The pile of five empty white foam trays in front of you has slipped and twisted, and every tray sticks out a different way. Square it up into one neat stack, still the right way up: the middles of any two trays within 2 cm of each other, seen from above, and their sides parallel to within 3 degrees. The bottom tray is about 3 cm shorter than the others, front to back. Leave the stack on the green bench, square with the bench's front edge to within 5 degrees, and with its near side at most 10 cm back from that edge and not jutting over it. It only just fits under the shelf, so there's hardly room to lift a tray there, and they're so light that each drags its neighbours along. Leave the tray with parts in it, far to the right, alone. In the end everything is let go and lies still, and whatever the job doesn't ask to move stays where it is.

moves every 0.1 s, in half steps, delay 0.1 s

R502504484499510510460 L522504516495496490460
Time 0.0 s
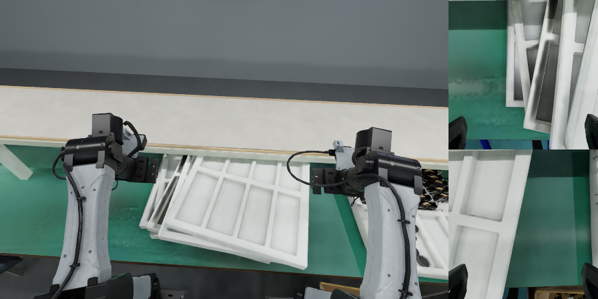C547 R579631335505589546600499492098 L438631344500589546600501497098

R504506465498518522460 L544506532492492481460
R505512455499526530460 L555510543489488473460
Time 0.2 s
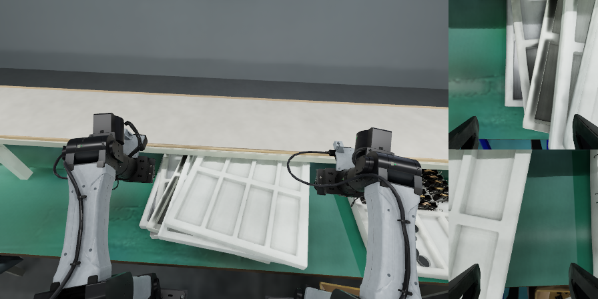C547 R579632334504590544600500490067 L439632344502590544600499498069

R499510456504528534460 L557504544493484469460
R494516458506528538460 L556506538494484464460
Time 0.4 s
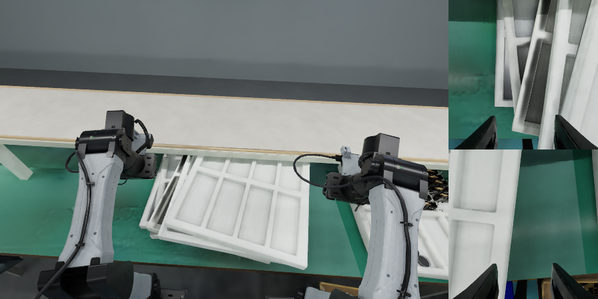C547 R581634330501591542598507482037 L443635348505592539600494500038

R490524463504528540473 L556510536494484462472
R489530469504528540490 L552516535496484462488
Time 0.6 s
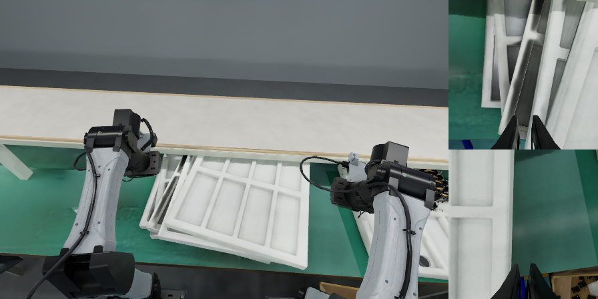C547 R582636326497591542595515474005 L447638350511593536599487505006

R487534475506528540500 L550524533494484462500
R488536481506528538500 L545538523490486461500
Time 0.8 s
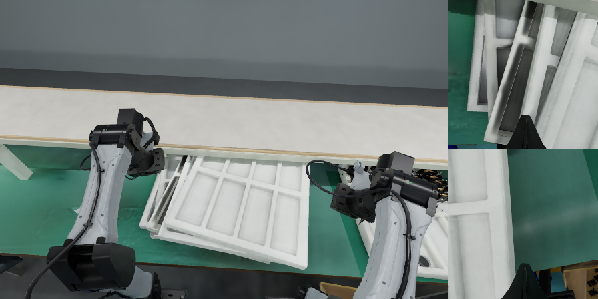C547 R582641322490591540589526463000 L450640354518592536597477510000

R491534489508528537500 L542548518486486461500
R491534495508530537500 L535548512486486459500
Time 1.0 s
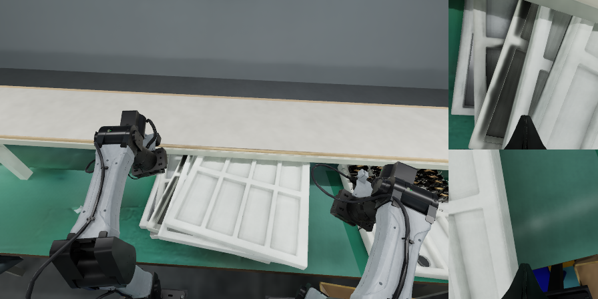C547 R582645321487590540585532457000 L452643355522591534595472513000

R492530499510528535500 L527542509488488461500
R490514503509520525500 L521526506491490469500
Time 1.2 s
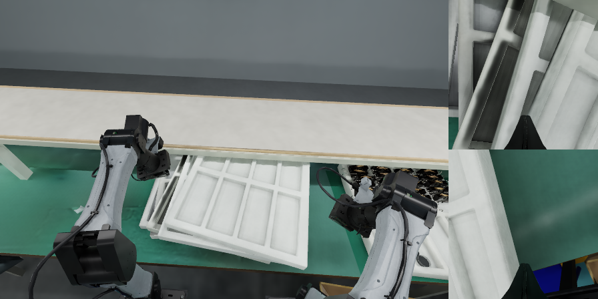C547 R582649320482589541578539450000 L455648356529590531592465517000

R490508505508520523500 L513520505491490471500
R491508507510520523500 L511518505493490473500
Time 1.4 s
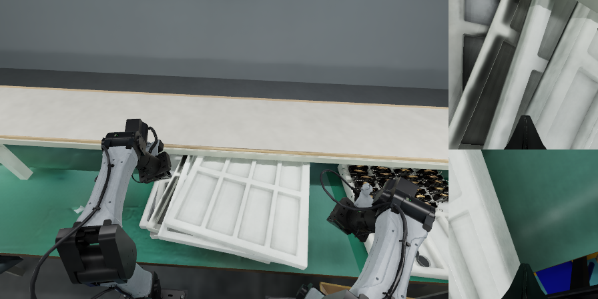C547 R581652319478588542572544446000 L456650356534589529589459521000

R493512507508520523500 L509520505493490473500
R493502507508514515500 L509512505496494478500
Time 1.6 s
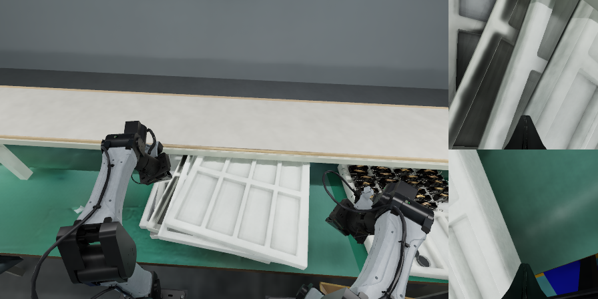C547 R581654319476587543566548442000 L456652356538588528586455524000

R493498507508514515500 L509508505496494478500
R493500507508516517500 L511508505496494478500
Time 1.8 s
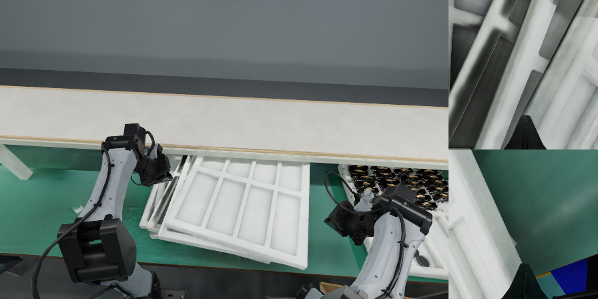C547 R581655319474586544562550440000 L456654356541587527584452526000

R491502507506520521500 L510512503493492475500
R493498507508516517500 L508508503494492479500
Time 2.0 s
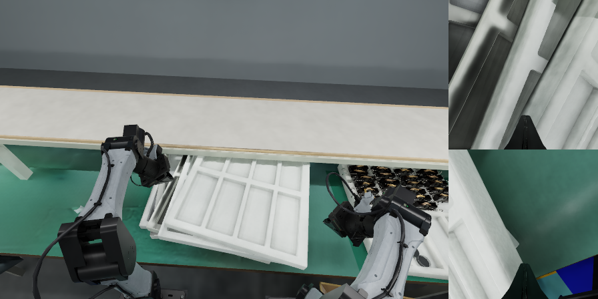C547 R580656319472585545557552437000 L457655356544586527582449528000

R491496509508520521500 L510506503493490475500
R489494509507524525500 L513504505491488469500
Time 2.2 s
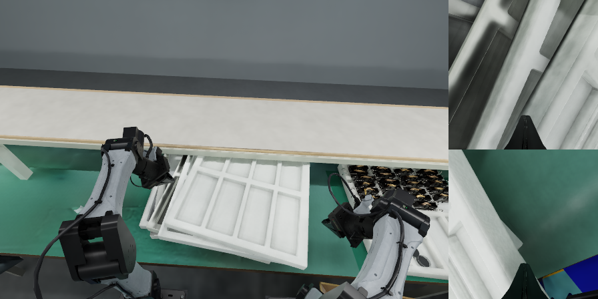C547 R580657320470584546552555435000 L457656356547584526579447530000

R491492507506520521500 L510502503493490473500
R495488507507514513500 L509498505496494480500
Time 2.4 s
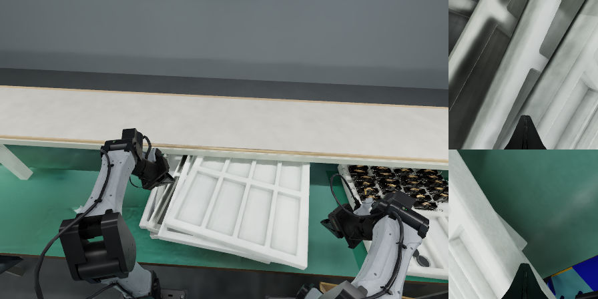C547 R579658320467582547545557431000 L458657355551582525575443534000

R497486508509506507500 L507492505501498488500
R497486506508504503500 L505492506501498490500
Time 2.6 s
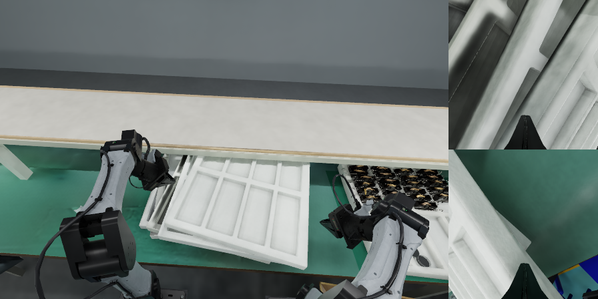C547 R579658320466581548540559430000 L458657355554581524572441536000

R499488506508502501500 L503494506501498492500
R499488506508502501500 L501494506501498492500
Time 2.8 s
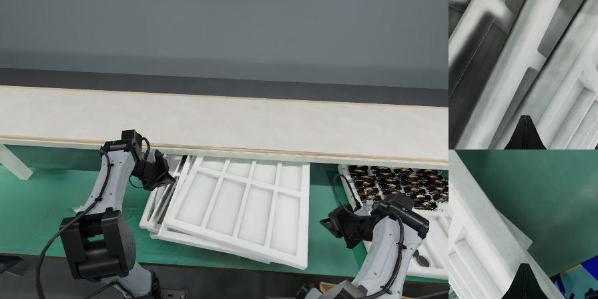C547 R579658320466581549540559430000 L458657355554580524572441536000

R498490504508502499500 L501496506501498494500
R500494502 L500496504
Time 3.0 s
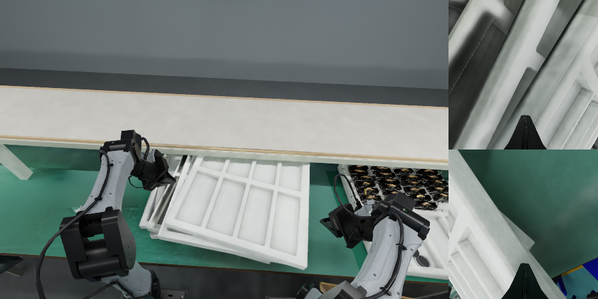C547 R579657321466579551540561431000 L458657356556579525570439536000

L502496504
hold
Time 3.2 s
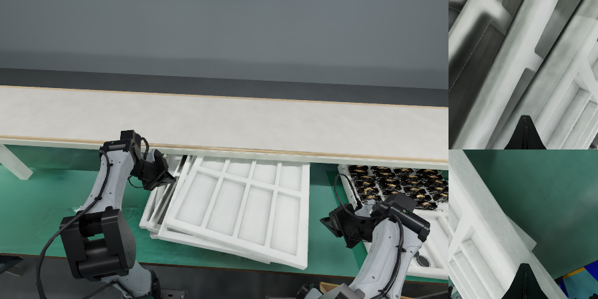C547 R579656321467579552539561432000 L459656356556579525570438536000

hold
hold
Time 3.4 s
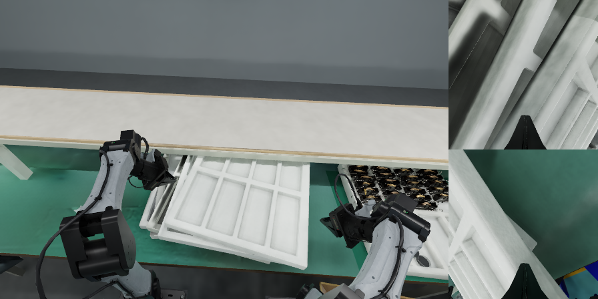C547 R579656321467579552539562432000 L459656356557578525570438536000

hold
R494516503 L502514500
R488532503 L508530499
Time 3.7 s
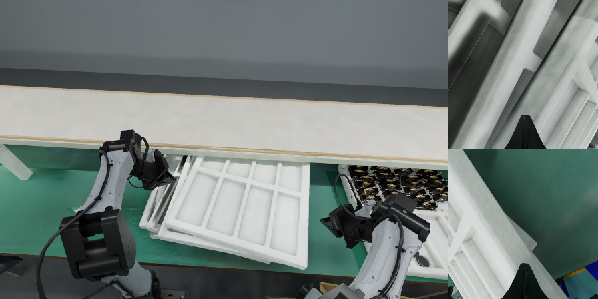C547 R579657321467579552539562432000 L459656356557578526570438536000

R480540502 L511544491
R476542501496498502500 L517546486
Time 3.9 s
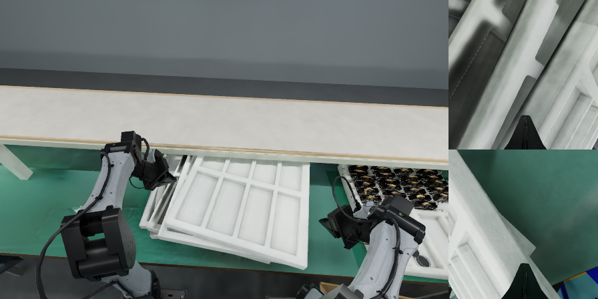C547 R579660321468578553539562432000 L459659357556578527569438536000

R468528503 L528528483
R460516506 L540510478
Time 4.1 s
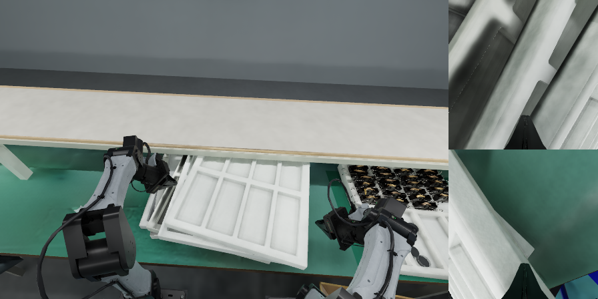C547 R577663322467578553539563433000 L459664357557578526569438537000

R457504509 L548496477
R459502508494504501500 L548490477
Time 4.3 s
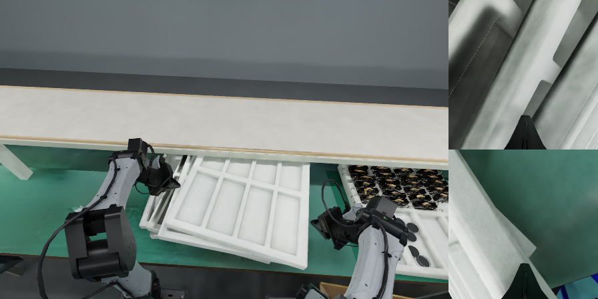C547 R573664323466577553540563434000 L462665356557578525569437537000

R474498503497502508500 L536486480500504496500
R480494498500496518500 L532484477497510486500
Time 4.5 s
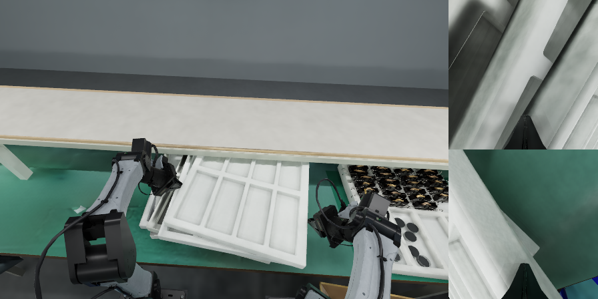C547 R571663323468579553541562433000 L464665356555579527569438537000

R480482498502492520500 L534472478496512482500
R478470502504490518500 L532460483500512484500
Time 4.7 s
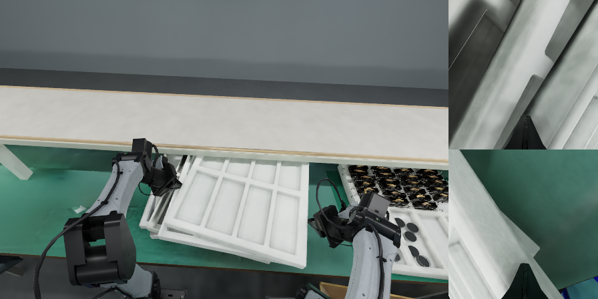C547 R571664323467578553539563432000 L464665355556579526569438538000

R468468517505484512500 L516458484505506485500
R459468532509478509500 L504462483507502485500
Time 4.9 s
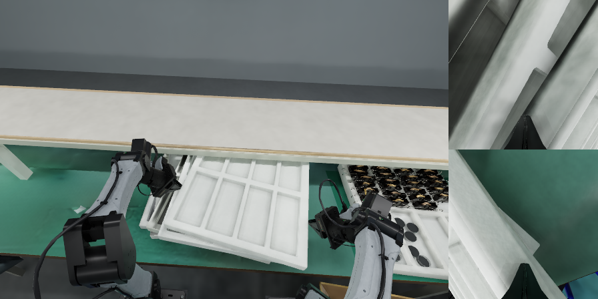C547 R571663323465578552537562431000 L464664354556579525568439539000

R448470542509474509500 L492464479509498487500
R450470545509478509500 L493464473509498487500
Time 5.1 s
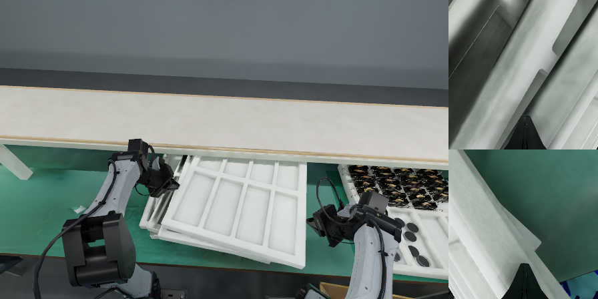C547 R569663324463578550540562433000 L461664354556579526567438542000

R454470541507482509500 L497468470509498487500
R460472536505484510500 L505478469505502487500
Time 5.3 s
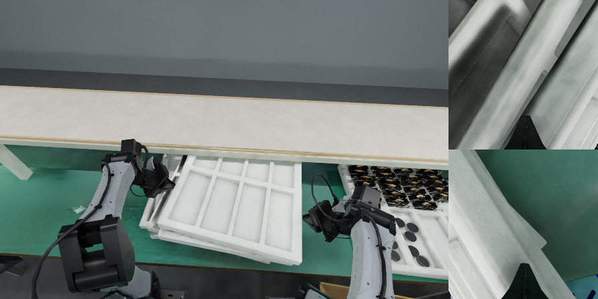C547 R567663327460578549543563435000 L458662354555578530565438543000

R469474527505488510500 L515482474503506488500
R472474525507488507500 L522482476505506487500
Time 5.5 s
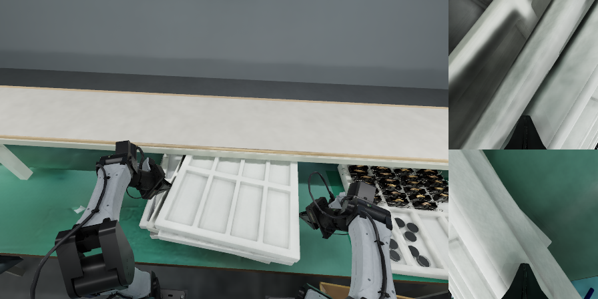C547 R565663328458578547544563436000 L455662353554578532564438545000

R470474525507488507500 L520482476505506487500
R469472527507486507500 L517480474505504487500
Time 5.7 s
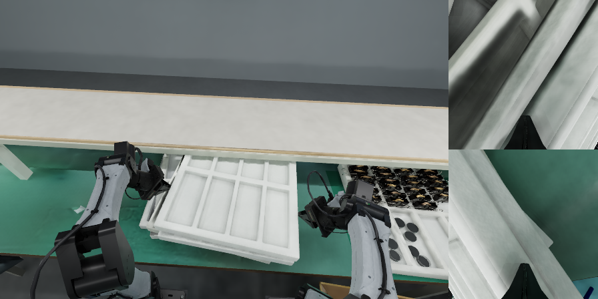C547 R564663329458578547545563436000 L454662352554578532563438546000

R467474528507486507500 L518480476505506487500
R469474527507486507500 L518480476505506489500
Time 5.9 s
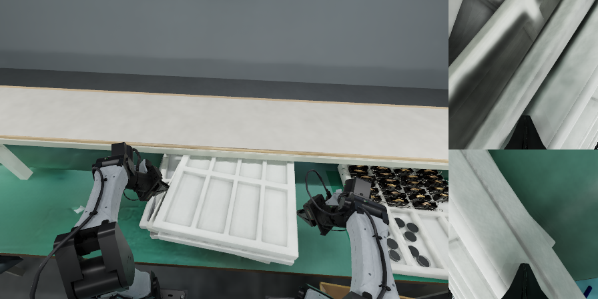C547 R563663330457578546546563437000 L453662351553578533562438547000

R470474523507488507500 L522480478505506489500
R474474519507490507500 L526482479505508487500
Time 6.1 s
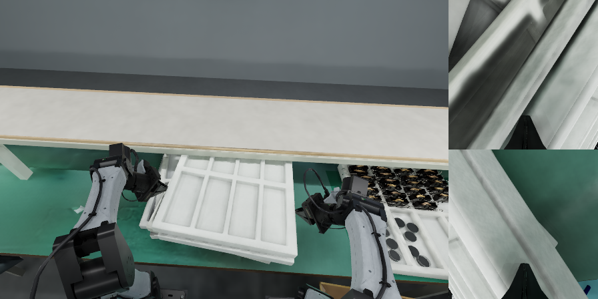C547 R562663332456578545547563438000 L452662351553578534562438548000

R476474517507492507500 L530482479505508487500
R477474514507492507500 L530484481505510487500
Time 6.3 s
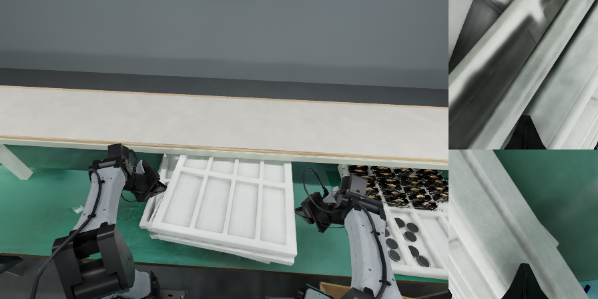C547 R562663332456578545547563438000 L452662351552578534562438548000

R477474514507492507500 L532482483505510487500
R477474514509492507500 L532480483505510489500
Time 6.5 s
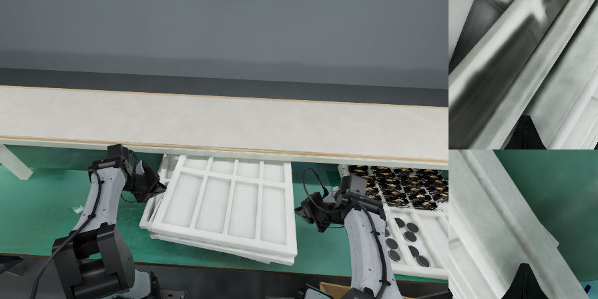C547 R562663332456578545547563438000 L452662350553578534562437548000

R475472515509490507500 L529482487505508489500
R475472513507490507500 L529486489505508489500
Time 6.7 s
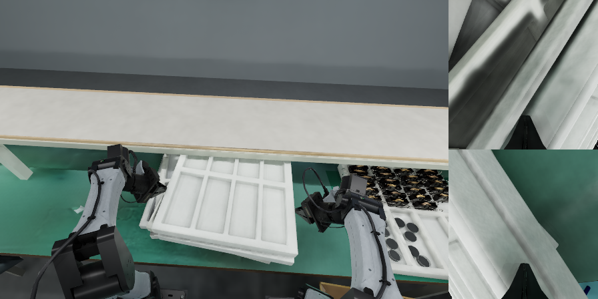C547 R563663332457578545547562438000 L452661350553578535562437547000

R473472511507490509500 L527488491503508490500
R471472511507490511500 L525490493503508490500
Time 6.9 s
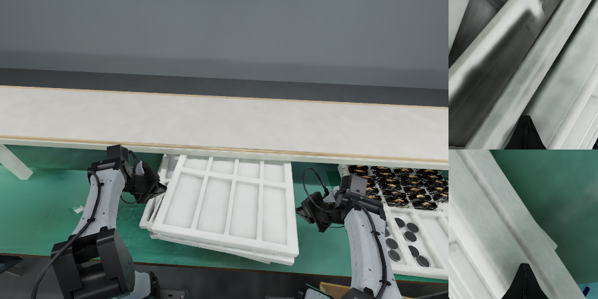C547 R563663332458578545548562437000 L452661349553577535562437547000

R471472511507490511500 L525490493503508490500
R471472511507490511500 L525490493503508490500
R471472507507490511500 L526488495503510490500
R472472501507492511500 L528488499503512490500
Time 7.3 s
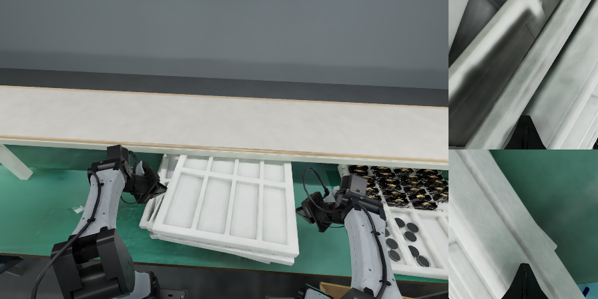C547 R563663332458579545548562437000 L452661349553577535562437547000

R472472497507494511500 L528488501503512490500
R471470493507496511500 L529488505503514490500
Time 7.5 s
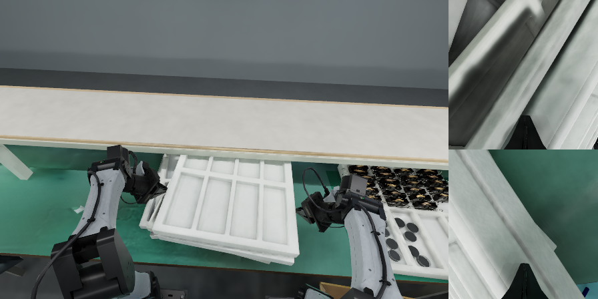C547 R563663332458579545548562437000 L452661349553577534562437546000

R471472493507496511500 L529488505503512490500
R469478495505494514500 L529488507503512490500
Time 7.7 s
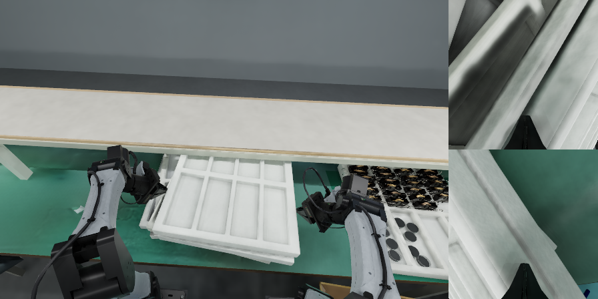C547 R563662332459578547548562438000 L453661349554577534563437546000

R469482495503492514500 L527484507503510490500
R470484497503492514500 L527484507503510490500
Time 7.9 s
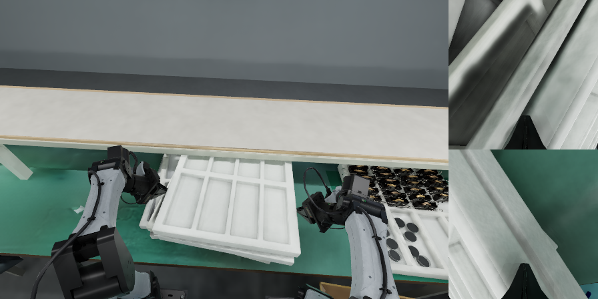C547 R563662332460578548547562438000 L453661349554577533563437545000

R470484497503492514500 L527484507503510490500
R468484497503492514500 L527482507503510490500
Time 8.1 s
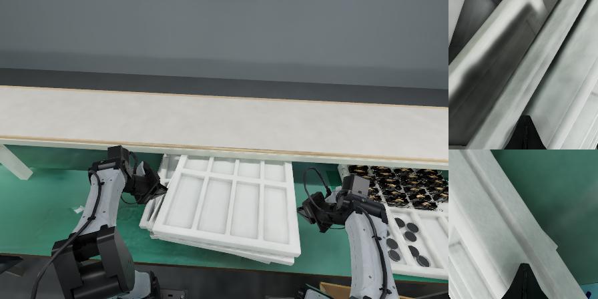C547 R564662332460578548547562438000 L453662349554577533563437545000

R468484497503492514500 L527482509503508490500
R468484497503492514500 L525482509505508491500
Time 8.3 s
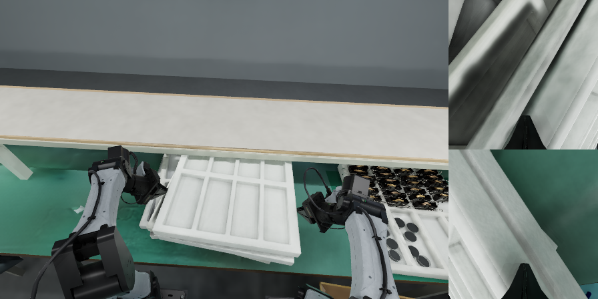C547 R564662332460578548547562438000 L453662348554577532563437546000

R468484497503492514500 L525482509505508491500
R467484493503492514500 L525482511505510491500
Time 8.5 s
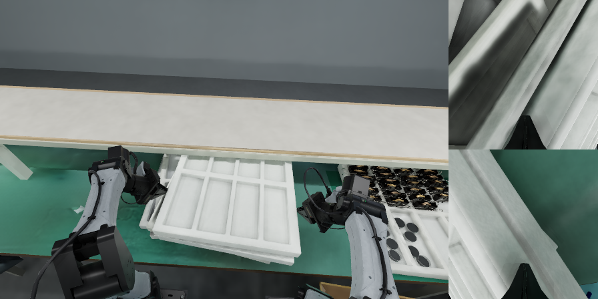C547 R564662332460578548547562437000 L453662348554577532563437546000

R467486491503494514500 L528482515505512491500
R467486489503494514500 L526482517505512491500
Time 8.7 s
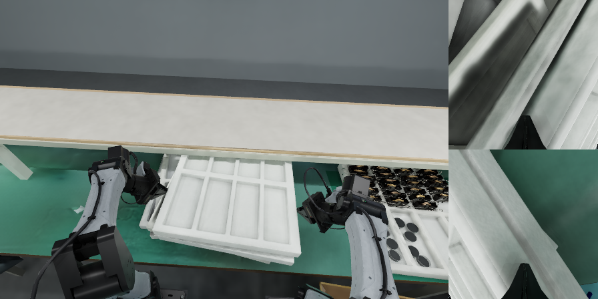C547 R564661332460578548547562437000 L453662349554577532563437545000

R465488488503496514500 L528480519505514491500
R467488491501494514500 L528480515505512491500
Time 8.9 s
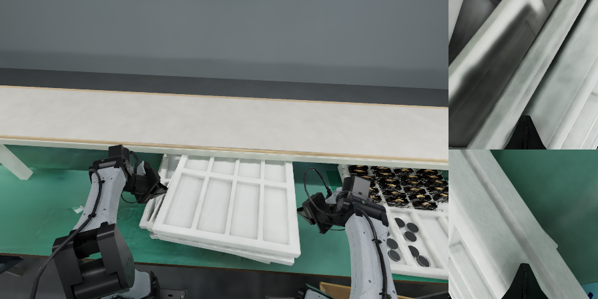C547 R563661331461578549546563437000 L453662349555577532563437545000

R467488493501492514500 L527480511505512489500
R468488497501492514500 L527482509505510489500
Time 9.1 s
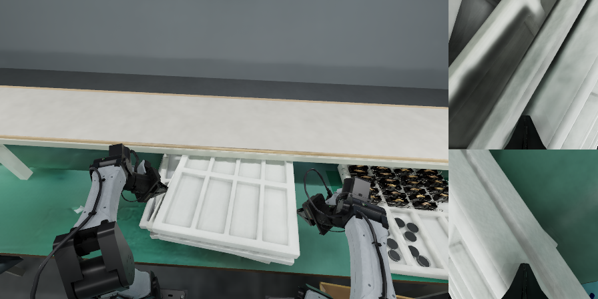C547 R563661330461578549546563437000 L453662350555578531564437544000

R468488497501492514500 L525482509505510489500
R468488497503490514500 L525482509503508490500
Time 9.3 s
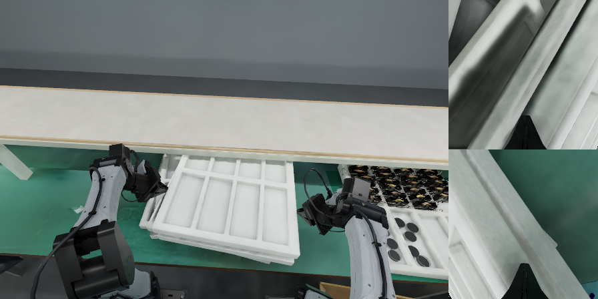C547 R563661330461578549545562436000 L453662350555577531564437544000

R468488497503490514500 L527482509503508490500
R468488497503490514500 L525480509505508489500
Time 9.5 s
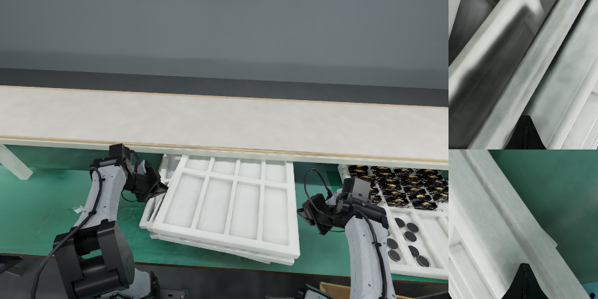C547 R563661330461578549545562436000 L453662350555577531564437544000

R468488497503490514500 L525480509505508489500
R474502499501492510500 L519496508503506494500
R482518498499492508500 L511510507502504498500
R512516495504486504500 L485512506508508497500
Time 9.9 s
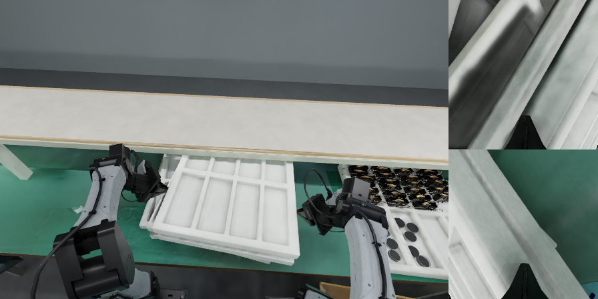C547 R563662330461578549545562436000 L453662350555577531564437544000

R539510492510480501500 L458514504514514499500
R542504494514478499500 L454512505514514501500
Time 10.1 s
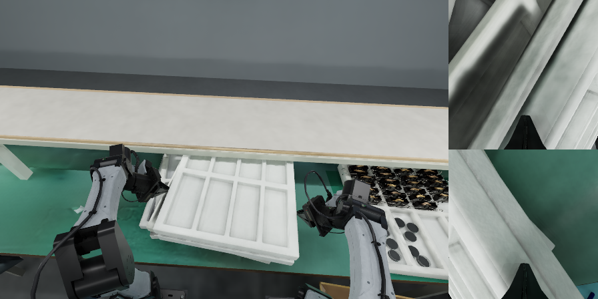C547 R565664330460578548545563436000 L453662350558575532564434541000

R524510496522470496500 L458526502520520502500
R506514495528464497500 L472534499526526499500
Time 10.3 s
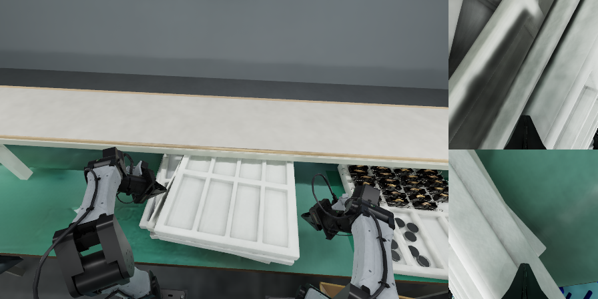C547 R569665329458576549546565439000 L450663350560573532563432537000

R495528490528462499500 L479546494528530497500
R491538487528460501500 L483554492530532497500
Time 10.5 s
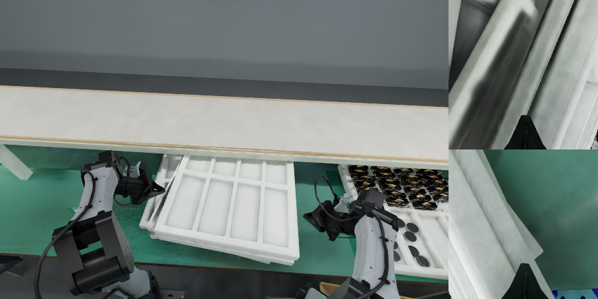C547 R570667328454573551550568447000 L449664349564569533563428529000

R489536489532462501500 L485552493534532496500
R491534491536462500500 L485550492536532496500
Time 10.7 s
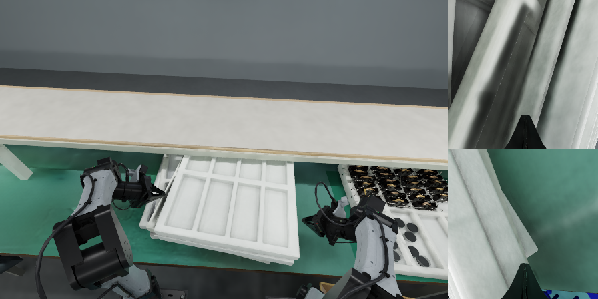C547 R569670326449570550553572454000 L448668348569565533562424519000

R474520499538462500500 L503538494536532498500
R459506508538462498500 L523524494538534498500
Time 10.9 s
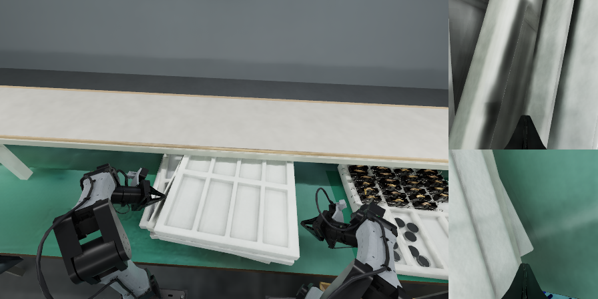C547 R569674325444565551555575464000 L448671347573560532561421508000

R451496511528472499500 L532512495528524501500
R449494511516482500500 L532512497518514502500
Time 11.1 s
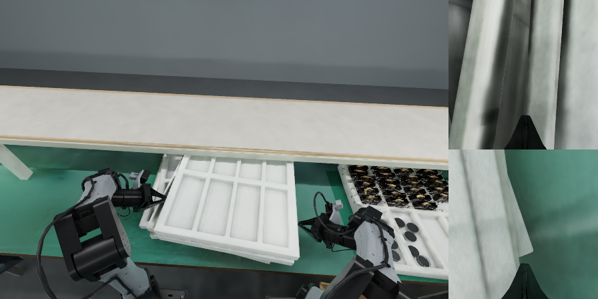C547 R566675326441561552559577476000 L450672347577556532559420497000

R448492507508492501500 L538510494507508505500
R448492507 L539504492503504506500
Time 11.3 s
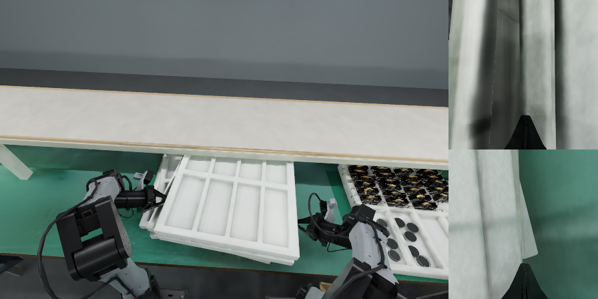C547 R562675327439559553562577484000 L454674346579553532559420489000

R464486498499496514500 L523496494498502498500
R467480489499492528500 L521492488493504487500
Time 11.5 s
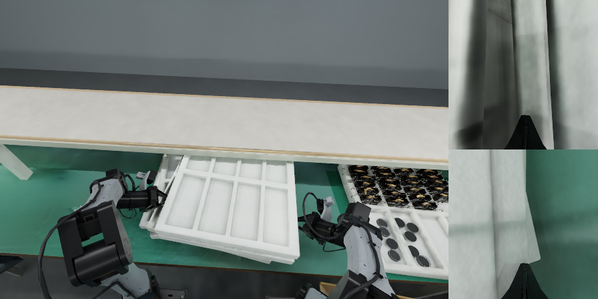C547 R562674328442560555564575485000 L455673347577554534561422487000

R469470491501490530500 L521478490494506485500
R468460497506488523500 L520460498498506484500
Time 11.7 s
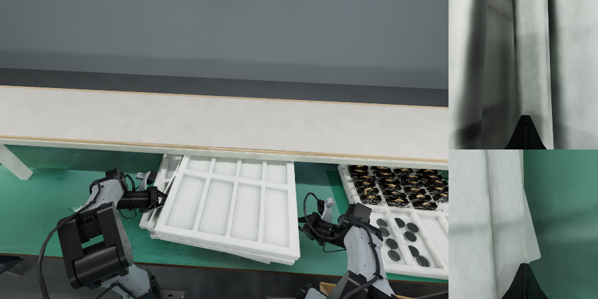C547 R562675327441560554561577482000 L455673346577555533561421489000

R456458505508488519500 L512462515503508486500
R447456510510490519500 L505470528505508487500
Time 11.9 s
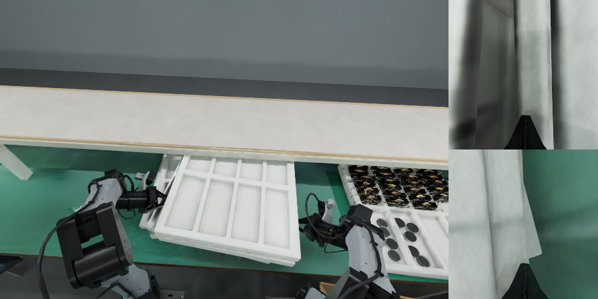C547 R562674326440560553560578481000 L455671345578554532560420491000

R431458511510492519500 L492482541505510489500
R422462508508494521500 L486486544503512492500
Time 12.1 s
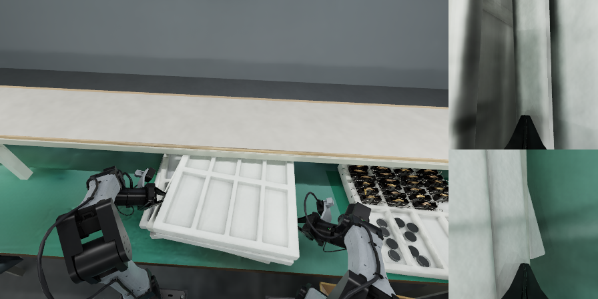C547 R560673328440559554561577483000 L454670347579554531559420490000

R425472496501494526500 L492488535505512493500
R429474493495494529500 L495494531508512495500
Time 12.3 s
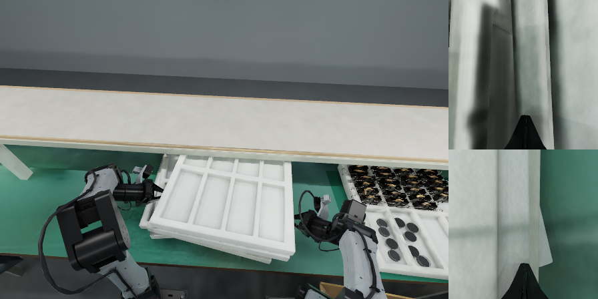C547 R557671329442558557562577486000 L451670351580553529558419490000

R431474493497492526500 L497498526506512495500
R431472493497492524500 L497502526504510496500
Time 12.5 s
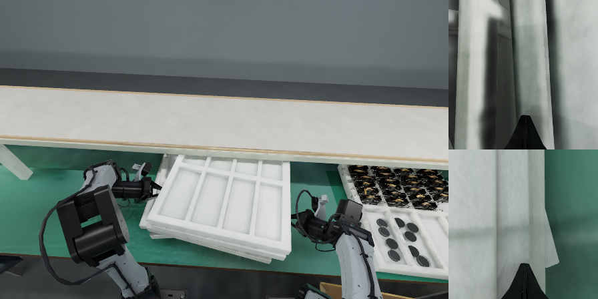C547 R555671329442558557561577484000 L449670353580553528558419488000

R435470491499490524500 L500504520502510496500
R443472492499488524500 L505502514500510496500
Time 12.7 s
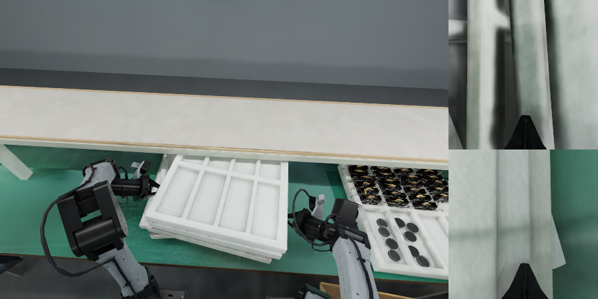C547 R553671330443558558561578483000 L447670355580553528558419486000

R443476492499488524500 L507502513500510496500
R443476492500486522500 L507502513500508496500
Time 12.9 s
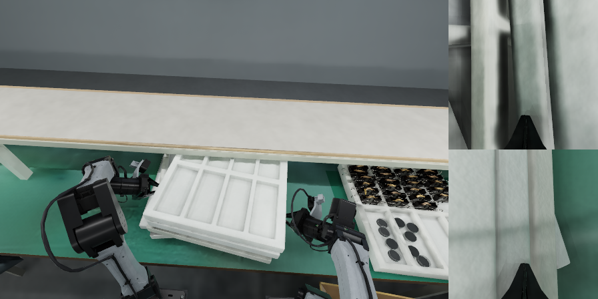C547 R552670330443558559560578481000 L447670356581552527557419485000

R441476490500486520500 L505502514498508496500
R441476490502484520500 L505502514498508496500
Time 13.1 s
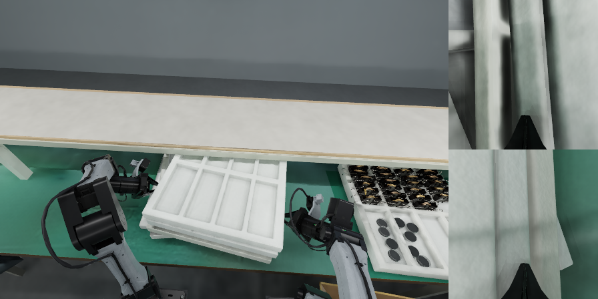C547 R551670330444558559559578480000 L446670357581552527557419485000

R445476490502484520500 L509502511498508496500
R448476487502482520500 L513504505498508498500
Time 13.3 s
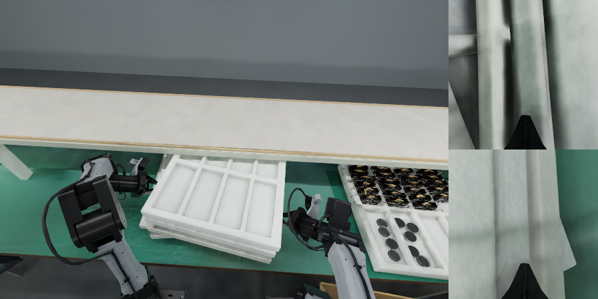C547 R550670330444558559559578479000 L445670358581552527557419484000

R453476489504482520500 L514502503496508496500
R455476489504480520500 L516502500496508496500
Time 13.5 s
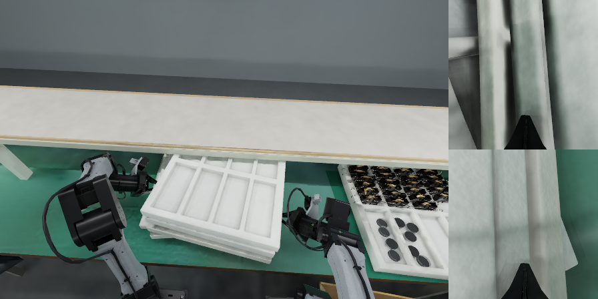C547 R549671330444558559559578478000 L445670359581552527557419484000

R455476489504480520500 L516504500496506496500
R455474489504480518500 L516504500496506498500
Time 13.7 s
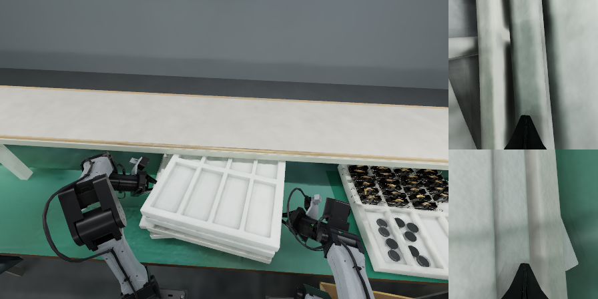C547 R549671330444558559558578478000 L444670359581552526557419484000

R455474489506480517500 L516504500496506498500
R455474489506480517500 L516504500496506498500
R455474489504480518500 L516504500496506498500
R463494490501484514500 L510514499496506500500
R471514491499488510500 L504526500496504502500
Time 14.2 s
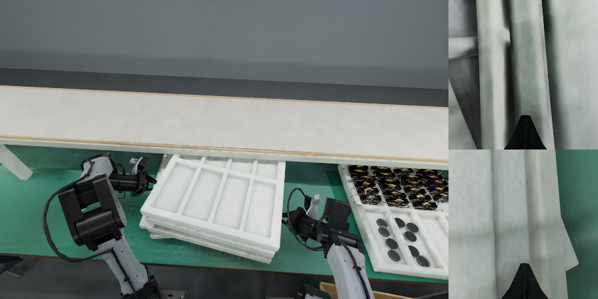C547 R549671330444558559558578478000 L444670359581552526557419484000

R501516490493494511500 L481524506486500505500
R531510489485504510500 L461522508475494507500
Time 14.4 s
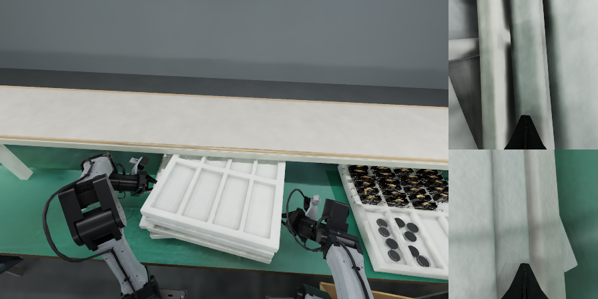C547 R549672330444558559558578478000 L444670359581552526557419483000

R539502492487504507500 L453518513473492509500
R540504494494504503500 L444536502471490515500
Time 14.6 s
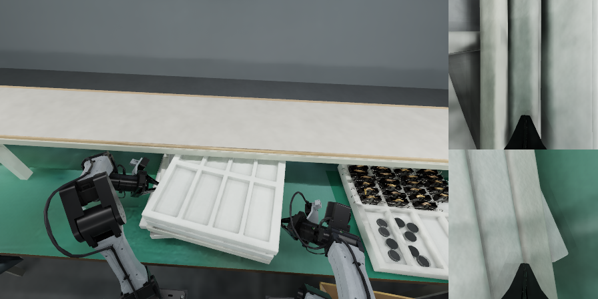C547 R552676327442561555552579467000 L443671359582552523555417490000

R533516489494502505500 L436560483463486514500
R516534478491504507500 L444578466455484513500
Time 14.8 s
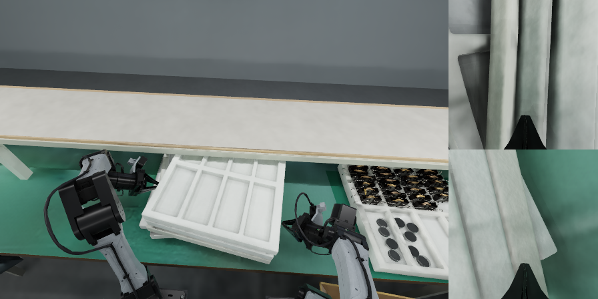C547 R555677326443561555550579464000 L441672359581554523556417495000

R501544476487504509500 L455584456451484513500
R476534484481506512500 L489568457449484513500
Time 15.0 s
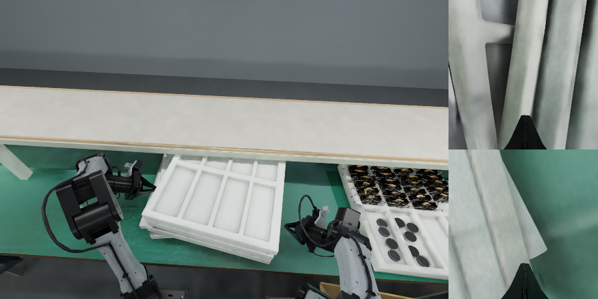C547 R556680324443562554548579460000 L438676357580556522557418505000

R462518500479508512500 L512550465449484511500
R456506507483508510500 L523532471459488512500
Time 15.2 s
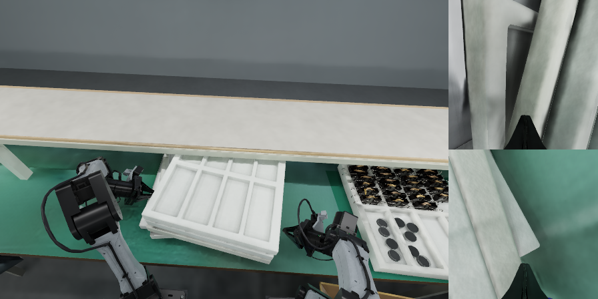C547 R554683324441562552545579457000 L438681354579559518556419520000

R458504504485510508500 L528514479475494513500
R462506504486510503500 L528506481487498513500
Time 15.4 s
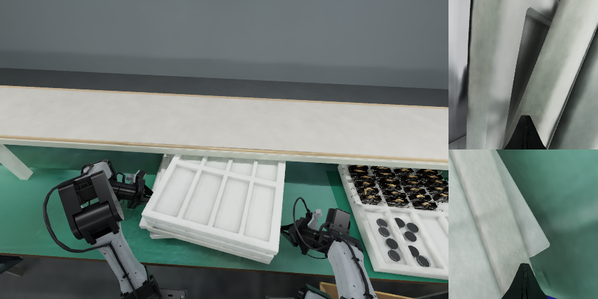C547 R551682325440561552543579457000 L441682353578560516555421526000

R462508506488508501500 L528506483491500511500
R467498495491498513500 L528504483488502501500
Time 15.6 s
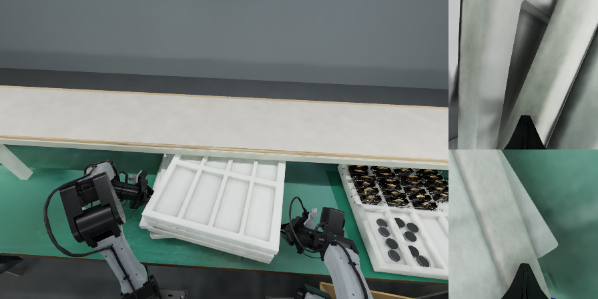C547 R548682326442562553543578455000 L442682353576562517557422526000

R464484480493486527500 L534498482483506490500
R463472478497482528500 L535480486487506487500
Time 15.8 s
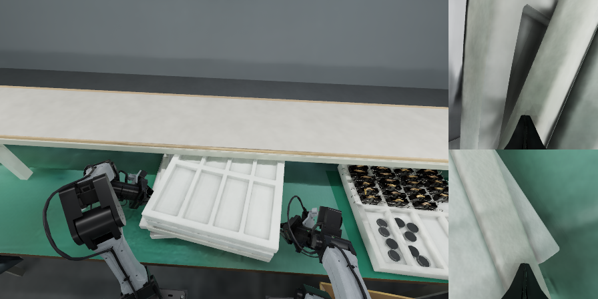C547 R548682326444563554542578453000 L442682353575563518558423527000

R462458484503480526500 L535460492491506487500
R456456503506474521500 L526466497495502490500
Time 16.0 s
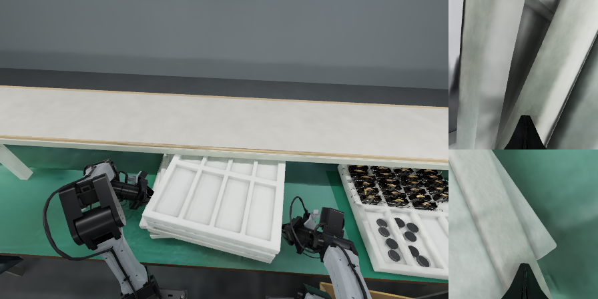C547 R549683325443563553540577450000 L442681351576563516557423530000

R454456521508470521500 L520472500499498490500
R450458543508464521500 L514478499501490492500
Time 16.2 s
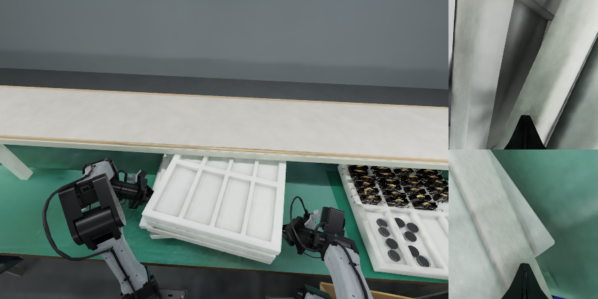C547 R549683325442564551540576449000 L442680351577562515556423531000

R448456560510460521500 L510480495501484490500
R445454574514458521500 L507480489499480490500
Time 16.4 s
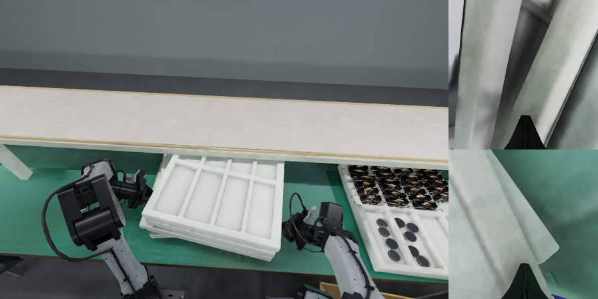C547 R549683328439564547541576449000 L441679352576562519556423531000

R444454582516456518500 L508484485495478486500
R438454585516454520500 L510486485495476486500
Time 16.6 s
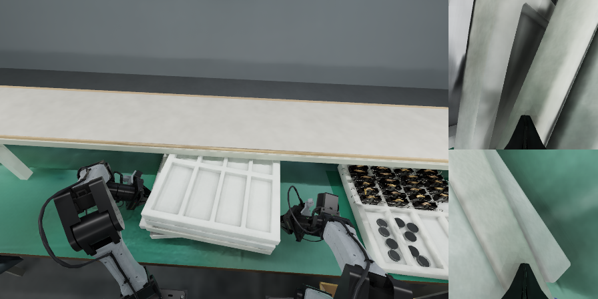C547 R548683334436564542543576451000 L439679351574562524554423533000

R438454579516456520500 L513484487495476486500
R438456557514462521500 L517482490495482486500
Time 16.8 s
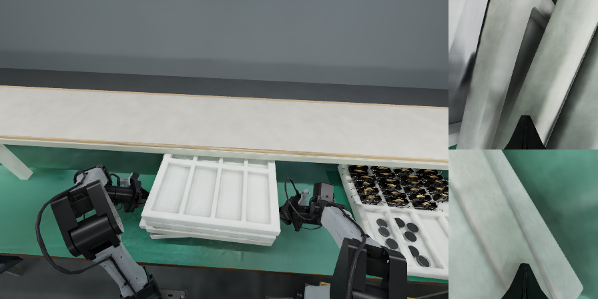C547 R548683342434564538547576454000 L438679350573562529552423537000

R434456543512464523500 L519482492497486486500
R433454537512466523500 L519486494497488486500
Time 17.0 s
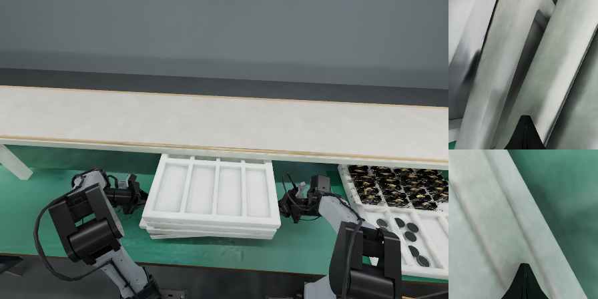C547 R547683347432564535550576457000 L437679350571562532550423540000

R433454535511466525500 L521486494499488486500
R432454527511468525500 L522486496499490486500
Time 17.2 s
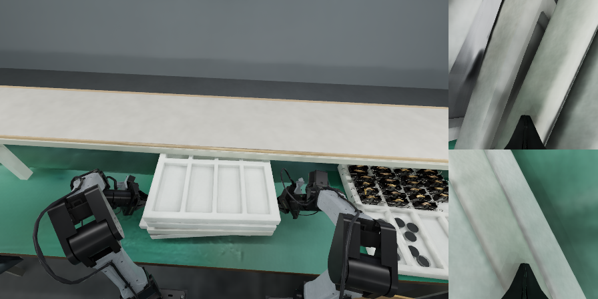C547 R547682350431565533551576459000 L437679349570562534548423542000

R434456519511472525500 L524484498499492486500
R433458513511474525500 L522484500501494486500
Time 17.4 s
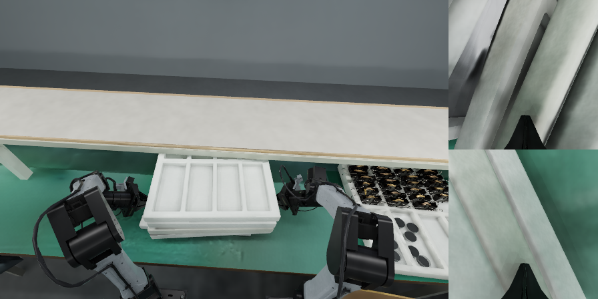C547 R546682353430564531553576462000 L436679349569563536547423544000

R433458513509474525500 L524484499501496488500
R433460513507474525500 L524482498503496488500
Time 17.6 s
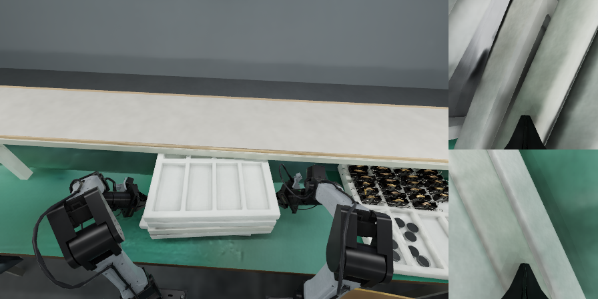C547 R546682354430564531553576463000 L436679349569563536546423545000

R431460515507474525500 L524482498503496488500
R431460515507474525500 L522482498503494488500
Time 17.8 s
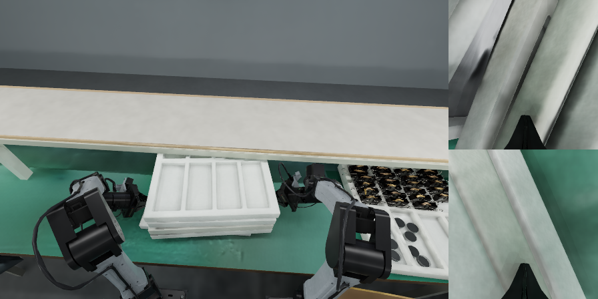C547 R546682355429564530553576463000 L436679348569563537546423545000

R431460509507474525500 L524482499503496486500
R434460503506476523500 L524482501503498486500
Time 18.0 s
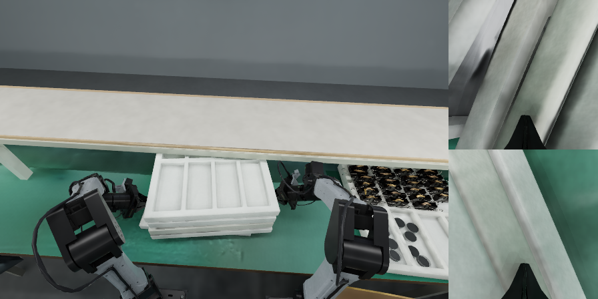C547 R545682357429564530554577465000 L436679348568563538545423546000

R435462497506478523500 L524482501503500488500
R435464497506480523500 L526482501503500488500
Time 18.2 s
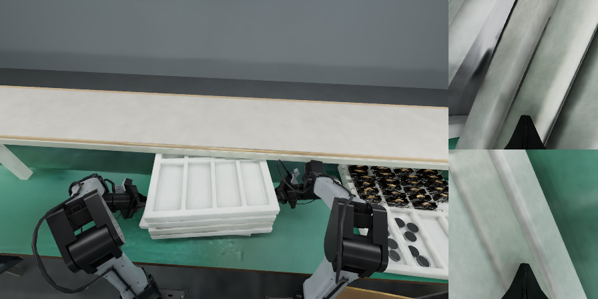C547 R545681357428564529554577465000 L436679348568563538545423546000

R435464495504480524500 L526482501503500488500
R435464493504480524500 L526482501503500488500
R435464495504480524500 L526482501503500488500
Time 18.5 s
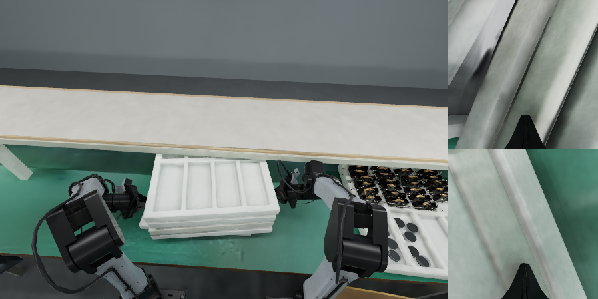C547 R545681357428564529554577465000 L436679348568563538545423546000

R435464495504480524500 L524482501503500488500
R435464495504480524500 L526482501503500488500
R447486495502484518500 L516502500501502492500
R459508496501488512500 L508520499498502496500
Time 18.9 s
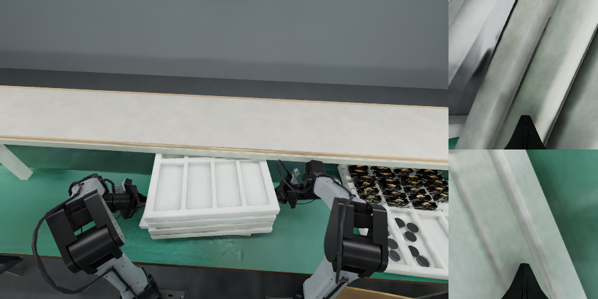C547 R545681357428564529554577465000 L436679348568563539545423546000

R487510495503490506500 L490520499496502500500
R517512490500494502500 L472518497494502505500
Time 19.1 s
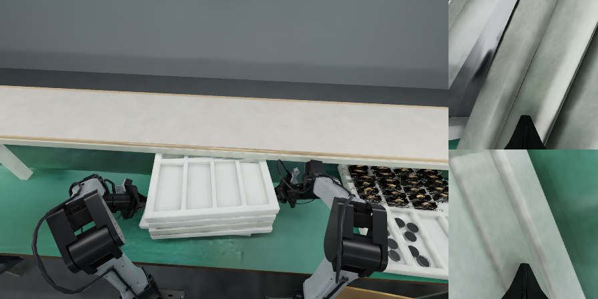C547 R545682358429563530554577467000 L436680348568563539545423546000

R541510490500496498500 L456514499495502511500
R550528501504496496500 L441528508499506514500
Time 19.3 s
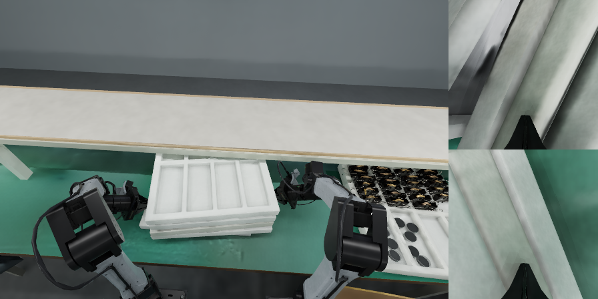C547 R547682357428563529554577466000 L436681347569562536544424548000

R552544515509496493500 L427548516502508518500
R532554517511494491500 L441568512498510518500
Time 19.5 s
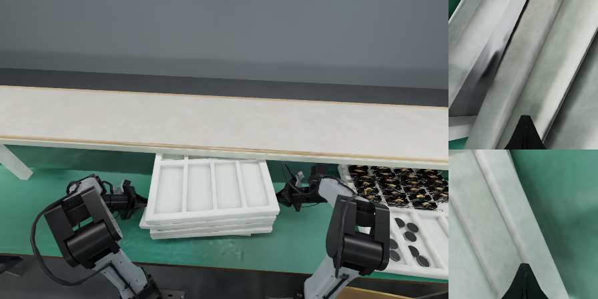C547 R551685356428564529554577465000 L433682348569562537544423547000

R516556514511494491500 L459574510496512519500
R486542501507494491500 L487552509496510521500
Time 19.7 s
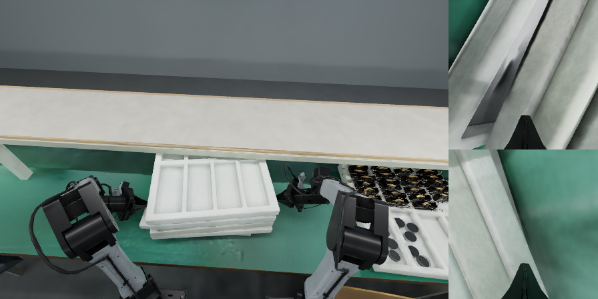C547 R554688358430563532556577469000 L430687349570563535545424546000

R463534490501494494500 L509532507496510521500
R455520489497496494500 L524520501494506517500
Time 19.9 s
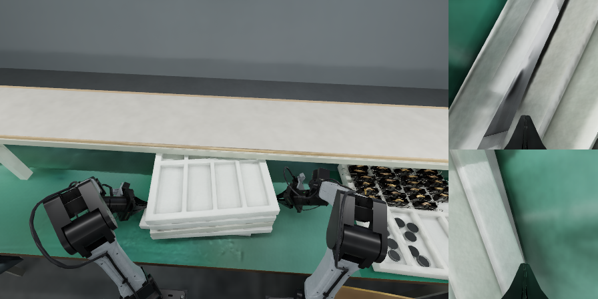C547 R553691358430563533557577473000 L430690350568564535548424544000

R451508491496498496500 L532514495491504513500
R457498494 L528508495491500511500
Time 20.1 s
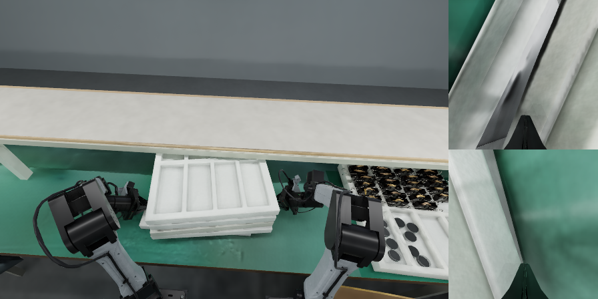C547 R549694357430564532558577473000 L433691351568565533550425543000

R458492498 L528508497493498511500
R452482487497492508500 L534500496494500497500
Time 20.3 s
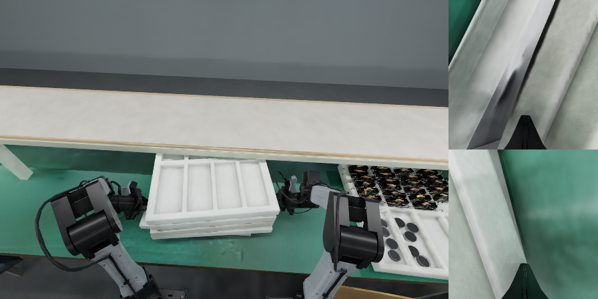C547 R547694357430564532558577473000 L435691351567567534552426543000

R439470478497482524500 L546492493494506481500
R438458480499478528500 L544474499498506476500
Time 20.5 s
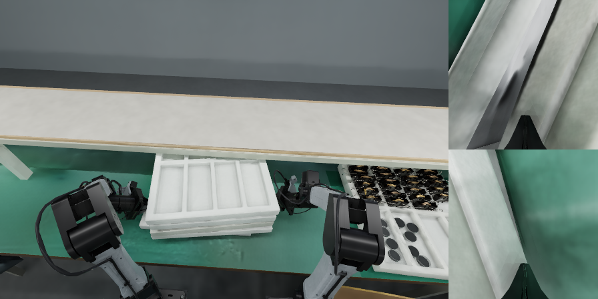C547 R547694357432565533559576472000 L435691351565568535553427544000

R438446484503478530500 L543458506501506476500
R424444486505480530500 L529460523506508479500
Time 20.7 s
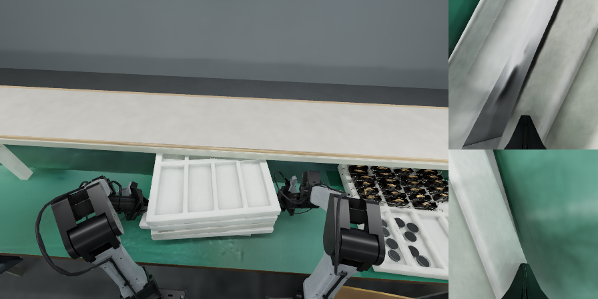C547 R547694357432566532559575471000 L435691349566568532552428545000

R410444483507482529500 L516464537508510481500
R393444475505486530500 L499478550508514483500
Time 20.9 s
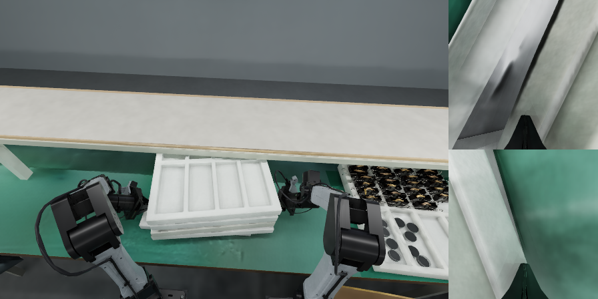C547 R547693357432565532558576470000 L435689350567568531552428546000

R386444470503488528500 L491488553508516485500
R394448469499486528500 L500492540508514485500
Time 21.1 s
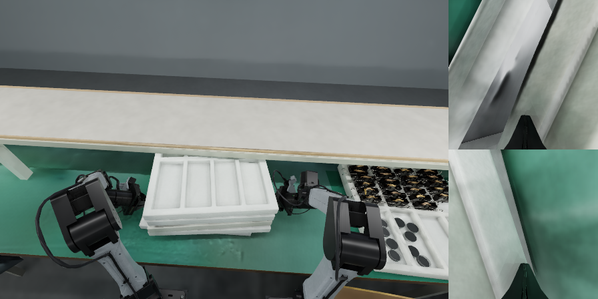C547 R544692357432565535558576472000 L432688354568567530553427544000

R398454468497484528500 L506492534507514485500
R400460468497484526500 L509492531505514485500
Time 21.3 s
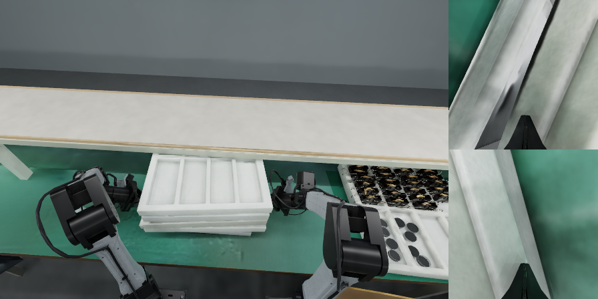C547 R541691356433564537557576470000 L429688356569567529553427542000

R400458468499482526500 L507494531505514487500
R404458468499482526500 L511496525503512488500
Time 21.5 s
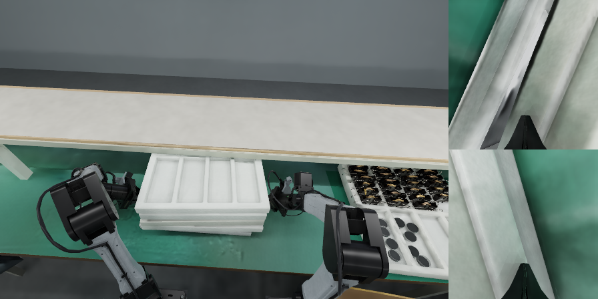C547 R539691356434564539557576469000 L427688359570566528554426540000

R412458469499480526500 L518496518503510488500
R414458469499478526500 L520496518501510488500
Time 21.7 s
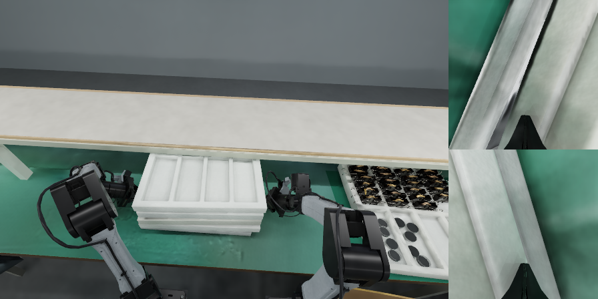C547 R537691356435564540556576468000 L425688360570566527555426539000

R414460469501478524500 L522496516499510488500
R412460469501478524500 L520498518499510490500
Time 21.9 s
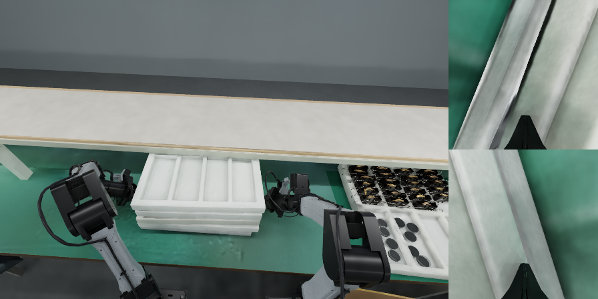C547 R536691355435564540555576467000 L424688361571566527555426538000

R412460467501478524500 L520500516499510490500
R414460469501476524500 L522500514499510488500
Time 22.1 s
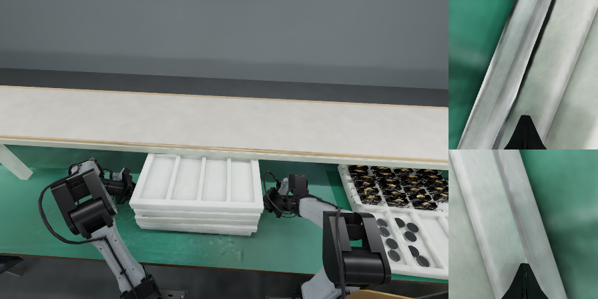C547 R535691355436565541555576466000 L423688362571566526556426537000

R418460470502474524500 L525500509497508488500
R422460470502474524500 L529498507497506488500
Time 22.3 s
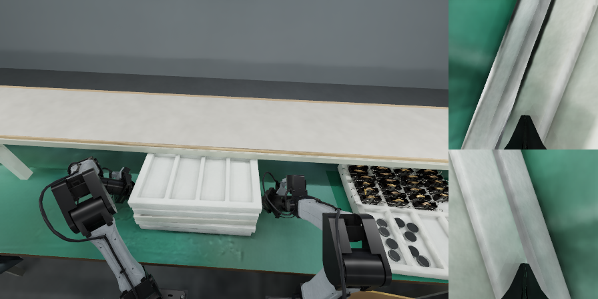C547 R534691355436565541555576465000 L422688363571566525556425536000

R425460472502474524500 L531498505497506488500
R427460471502472524500 L533498505497506488500
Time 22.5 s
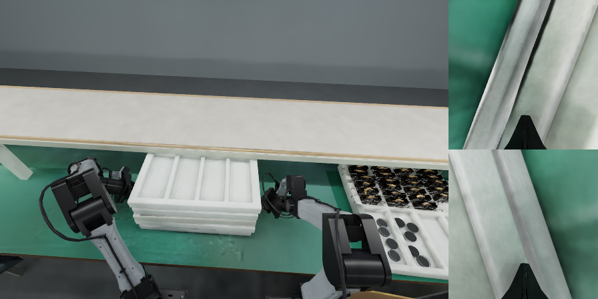C547 R534691355436565542554576464000 L422688363571566525556425536000

R427460471502472524500 L533498505497506488500
R427460471504472524500 L533498505497506488500
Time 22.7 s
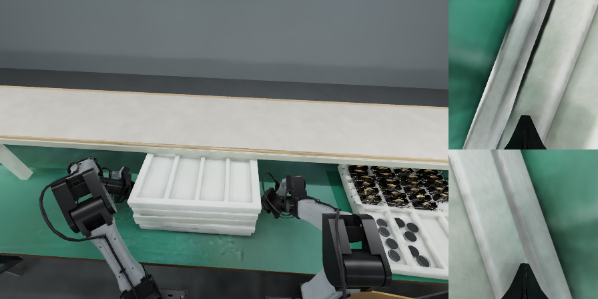C547 R534691355436565542554576464000 L422688363571566525556425536000

R427460471504472524500 L533498505497506488500
R427460471504472524500 L533498505497506488500
R427458471504470524500 L533498505497504488500
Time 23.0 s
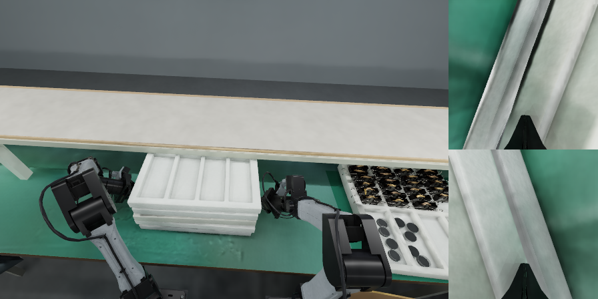C547 R534691355436565542554576464000 L422688363571566525556425535000

R427458471504470524500 L533498505497504488500
R424458466504472524500 L530498499495506488500
R423458460504472524500 L528498495495506488500
R424458462502472524500 L528498497497506488500
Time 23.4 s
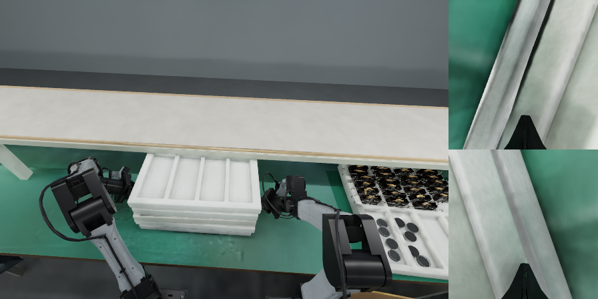C547 R534691354437565542554576464000 L422688363571566525556425536000

R423458460502472524500 L526500497497506490500
R423460458502472524500 L527500493497506490500
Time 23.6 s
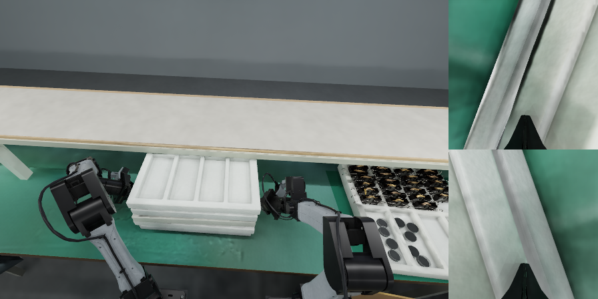C547 R533691354436565542554576464000 L422688362571566525556426536000

R425462460502472524500 L528500495497506488500
R428460467504472522500 L530500495495506488500
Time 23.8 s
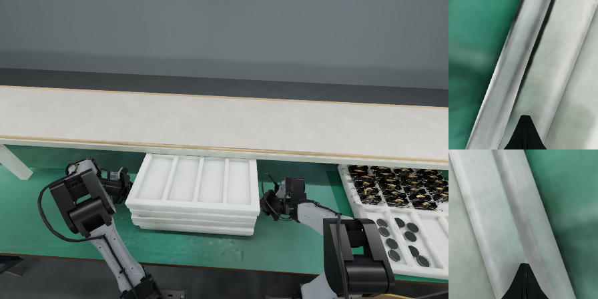C547 R533691352436565542554576464000 L421688362571566525557426535000

R431460471504472522500 L534498496495506488500
R431460473504472522500 L534500498495504488500
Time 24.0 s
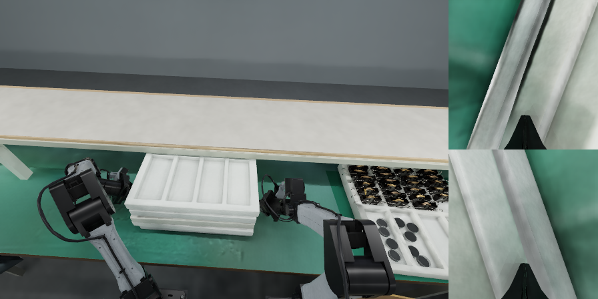C547 R532691352436565542554576464000 L421688362571566525557425535000

R431460473504472522500 L532500499495504488500
R431460473504472522500 L534500498495504488500
R431460473504472522500 L534500498495504488500
R431460473504472522500 L534500498495504488500
R431460473504472522500 L534500498495504488500
R445482476502480516500 L522516496493506493500
R458504478499486510500 L511532493492506499500
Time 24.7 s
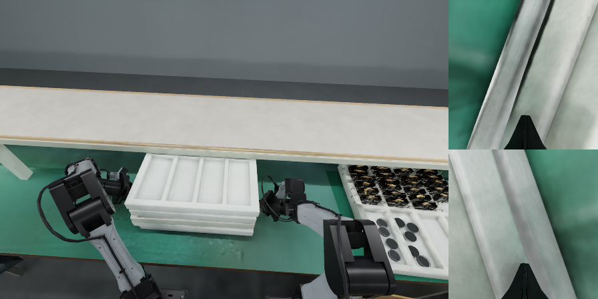C547 R532691352436565542554576464000 L421688362571566525557425535000

R488506483498488504500 L490532497494508503500
R517506490496488500500 L470528501496512504500
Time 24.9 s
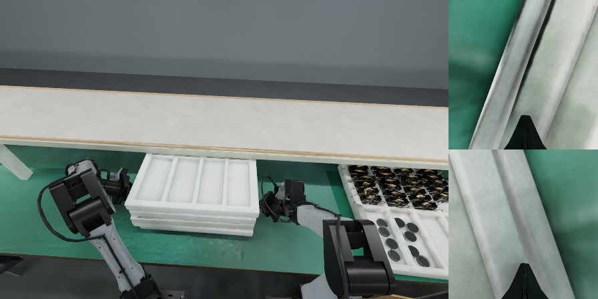C547 R532691351436564542554576464000 L421689362571566524557426535000

R544506501496490496500 L450522507499514508500
R540498516503492494500 L453516513505512512500
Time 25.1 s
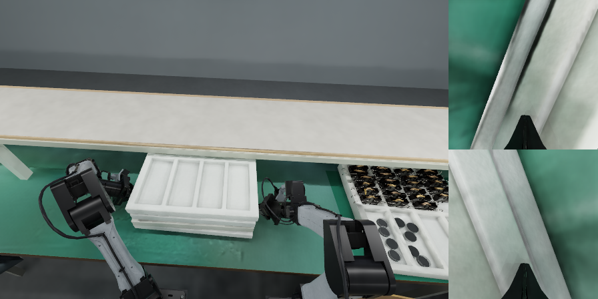C547 R534693348435566538554575461000 L421690362573565521556425535000

R530508537509486493500 L457536511507512513500
R521526544508476495500 L462556504505512512500
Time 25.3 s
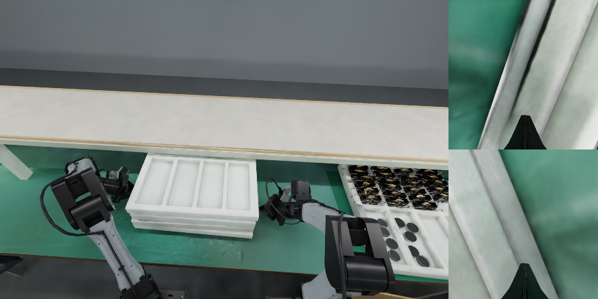C547 R538694349435567537555574462000 L418690364573565521558425531000

R517544550504472498500 L470572505505514510500
R511546551506470497500 L476578504505514510500
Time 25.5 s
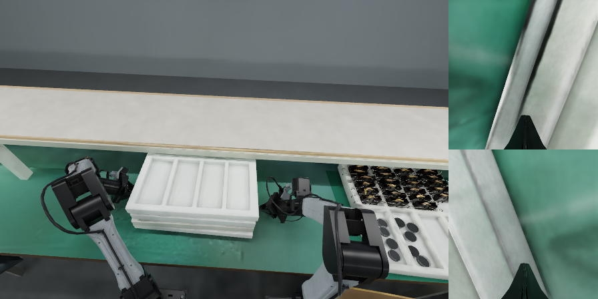C547 R539697352434568533557573462000 L418693364574564520558424529000

R486524540510472499500 L494558503507516509500
R465506528510474499500 L514536499509518509500
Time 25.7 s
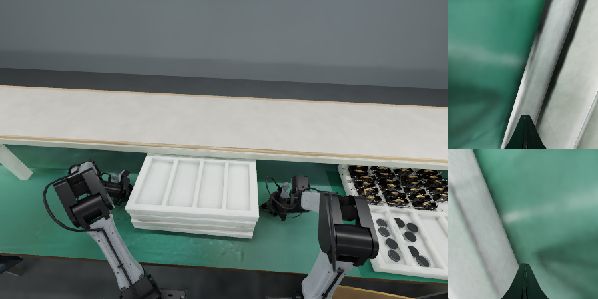C547 R540703355432568527560573466000 L417698365574564520559424525000

R454494519508482499500 L528524495505514508500
R449494515506486499500 L537520490501512506500
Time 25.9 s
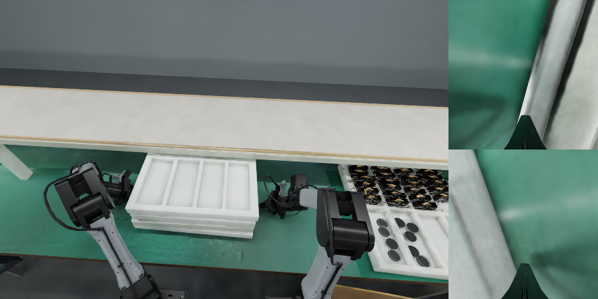C547 R539702356431568526561573469000 L418700365574564520560424523000

R449496513504492500500 L540508494501508508500
R451498515 L536496496501504510500
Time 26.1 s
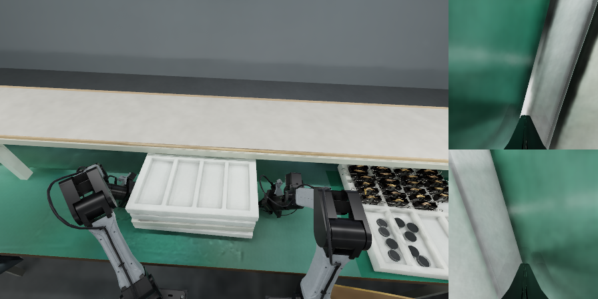C547 R535702356430567525562574473000 L422702364575564517560423521000

R447484497497490514500 L536484500498504498500
R446472482497480526500 L549480503494506485500
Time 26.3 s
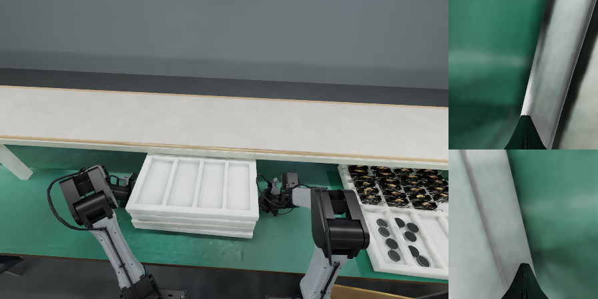C547 R532701357430567525562574474000 L423703364573565519563424519000

R442456484501478528500 L549468509498506480500
R438440488505476532500 L546458517502504482500
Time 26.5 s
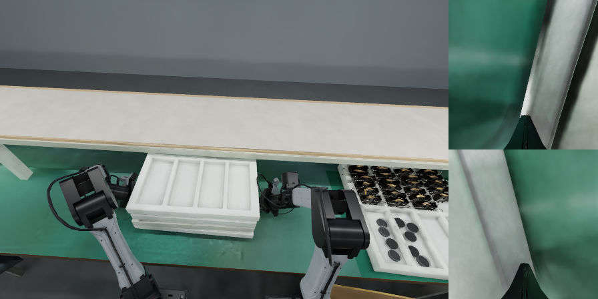C547 R533701357430567525561574473000 L423702363574565518562424521000

R446440480505478532500 L553464511504504483500
R457440472507478531500 L562468500506502483500
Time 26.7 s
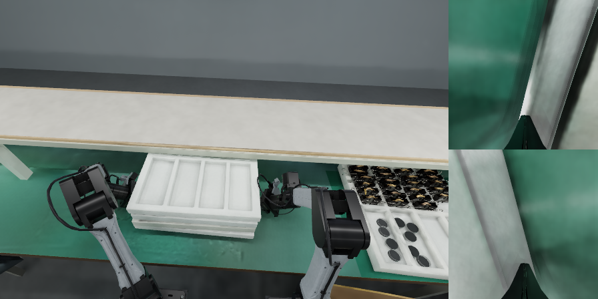C547 R533701356429566524561575473000 L424701363574565517561424521000

R476442458507480529500 L579468482504502483500
R484446447509482527500 L586466473504504483500
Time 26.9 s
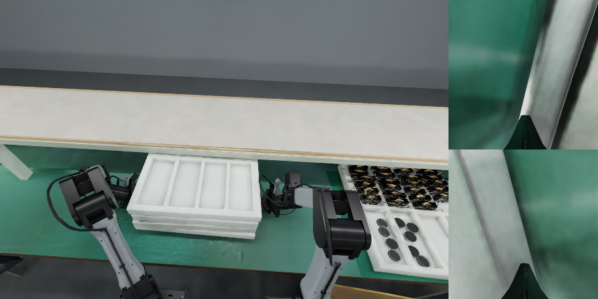C547 R534700356428566524560575472000 L425701361575564517561423521000

R475452452509482527500 L577462484505504485500
R471454455511482527500 L571468487505502485500
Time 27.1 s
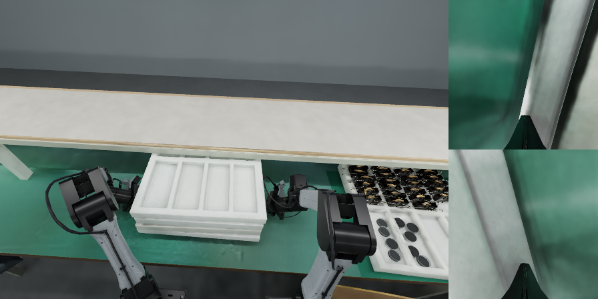C547 R538700353429565525559575472000 L429700358575564516561423521000

R469458457509480527500 L567470487505502485500
R471458457507482527500 L569470485502502484500
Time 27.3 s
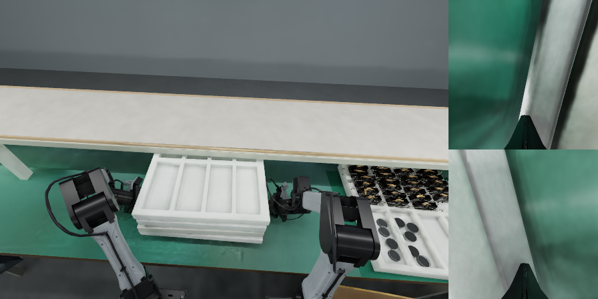C547 R540699351428565526559576472000 L431700356575564517561423520000

R468460461509482525500 L563470489503502486500
R460458468509482525500 L556470496505500485500
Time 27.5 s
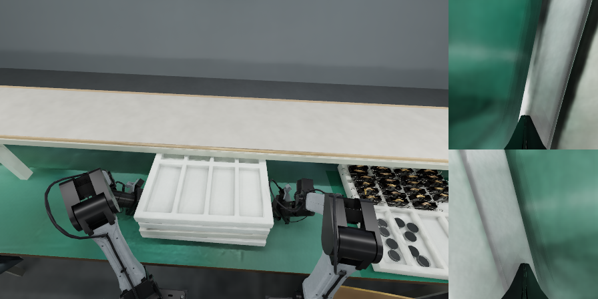C547 R542699349428565526559576472000 L433700354575564516561423520000

R457458470507482525500 L554470498505500485500
R457460472507484525500 L554470498502500484500
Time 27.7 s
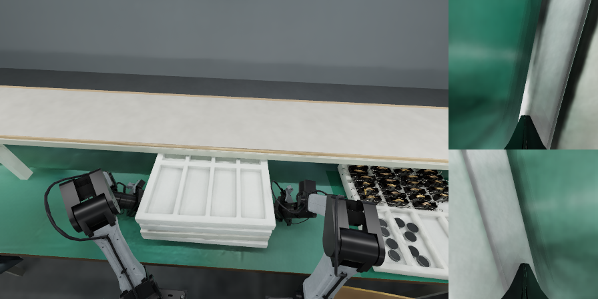C547 R543699347428565526559576473000 L434700353575564517561423519000

R461462472507486527500 L556472496502500484500
R461462470505486528500 L556472496502502484500
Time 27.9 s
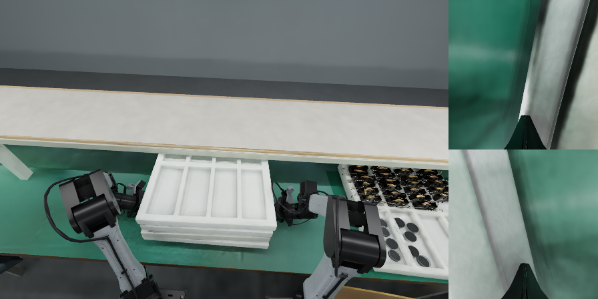C547 R544699347428565526559576474000 L435700352575564517561423519000

R461462470505486526500 L554472496502502484500
R457462474505486526500 L550472501502500484500
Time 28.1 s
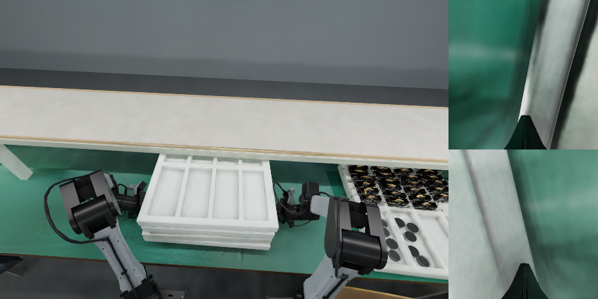C547 R545699346428564527559576474000 L436700351575564516561423519000

R454462479505484526500 L547472505502500484500
R450464481505484526500 L545472507502500484500
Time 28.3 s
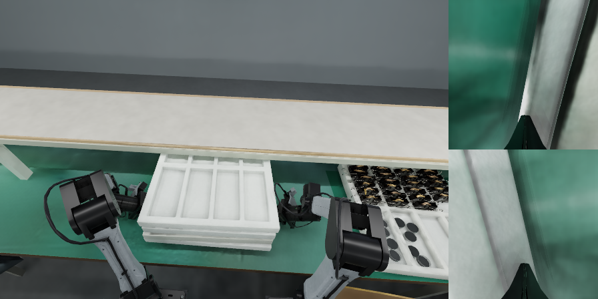C547 R546699345428564527559576474000 L437700350575564516561423519000

R450464483505486526500 L543472508502500484500
R450464485505486526500 L543472508502500484500
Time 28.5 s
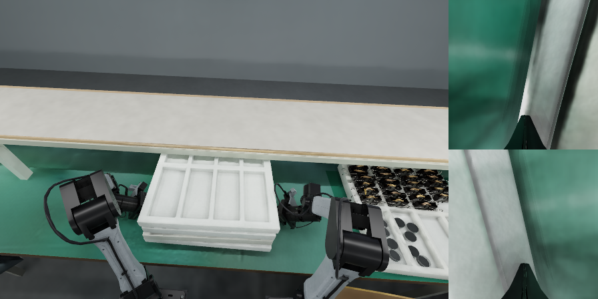C547 R546699344428565526559576474000 L437700350575564516561423519000

R450464485505486526500 L543472508502500484500
R450464485505486526500 L543472508502500484500
R450464485505486526500 L543472508502500484500
R450464485505486526500 L543472508502500484500
R462484486502488518500 L533488505501502492500
R476506486499492508500 L520506500500502498500
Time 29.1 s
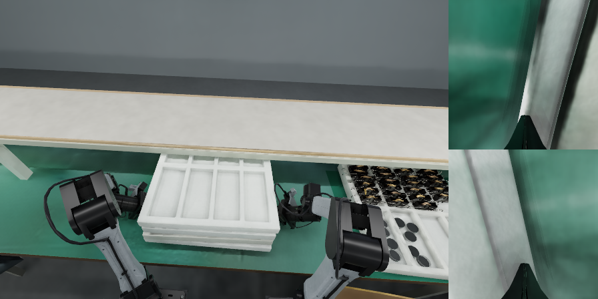C547 R546699344428565526559576474000 L437700350575564516561423519000

R505510489496494502500 L492504501500500502500
R534510494496496498500 L464500502501500506500
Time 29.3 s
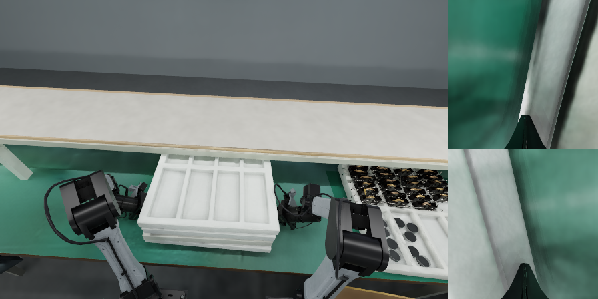C547 R546700344429565526560576474000 L437701350575564517561423519000

R545508503499496494500 L448498505501498508500
R566482513501502490500 L424484506495494513500
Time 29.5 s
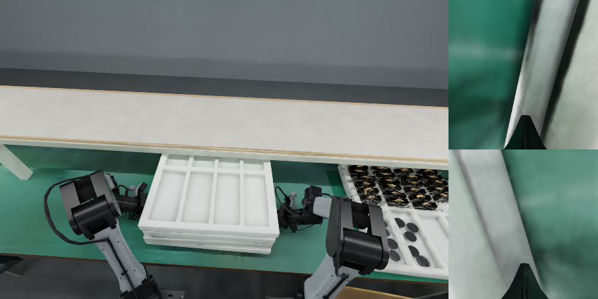C547 R548701341428565523559575470000 L436700350575564516561423520000

R575460508495508486500 L407472500488488515500
R578430498488514483540 L404448488480484520540
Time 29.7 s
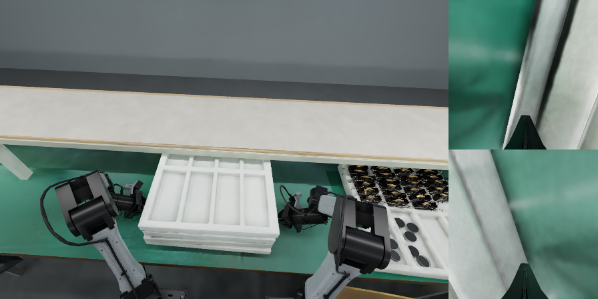C547 R552699341428566522558574466000 L432696350575563518560423522000

R576404494488516479540 L407430480472480525540
R567382489485520475540 L414412469467476530540
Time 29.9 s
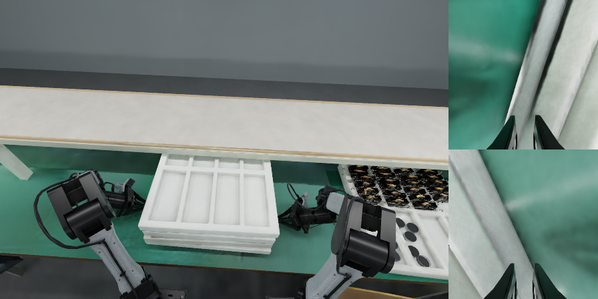C547 R558694338430569520557570457028 L426691349574565518558425530028

R563378485483526474540 L416396465468472536540
R552388476477530472540 L425396460472468539540
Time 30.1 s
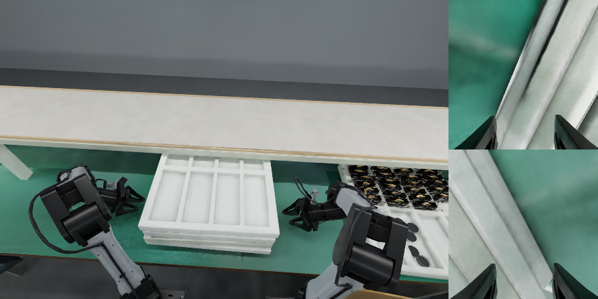C547 R563682336435573520556564448068 L421680346570569517558431542068

R546396475473534473529 L433404457474464537531
R538416478475532474514 L445424459481466530515
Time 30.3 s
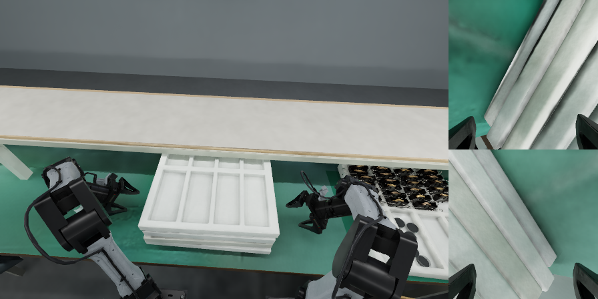C547 R565675334439577520556559442088 L418673345565573519559435548088

R533432485478530478500 L452438465491468527505
R525458491484522484500 L461466474494478521500
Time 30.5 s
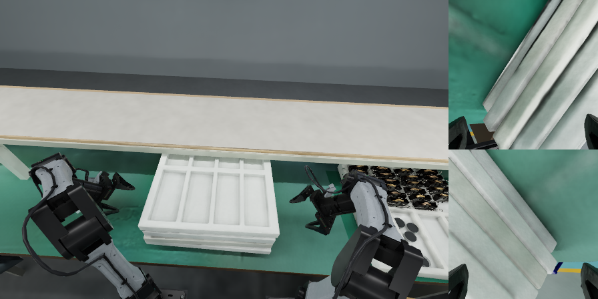C547 R567668332444581519553553434097 L416667342560577522557439555097

R520476498491514487500 L470484481494488517500
R516486498495506490500 L476498486491494513500
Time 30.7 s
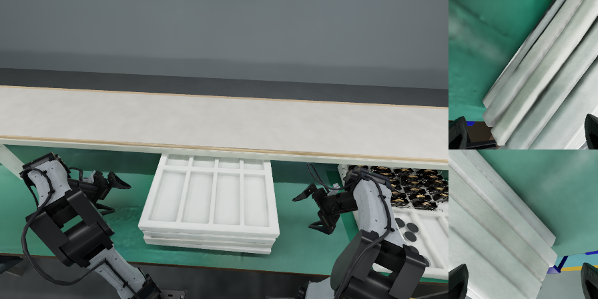C547 R568666331447583519551549429097 L414664341556578526556440558097

R512486501499502490500 L477502488491496513500
R512486503501502492500 L477502488491498513500
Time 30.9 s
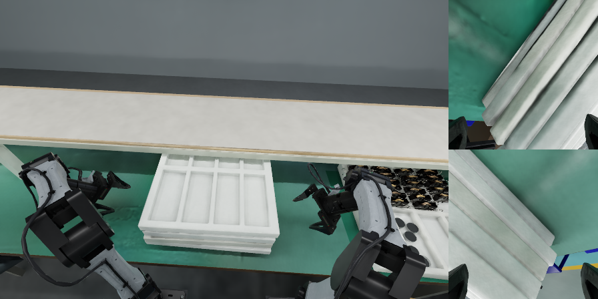C547 R568666331448583518550547428097 L414663341556578527555441558097

R510486503501502492500 L477502488491498513500
R508488501501500494500 L479500490495498511500
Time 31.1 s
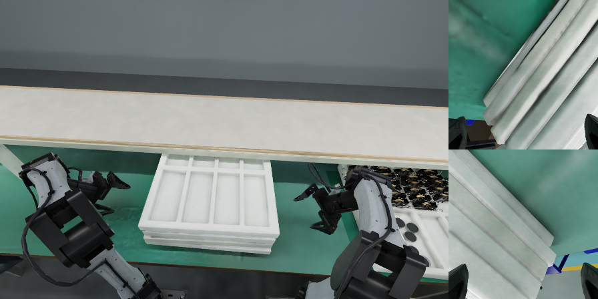C547 R569665331449584519550547427097 L414664341555579526556442559097

R504492500 L483500494497500508500
R502496500 L490498497499500506500
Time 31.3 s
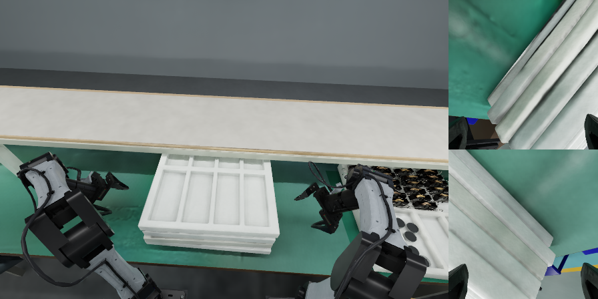C547 R570664331450585519551546427097 L412664340553581525557444561097

L496498500
hold
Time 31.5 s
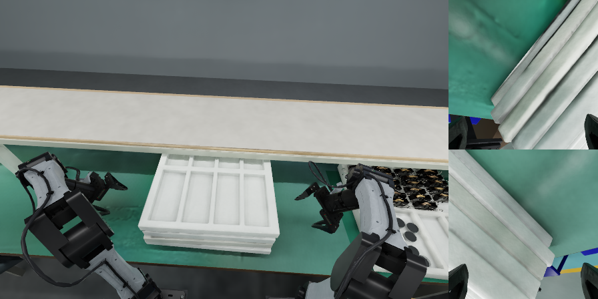C547 R570664331451585519551546427097 L411664339552582524558446561097

hold
hold
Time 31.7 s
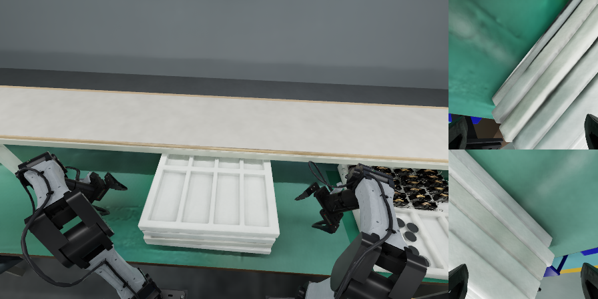C547 R570664331451585519551545427097 L411664339552582524558446561097

hold
hold
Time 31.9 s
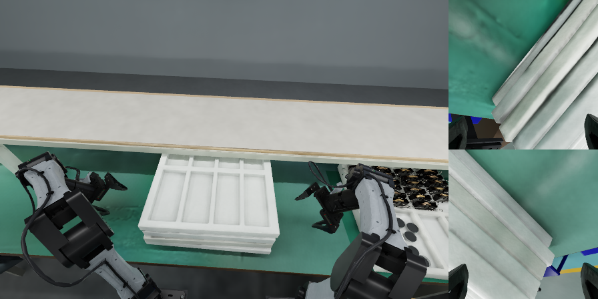C547 R570664331451585519551545427097 L411664339552582524558446561097

hold
hold
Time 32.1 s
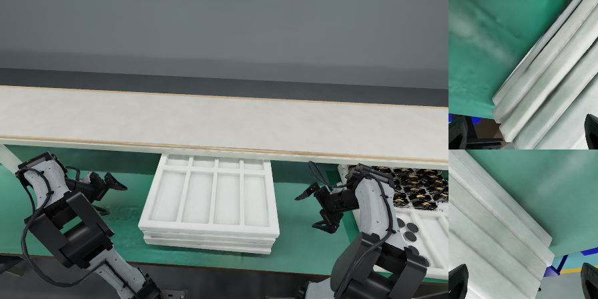C547 R570664331451585519551545427097 L411664339551582524558446561097

hold
hold
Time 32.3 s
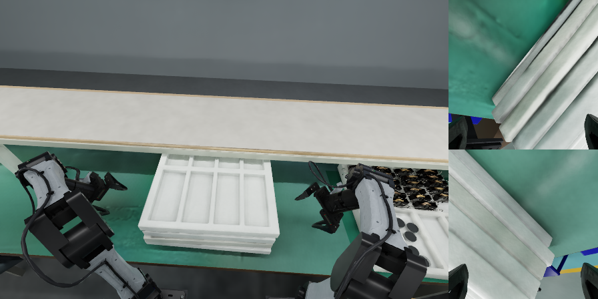C547 R570664331451585519551545427097 L411664339551582524558446561097

hold
hold
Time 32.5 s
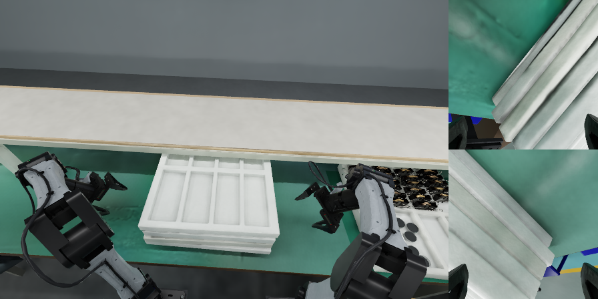C547 R570664331451585519551545427097 L411664339551582524558446561097

hold
hold
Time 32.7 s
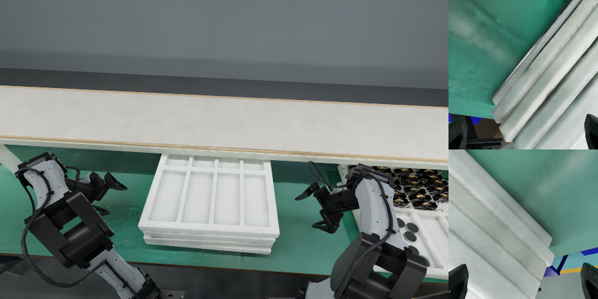C547 R570664331451585519551545427097 L411664339551582524558446561097

done
